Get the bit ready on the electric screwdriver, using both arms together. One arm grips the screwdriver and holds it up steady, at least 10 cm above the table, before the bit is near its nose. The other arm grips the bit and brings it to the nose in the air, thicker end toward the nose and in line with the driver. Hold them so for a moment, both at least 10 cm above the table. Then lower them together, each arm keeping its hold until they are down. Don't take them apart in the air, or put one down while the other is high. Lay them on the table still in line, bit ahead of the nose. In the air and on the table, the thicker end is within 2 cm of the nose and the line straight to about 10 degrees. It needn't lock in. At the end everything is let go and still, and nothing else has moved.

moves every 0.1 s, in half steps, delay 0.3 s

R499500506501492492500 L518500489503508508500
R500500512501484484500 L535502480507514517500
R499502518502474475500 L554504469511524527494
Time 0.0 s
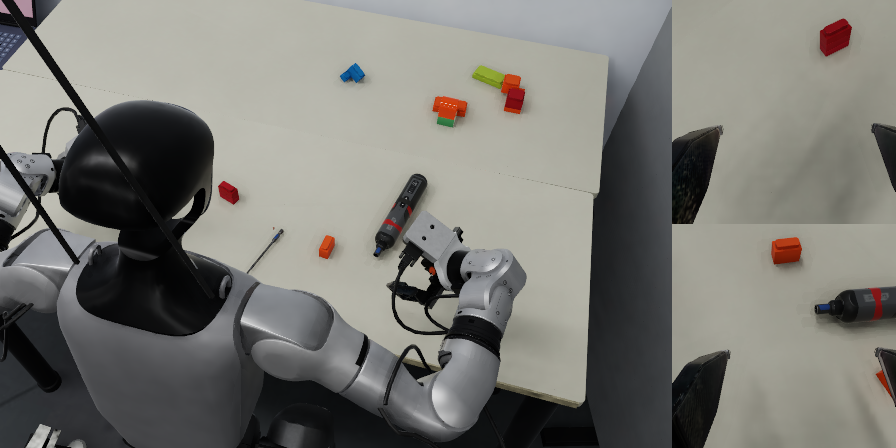C554 R526711382444566551559488580082e529681317 L422709425568557546547515413082e381686359

R499504520503468469500 L559506464513528530494
R500506522503466467495e516474536 L559506464513532530488
R501508520502466465495e514472536 L555508466513534530491
R499508520503466467493 L550508469511536529487
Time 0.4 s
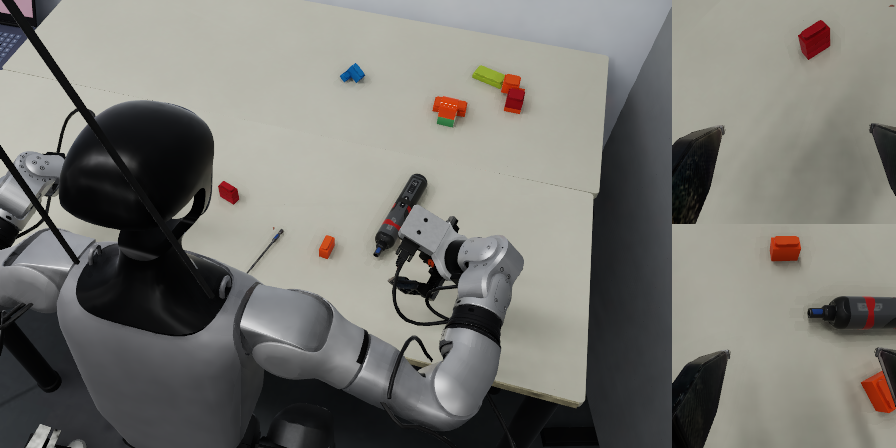C554 R526711385446570547549481585082e530681320 L428709421566562543537523410078e380685360

R498510523503466469495 L545512468511536529491
R502508522503468467493 L539512469511536527488
R502510522501468467495e504482538 L537514469511536527492
R500510522501466467493e504480538 L536514472508538525490
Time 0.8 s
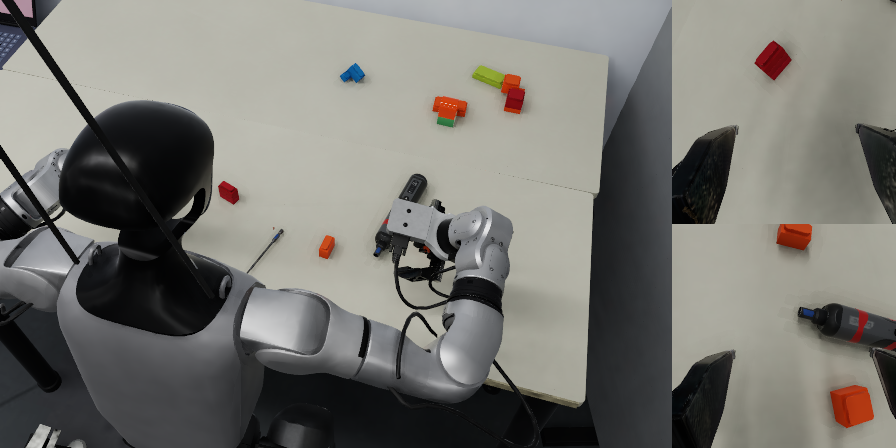C554 R526711390452579538525471592075e533677327 L438709416563569534511535407063e380681365

R502510522503466467495 L532514474508538525493
R501512520503466467493 L528516475508538525490
R500510522503466467495 L528514475510540525493
R502508524502466465495 L527514477512540524491
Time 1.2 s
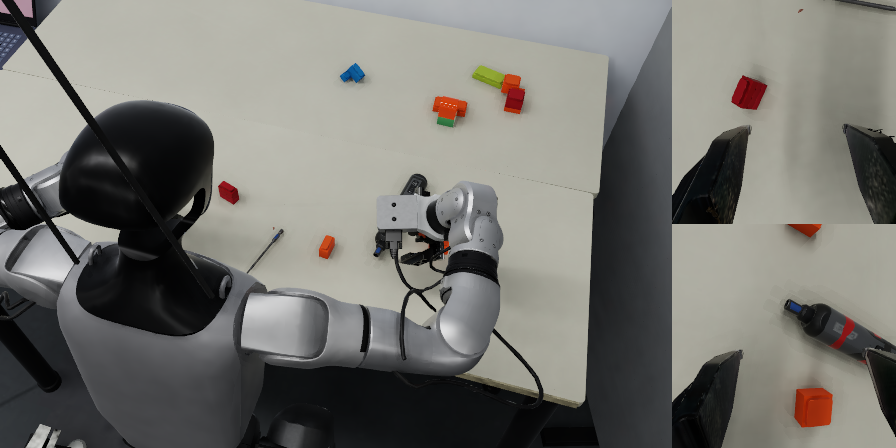C554 R525711394461587531500466594066e533675334 L446710411559576525484542411050e382678372

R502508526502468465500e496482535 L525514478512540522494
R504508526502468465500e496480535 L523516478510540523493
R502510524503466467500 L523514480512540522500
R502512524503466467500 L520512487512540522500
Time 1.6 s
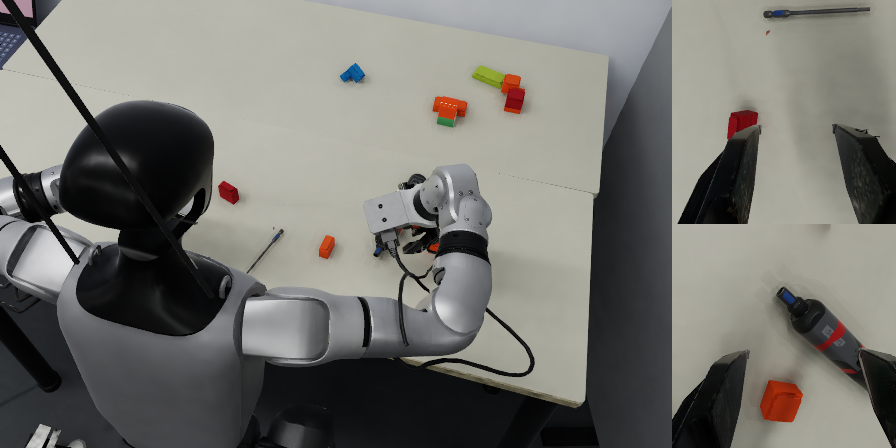C554 R525713399473593526474467591059e532675341 L451712407554583517458544421038e386676379

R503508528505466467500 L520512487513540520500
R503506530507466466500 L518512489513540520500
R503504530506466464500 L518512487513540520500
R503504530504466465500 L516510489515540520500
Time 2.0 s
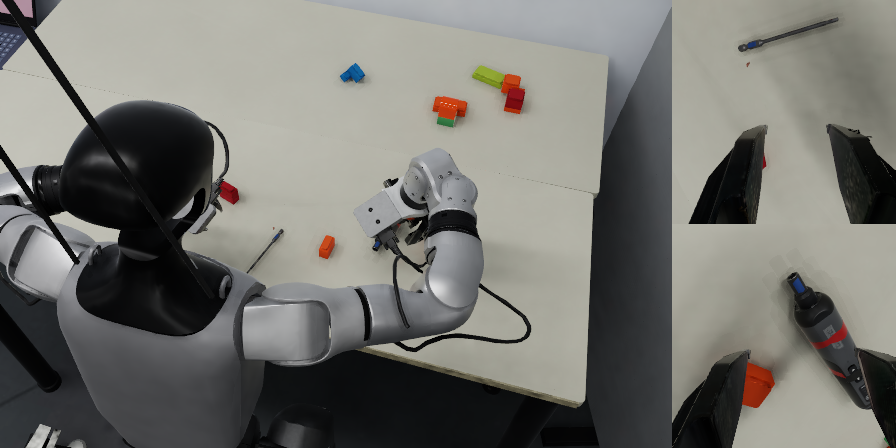C554 R525715403486596523450473582059e531673347 L455713403547588511434543438033e390676384

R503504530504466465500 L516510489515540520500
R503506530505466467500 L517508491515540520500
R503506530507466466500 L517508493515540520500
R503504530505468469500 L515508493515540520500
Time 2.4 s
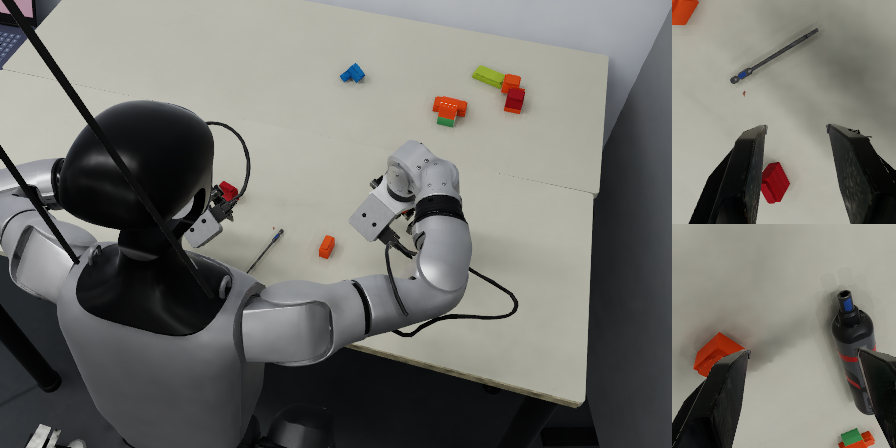C554 R524716407500597524429483569059e529672352 L459715400539592507417539460033e395676389

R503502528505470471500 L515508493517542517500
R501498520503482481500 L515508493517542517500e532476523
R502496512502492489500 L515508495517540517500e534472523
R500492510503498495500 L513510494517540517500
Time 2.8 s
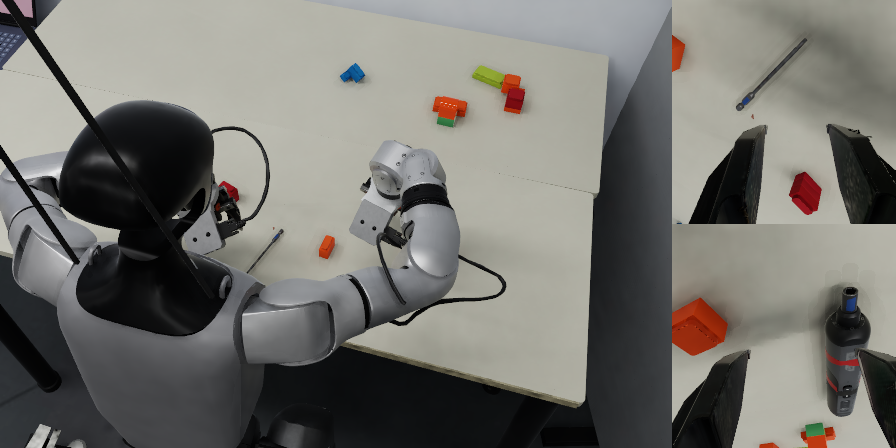C554 R524719412512595528415496553059e527672356 L461716398531595507406531486033e401675393

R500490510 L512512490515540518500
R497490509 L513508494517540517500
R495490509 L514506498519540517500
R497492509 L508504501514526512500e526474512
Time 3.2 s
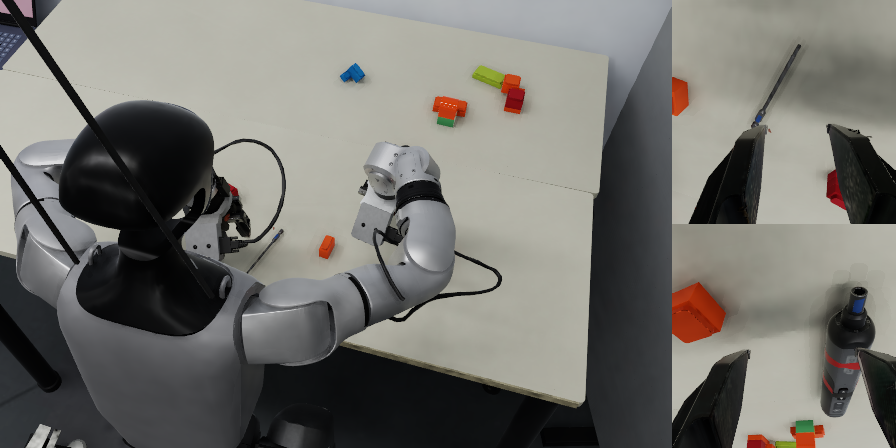C554 R525720412516594528413501549059e526672357 L464717396523597509403522514033e407671396

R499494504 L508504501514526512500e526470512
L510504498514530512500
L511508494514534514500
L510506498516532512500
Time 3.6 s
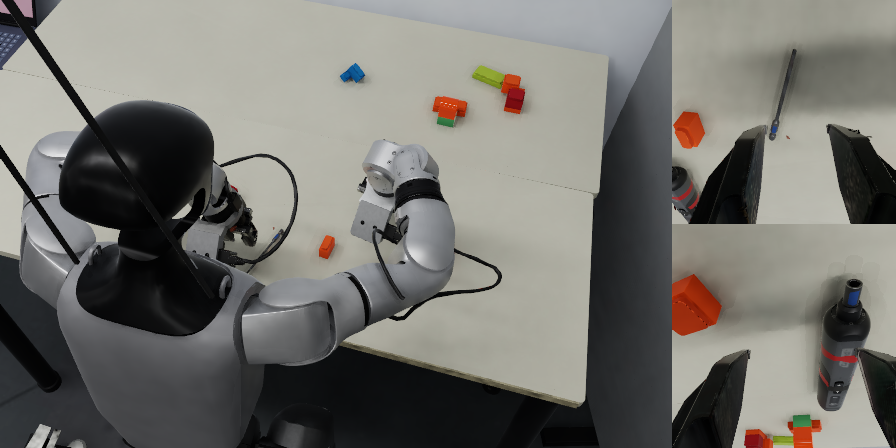C554 R524719413517594530412500548059e526672358 L465718396517597515407511536033e412669398

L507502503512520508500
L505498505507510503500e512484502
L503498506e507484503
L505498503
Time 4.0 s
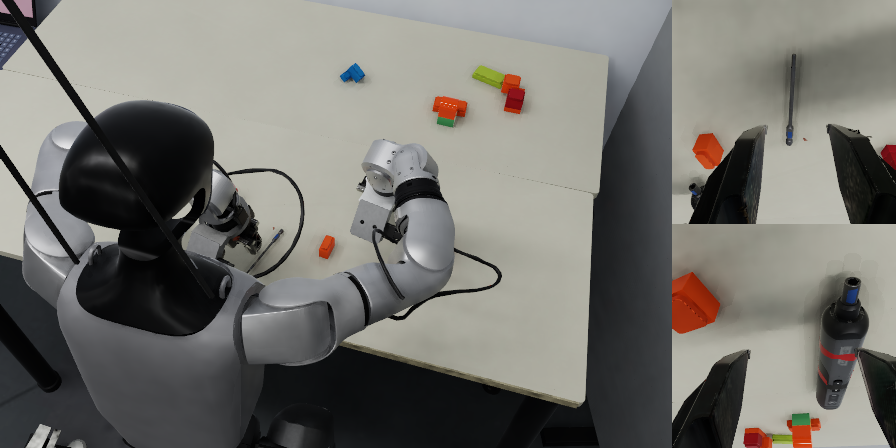C554 R524718414517594530412500548059e526672358 L467720394514597518415502553033e416667399

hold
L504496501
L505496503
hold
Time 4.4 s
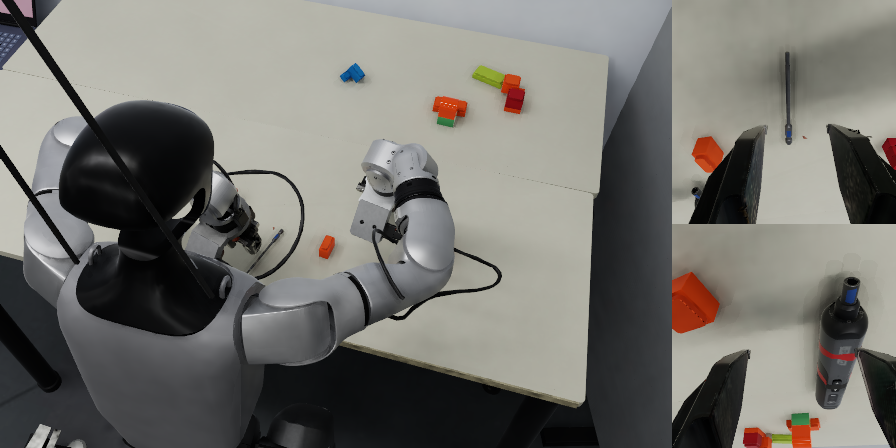C554 R524718414517594530412500548059e526672358 L466720395513597520417499556033e417665400

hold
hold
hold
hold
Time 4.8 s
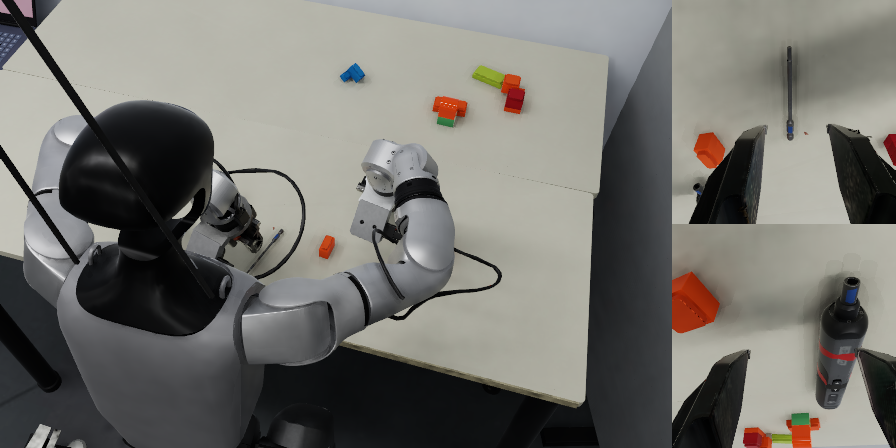C554 R524718414517594530412500548059e526672358 L467719395513597521417499556033e418665400

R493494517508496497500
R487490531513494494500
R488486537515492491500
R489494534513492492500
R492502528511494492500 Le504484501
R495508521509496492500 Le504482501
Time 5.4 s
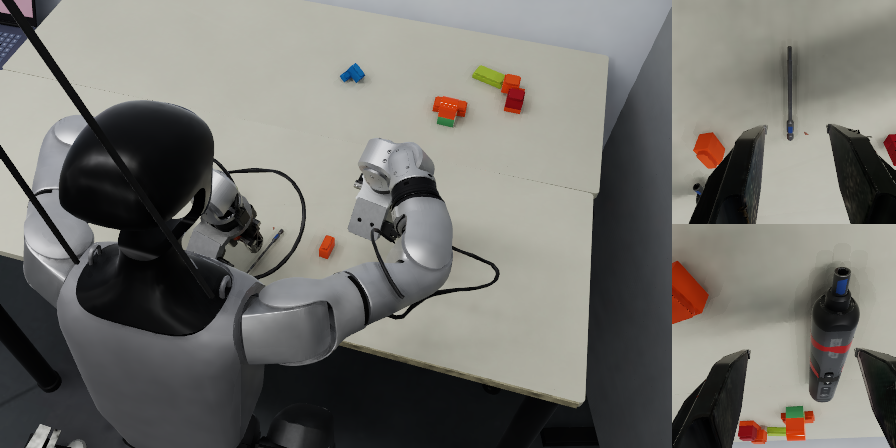C554 R523717416518592534411500546059e525672358 L467719395513597521417499556033e418664400

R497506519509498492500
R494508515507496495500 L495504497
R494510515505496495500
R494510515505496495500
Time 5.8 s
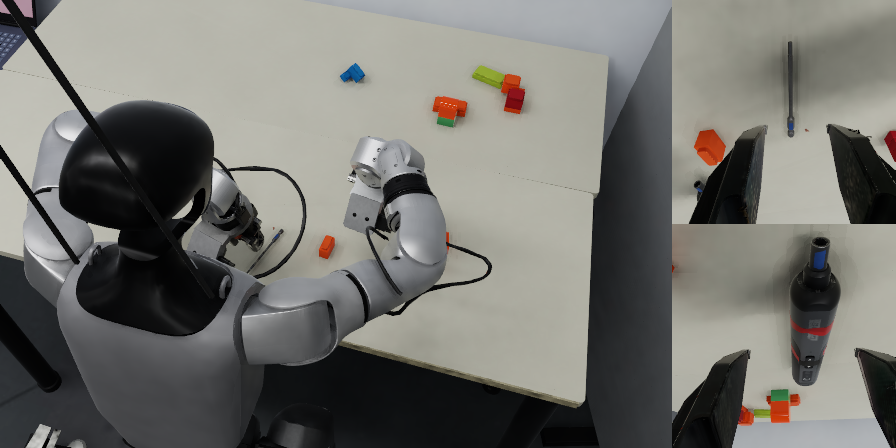C554 R521717421519589541410499543059e524672360 L467719395513597521417499556033e418663400

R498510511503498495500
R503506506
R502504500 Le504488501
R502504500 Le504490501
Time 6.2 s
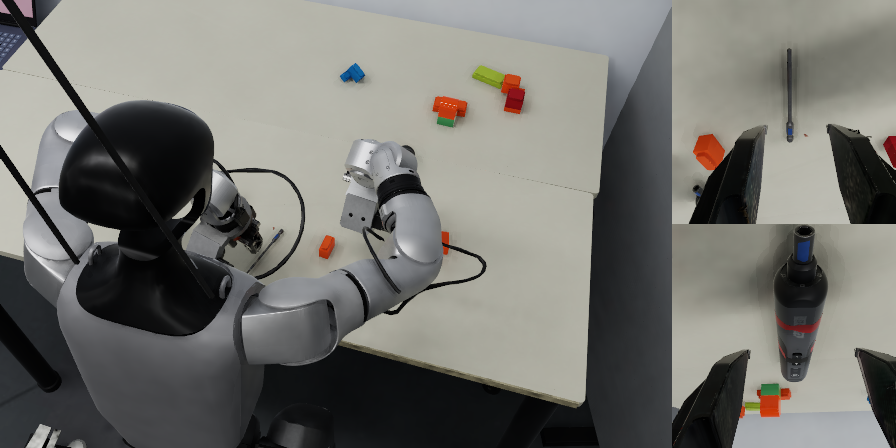C554 R519718424520587545409499541059e523673361 L467719395513597520417499556033e418663400

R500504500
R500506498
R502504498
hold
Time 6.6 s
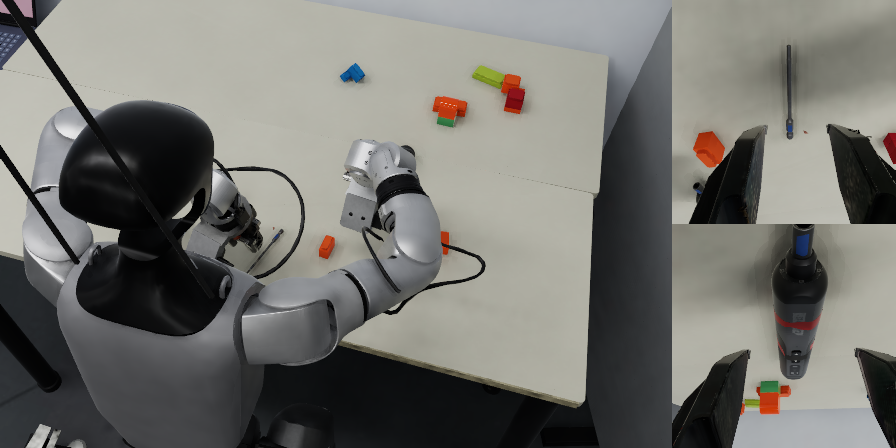C554 R520718424520586546409499541059e523674361 L467719395513597521417499556033e419661400

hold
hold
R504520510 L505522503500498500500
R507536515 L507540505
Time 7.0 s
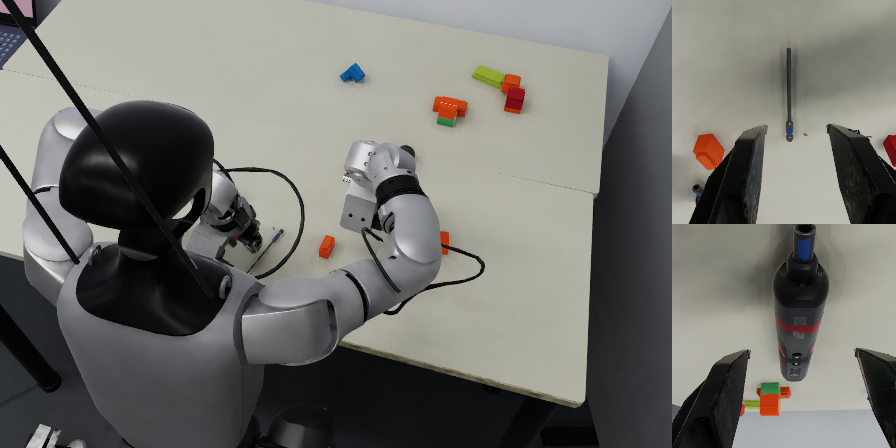C554 R520719424521586546409500541059e522674361 L467719395513597521417499556033e419662400

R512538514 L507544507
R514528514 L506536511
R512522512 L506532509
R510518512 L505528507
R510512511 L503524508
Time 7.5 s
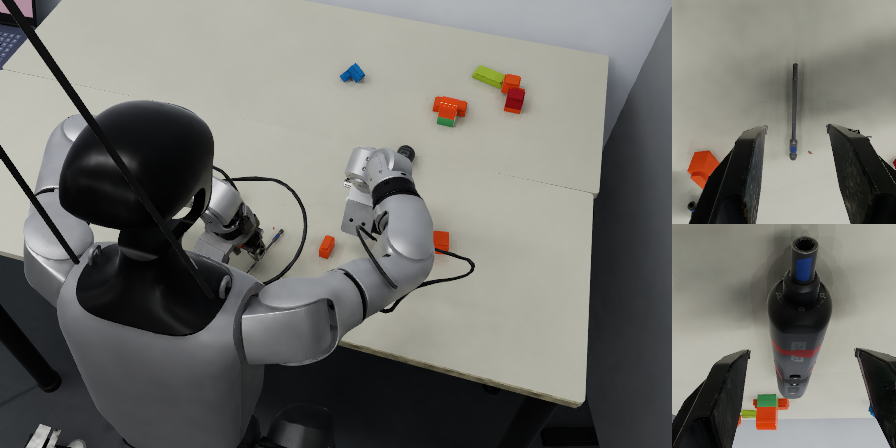C554 R520724426520587545409500541059e520675363 L468725395513597519416500555033e420665400

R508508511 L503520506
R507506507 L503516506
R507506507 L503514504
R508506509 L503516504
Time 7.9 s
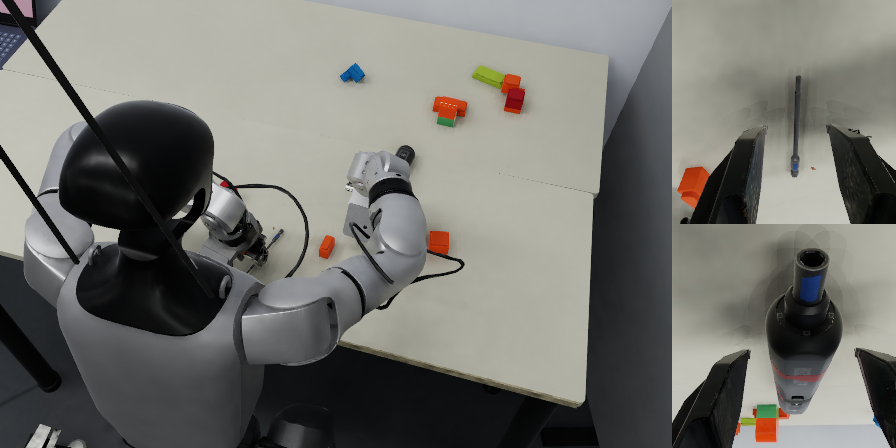C554 R521728427520587545409500541059e518676364 L468730396513597520416500555033e421667400

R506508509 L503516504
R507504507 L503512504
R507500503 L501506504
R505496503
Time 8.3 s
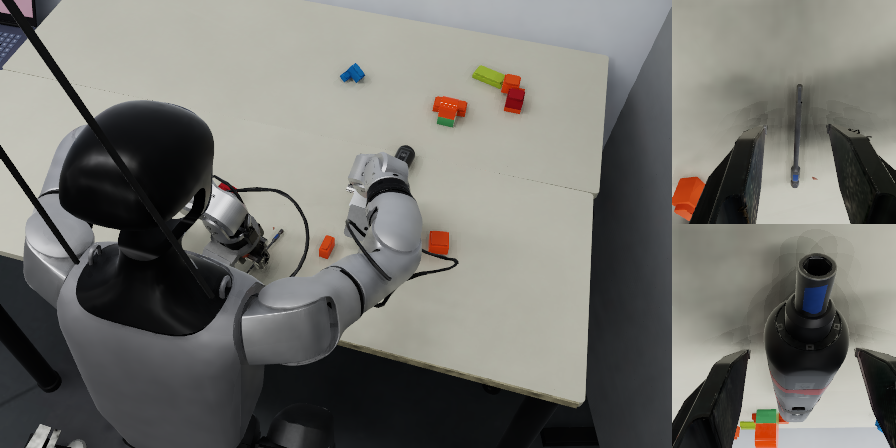C554 R521730428520587545409500541059e517676365 L468732396513597520416500555033e422669399

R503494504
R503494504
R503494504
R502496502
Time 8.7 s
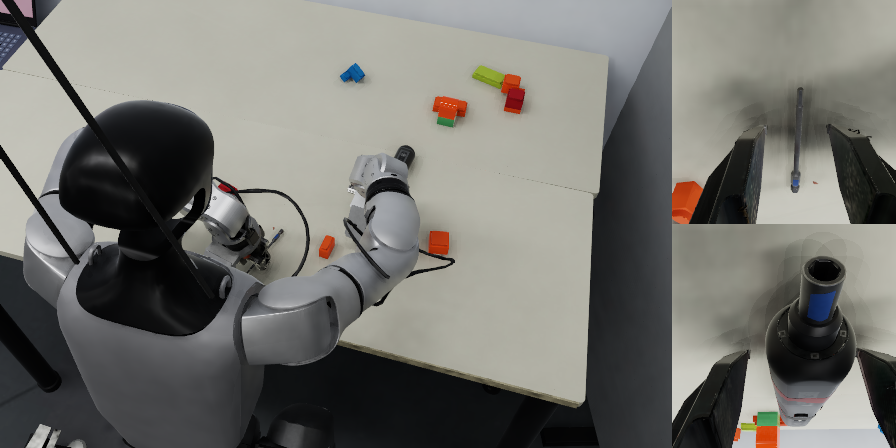C554 R522731428521587545409500541059e516676366 L469733396513597520416500555033e422669399

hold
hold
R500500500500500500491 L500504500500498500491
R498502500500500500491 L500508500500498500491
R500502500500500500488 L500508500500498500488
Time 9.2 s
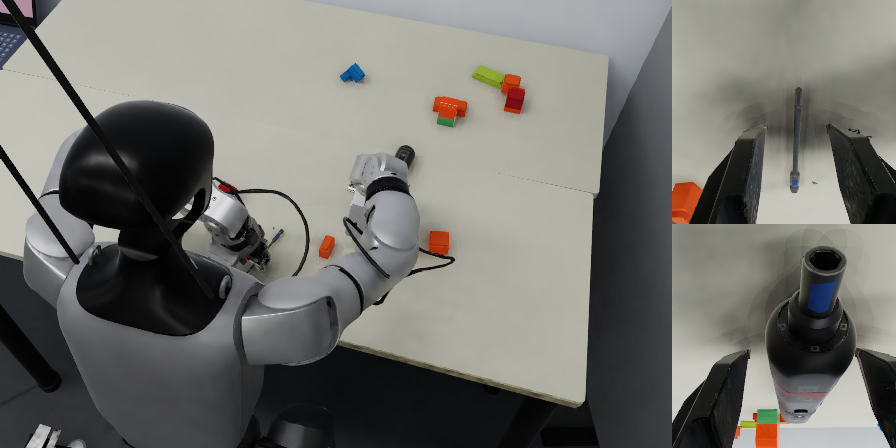C554 R522730429521586546409500541059e516676366 L468733397513597520416499555033e422670399

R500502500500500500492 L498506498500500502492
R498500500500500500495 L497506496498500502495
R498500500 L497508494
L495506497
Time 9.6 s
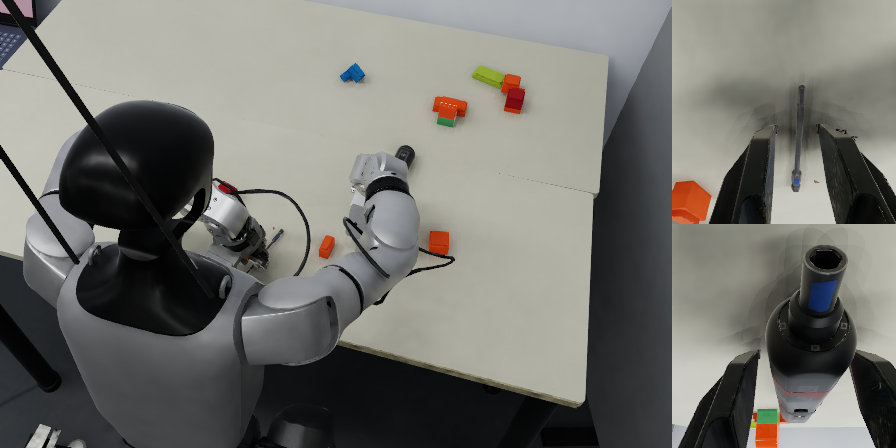C554 R522731429521586546409500541045e516676366 L469734397513597521416500555020e422670399

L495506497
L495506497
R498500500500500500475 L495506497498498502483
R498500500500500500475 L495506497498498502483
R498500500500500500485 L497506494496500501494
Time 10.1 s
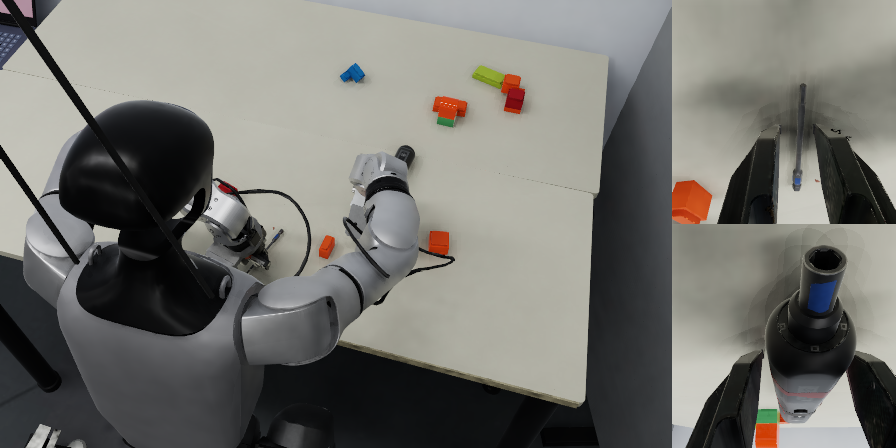C554 R522731429521586546409500541043e516676366 L469734397513597521417499555017e422670399

R498500500500498502484 L497506492
R498500500500498502484 L499506492
L499506492
R498472498500502500490 L497470492
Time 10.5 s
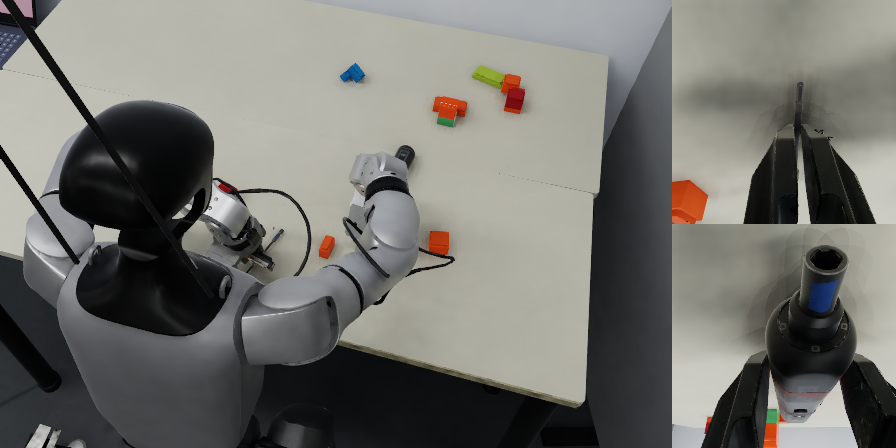C554 R522731429521586546409501541034e516676366 L469734398513597522416498554003e422670399

R496442499 L497436492
R470414505502510502490 L489400486498508500498
R445400511504518501490 L485384480498514498498
R419404514503528504490 L470382466498524498498
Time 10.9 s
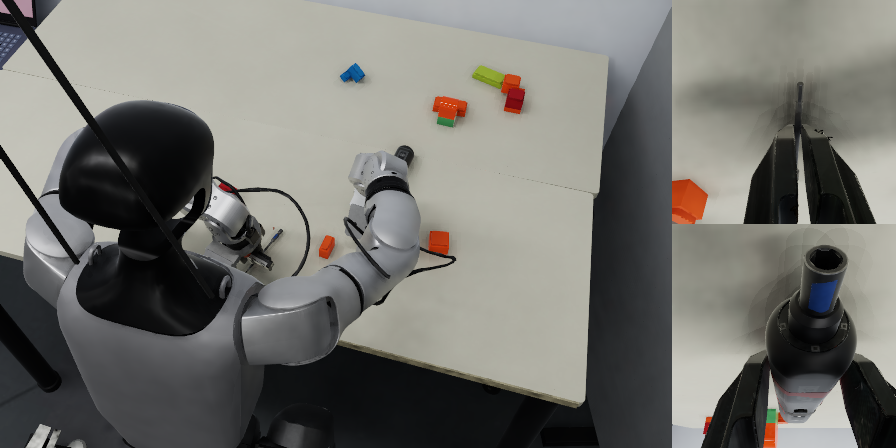C554 R521729428521587545409501541034e516676366 L468732397512597521416499554003e421668399

R407412514503532504490 L463386458496530501498
R415430510503534504490 L463412458496530501498
R432446505502532502490 L469438463496526501498
R450460504502526502490 L475458470498520500498
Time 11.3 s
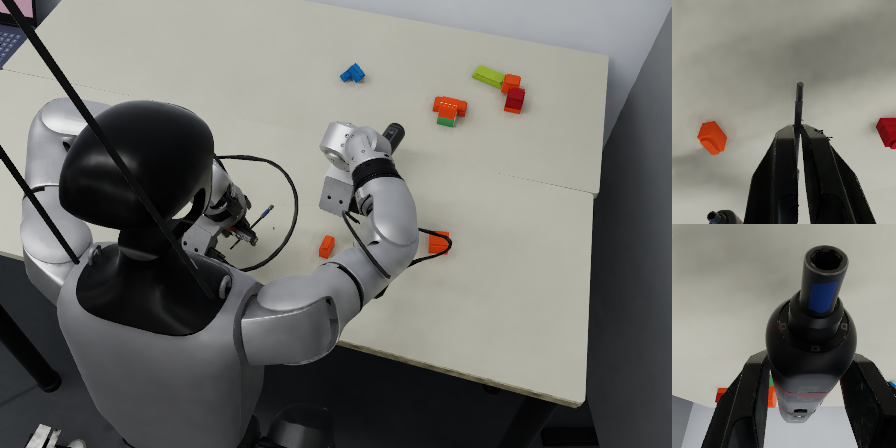C554 R512714430527586542414502551034e515673368 L464712395515597521421499561003e416656399

R464468504502520502490 L482466479500516500498
R472474505502518502490 L490480488500508500498
R476480504502516500490e482474513 L495490495
R478482504502512500490e486472511 L498496500
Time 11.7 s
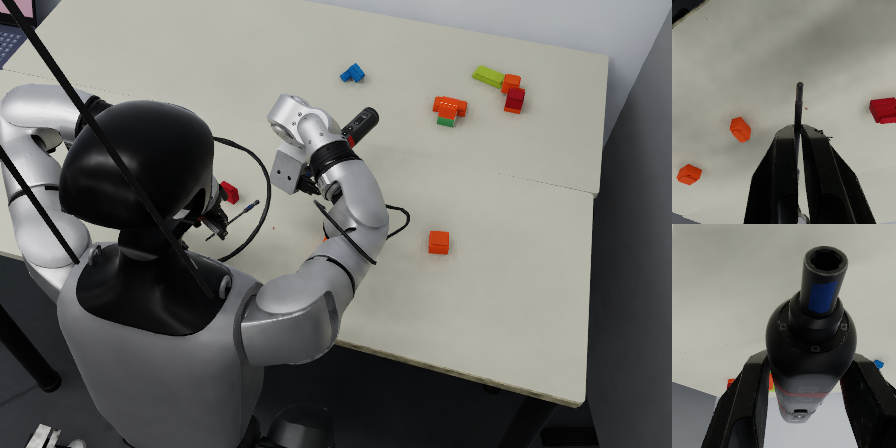C554 R499706431533586539423501563034e507672373 L459701390517597517430500572003e409649397

R484490501500510500490 L500496502
R486496500498510500490 L500496502e501486496
R486490502500508500490 L500496502e501484496
R488486504502508500490
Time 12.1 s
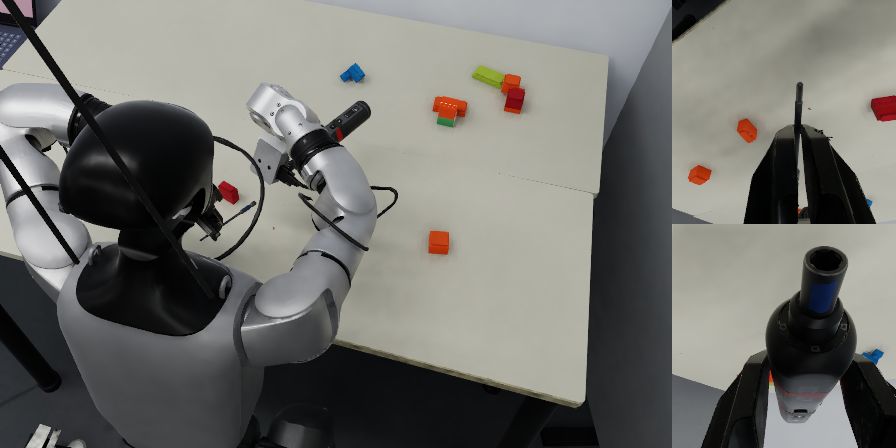C554 R494702432536586537428501569034e503668376 L458700389518597516433500574003e408647396

R490488502502508500490 L498502498
R492490501502506500490
R496492503
R500494502e498484502
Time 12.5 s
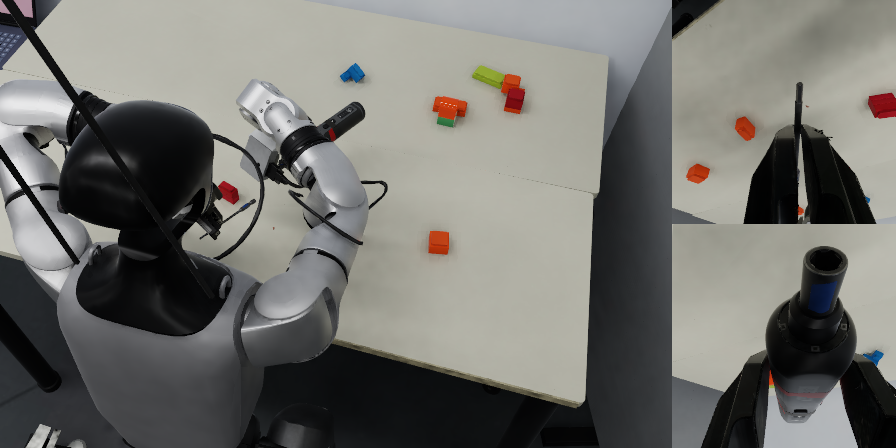C554 R491702432537586535430500572034e500667377 L458699389517597517432499574003e408646395

R500494502e500486502
R502496502
R500496502
R501494504
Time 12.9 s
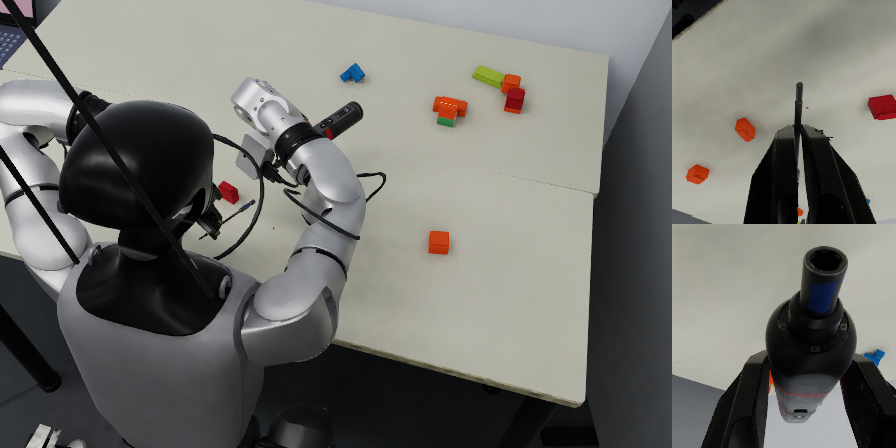C554 R490701432538586534432501573034e499666377 L458699389517597517432499573003e408646395

R500496502
R502496502
hold
hold
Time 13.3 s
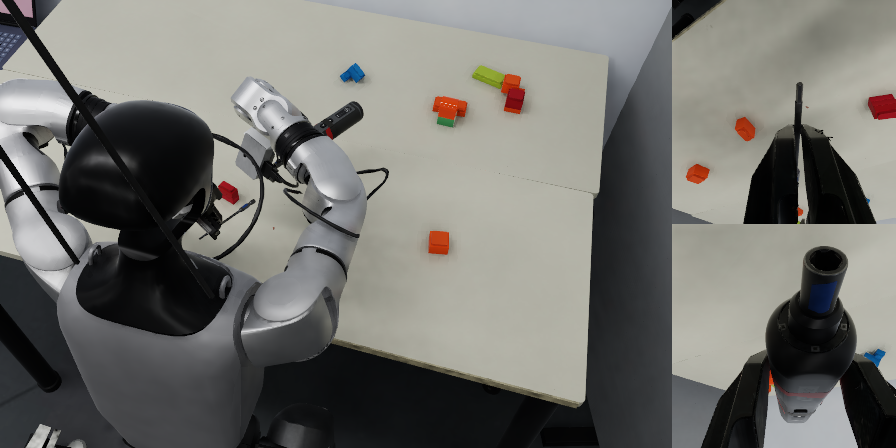C554 R490701432538586534432501573034e500665377 L458699389517597517432499573003e408646395

hold
hold
L506502521
L511502541
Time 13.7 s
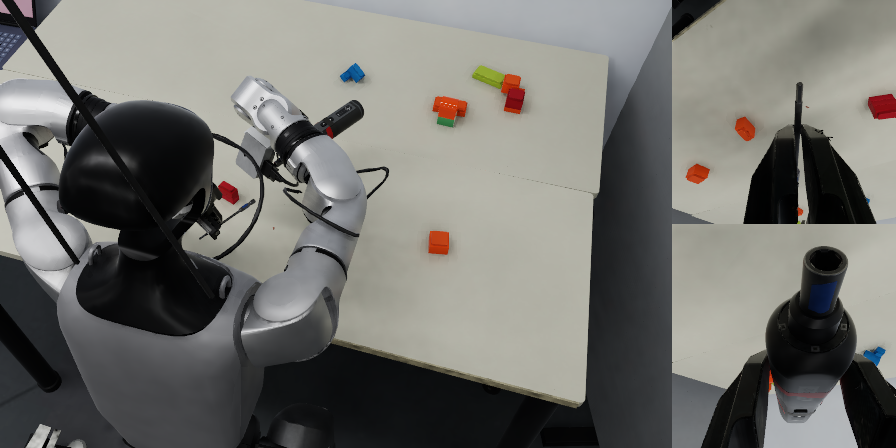C554 R490701432538586534432500574034e500665377 L458699389517597517432499573003e408646395

L510502557
L506502558
L502502550
L502502536
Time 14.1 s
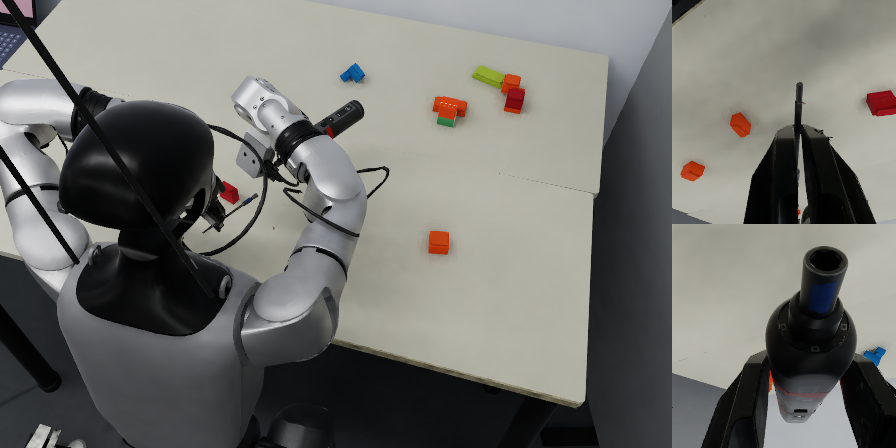C554 R490701432538586534432500574034e500665377 L459699393517597516431500573003e408646396

L507502527
L510502523
L511502518
L511500516
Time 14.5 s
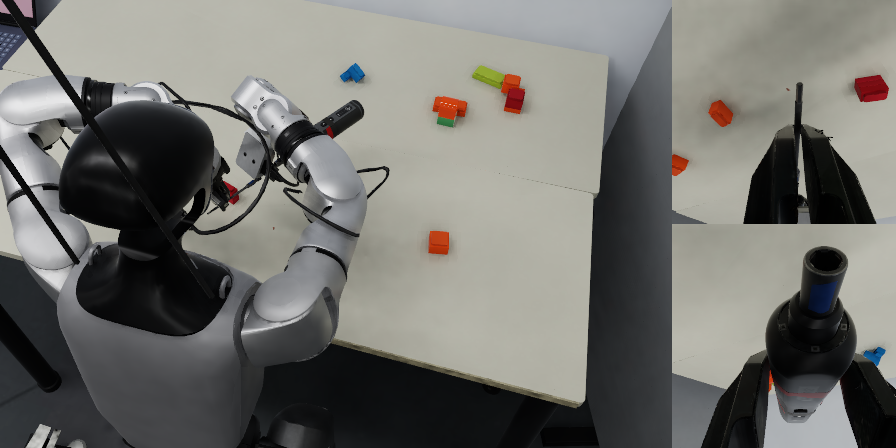C554 R490701432538586534432500574034e500665377 L460699401517597516431500573003e409647396

L511500514
L511500514
L512500512
L510500511
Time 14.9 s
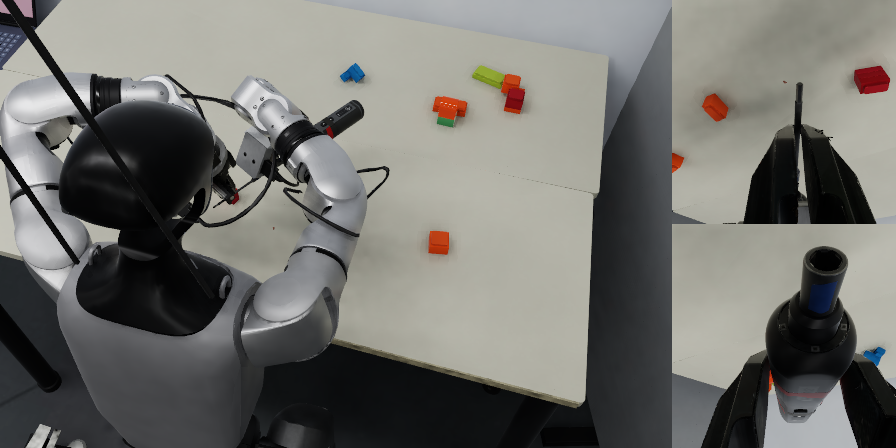C554 R490701432538586534432500574034e500665377 L462700404517597516432500573003e411648397

L505498507
L503498504
hold
hold
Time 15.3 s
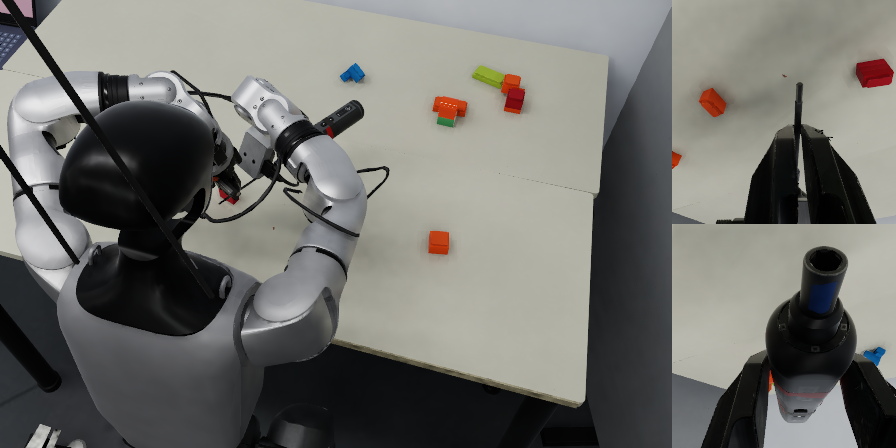C554 R490701432538586534432500574034e500665377 L463700405517597516432500573003e413648398

hold
hold
hold
hold
hold
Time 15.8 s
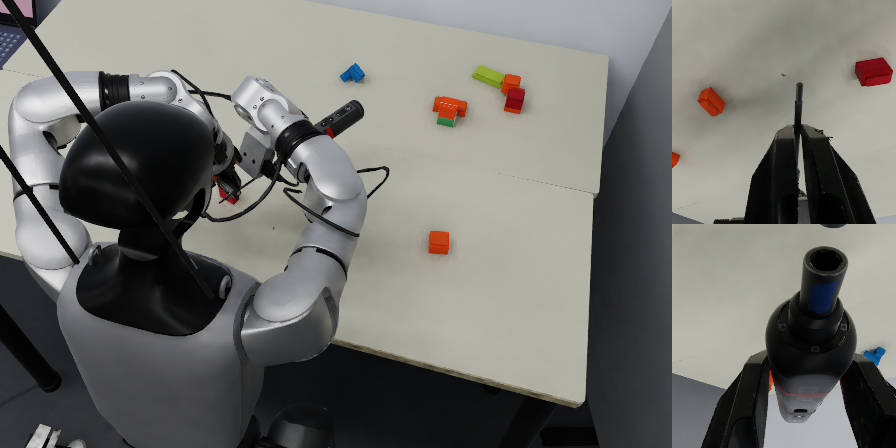C554 R490701432538586534432500574034e500665377 L463700406517597516432500573003e414648398

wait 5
R500522500 L500522500
R500544500 L500544500
R500570500 L500566502500502500498
R500582500 L503576504
R504568499 L501564504
R508564501 L499564506
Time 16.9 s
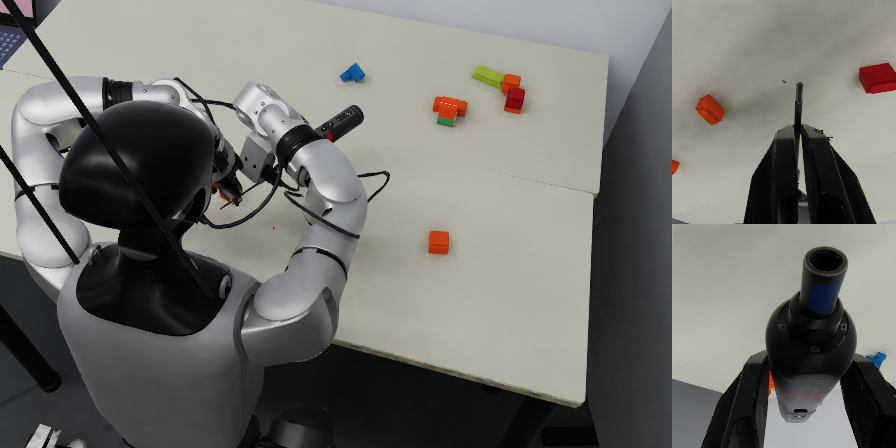C554 R490705432537586534432500573034e500667377 L463705405517597516432500574003e414651398

R504562501e488518498 L499566504
R504562499e484518499 L498568502
R506550497 L499552506
R504540497 L497542507
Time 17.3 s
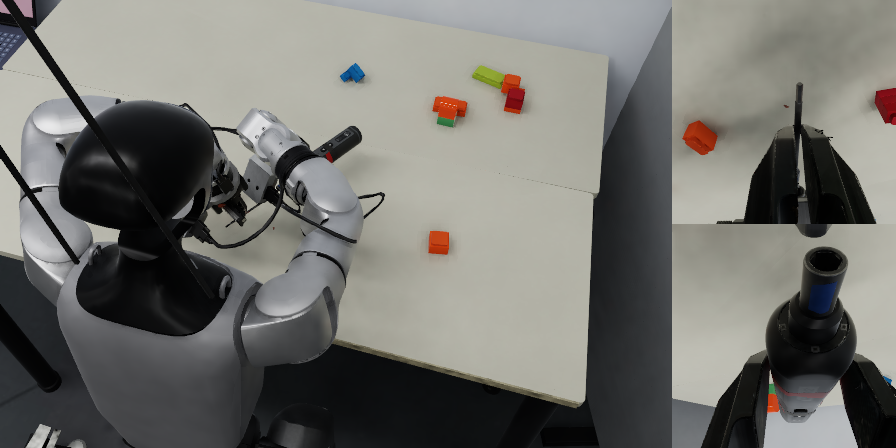C554 R490717432537586535431500573034e498672376 L464717405517597516433500575003e414658399

R503534495 L497538505
R503530495 L496534503
R504526497 L496528501
R506524497 L496524501
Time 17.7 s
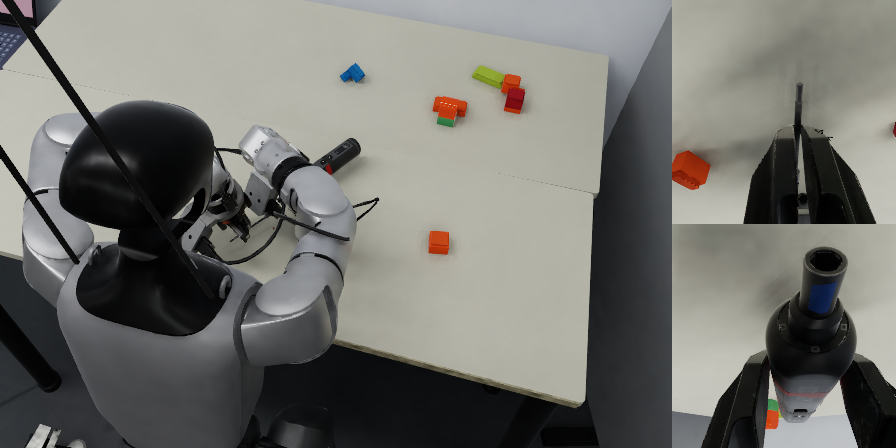C554 R490724432537586535431499573034e496674376 L464726406518597516433500575003e415664399

R506522497 L496522501
R505520495 L496522501
R503520495 L496522499e497522496
R505520495 L496522499e497522496
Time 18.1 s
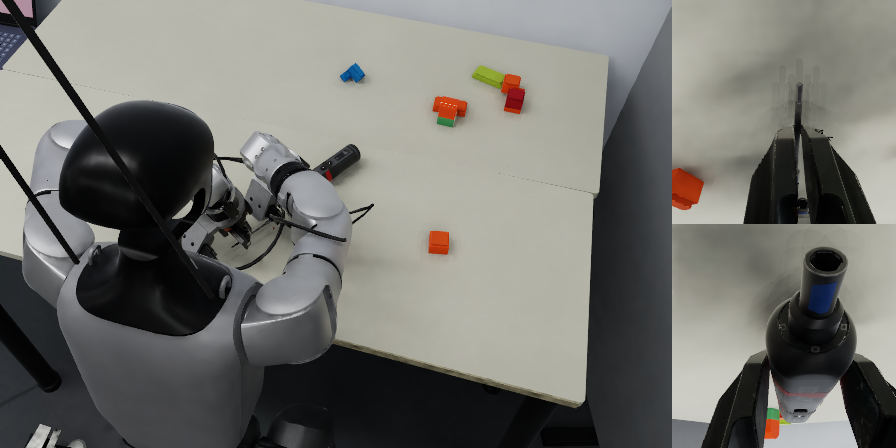C554 R490727432537586535432499573034e495676376 L464730406518597517433500574003e416667399

R504516497 L498512500
R506512497 L499502504
R503510495
R503508495 L498502498
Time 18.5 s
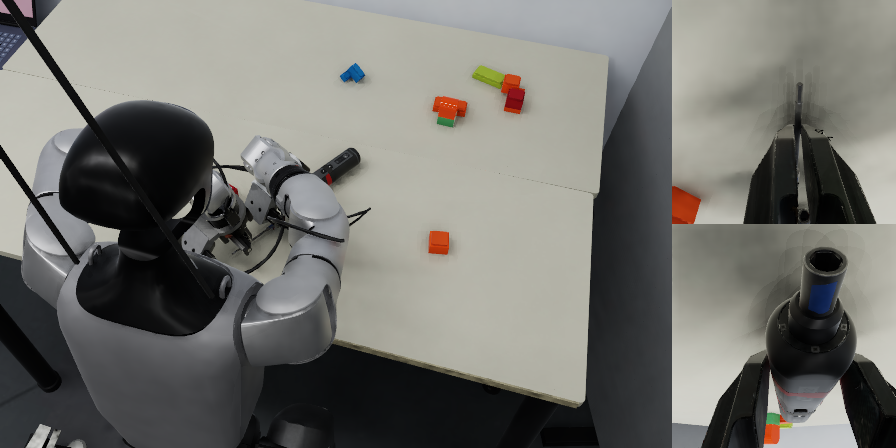C554 R490729432537586535432499573034e494677375 L464733405518597516433500574003e416670399

R503508495 L498502498
R503508495 L498502498
R504506497
R502504498
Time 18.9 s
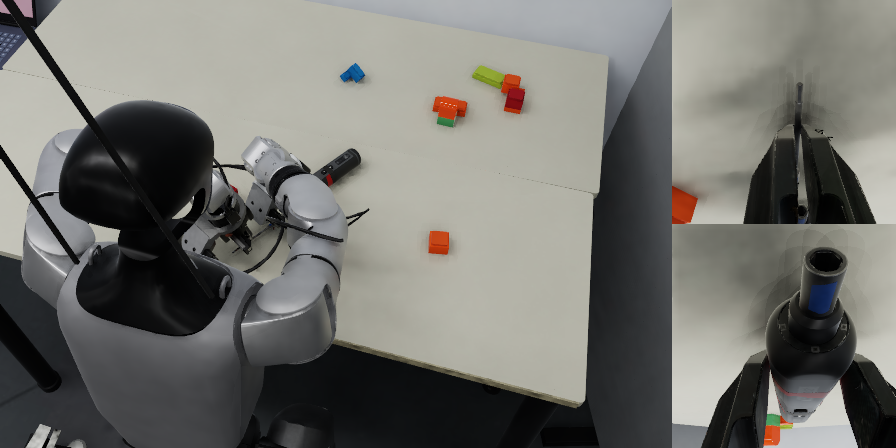C554 R490730432537586535432499573034e493677375 L464733406518597516433500574003e416670399

hold
hold
hold
hold
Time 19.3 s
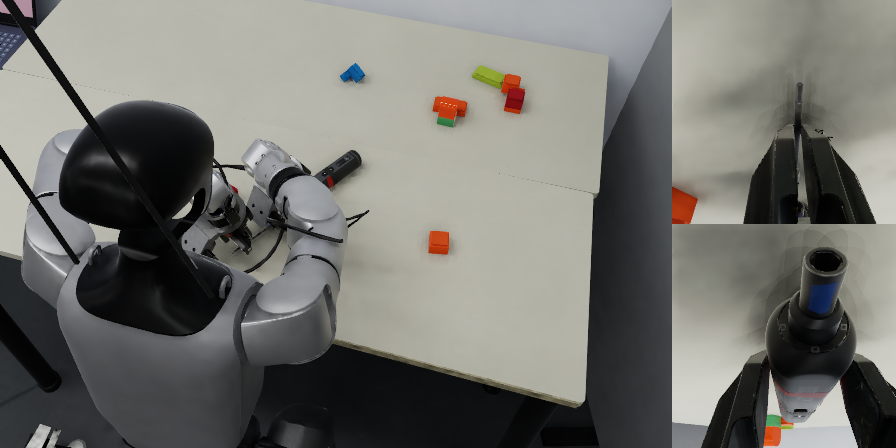C554 R490730432538586535432500573034e493677375 L464733406518597516433500574003e416670399

R500500500498500500514 L500502498498502500514
R500500500498500500507 L500502498498502500513
L498502500500500500509
hold
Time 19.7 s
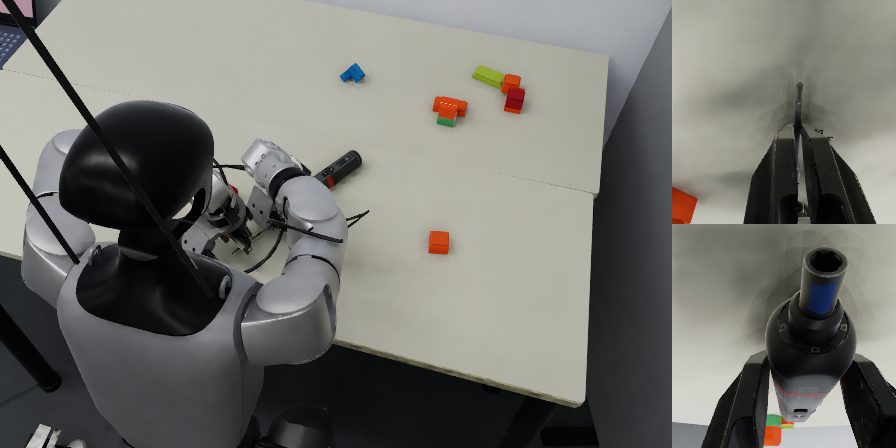C554 R490730432538586535432500573035e493677375 L464733406518597516433500574004e416670399

hold
hold
hold
R495484497500500500522 L498482498500500500511
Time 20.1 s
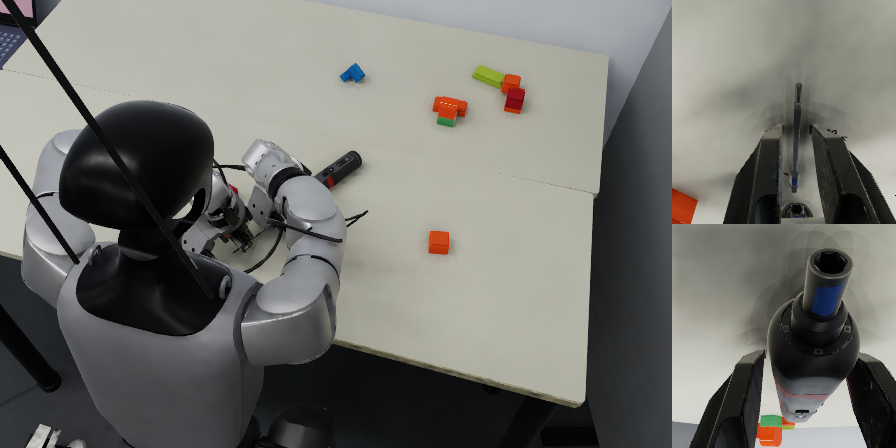C554 R491731432538586534432501573041e493677375 L464734406518597516433500574014e416670399

R491468493500500500522 L497466496500500500511
R484444490500500502513 L497438492498502500507
R482428487 L500420488
R479422485 L498416486
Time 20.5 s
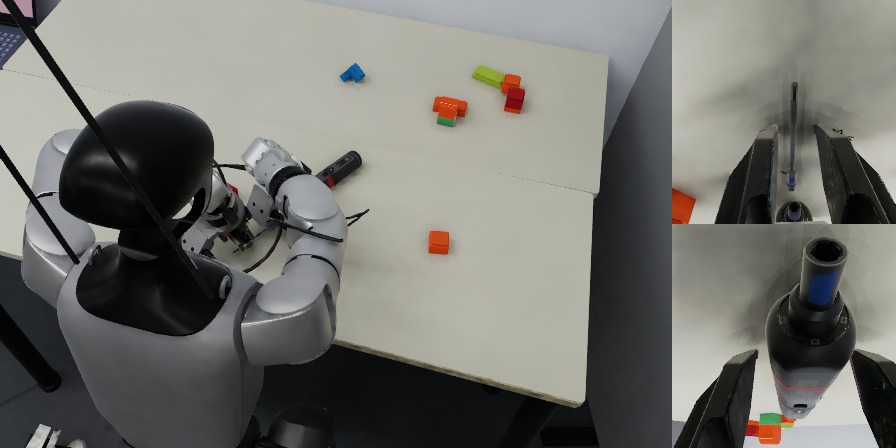C554 R491729432538586535432501573055e494676375 L463733406517597517433499574021e415669399

R477424484 L497420482
R484454488 L500448486
R491480493 L502476488
R497496496 L503494491
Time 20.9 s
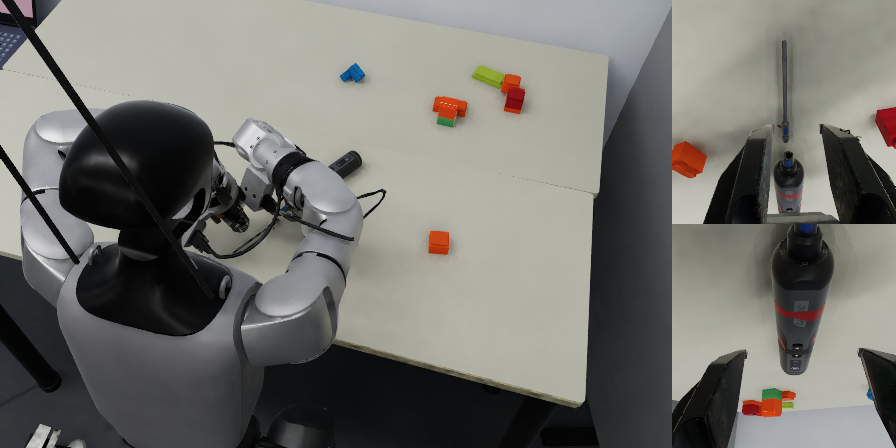C554 R489717431538585535432500573063e499672376 L462720406517597518433498574025e413662399

L503494495
L504494497
L504494499
L502496500
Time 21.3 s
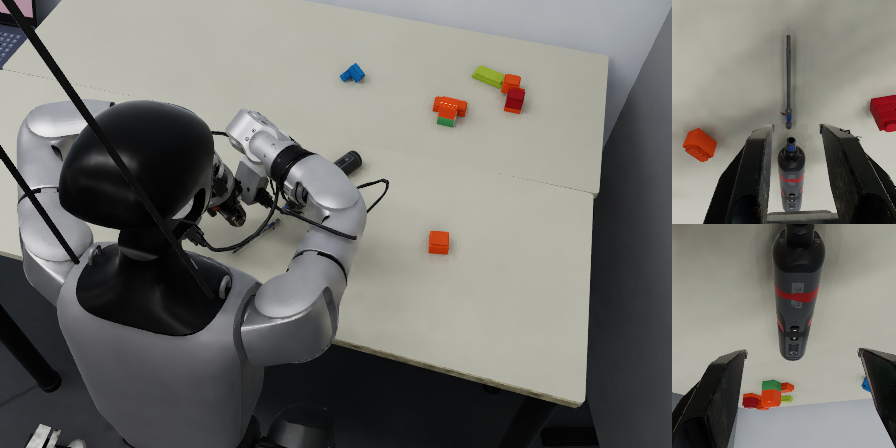C554 R487713429538586535432501573063e499670376 L462715405517597516434499575025e412659399

hold
hold
hold
hold
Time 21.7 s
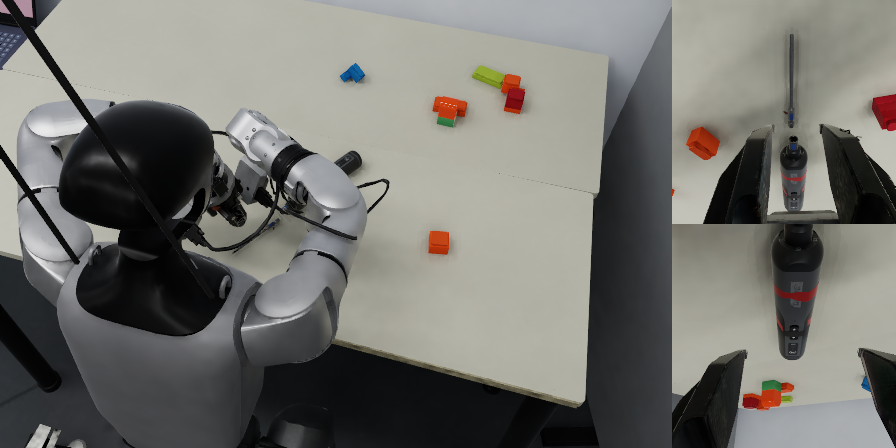C554 R487712429537586535432500573063e500670376 L462715404517597516434500575025e412658399

hold
hold
hold
hold
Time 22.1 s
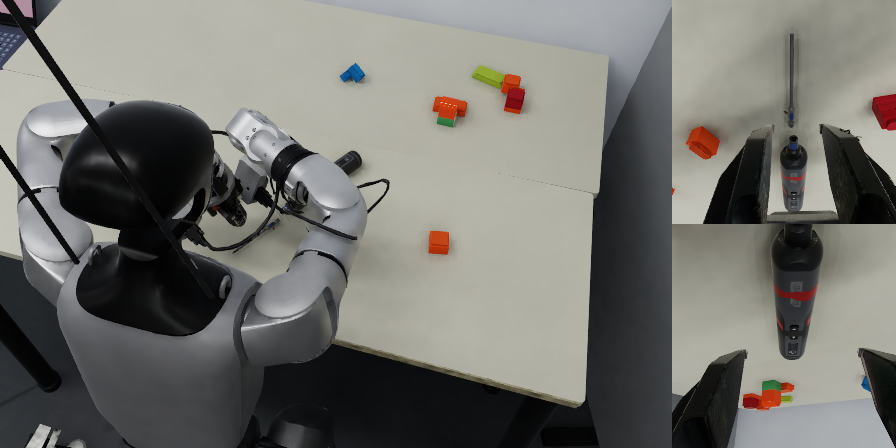C554 R487712429537586535432500573063e500670376 L462715404517597516434500575025e412658399

hold
hold
hold
hold
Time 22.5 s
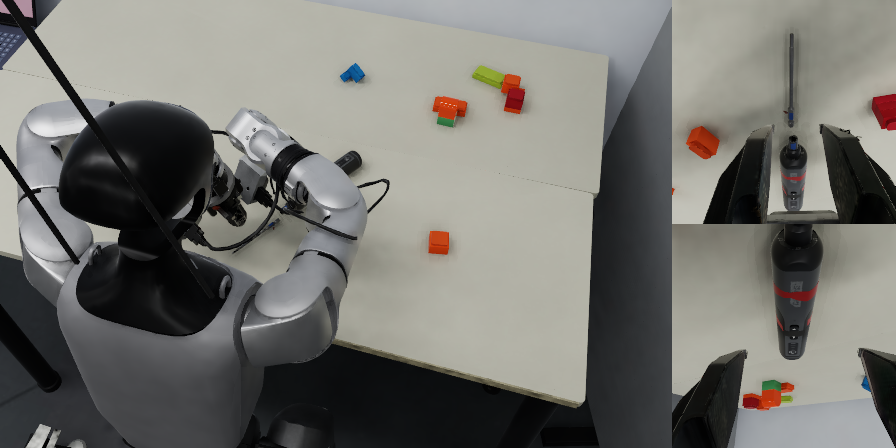C554 R487712429537586535432500573063e500670376 L462715404517597516434500575025e412658399

hold
hold
hold
hold
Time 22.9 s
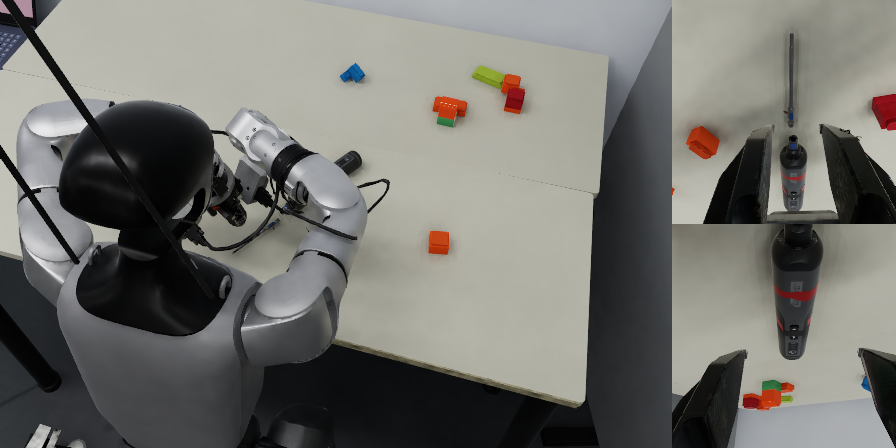C554 R487712429537586535432500573063e500670376 L462715404517597516434500575025e412658399

done
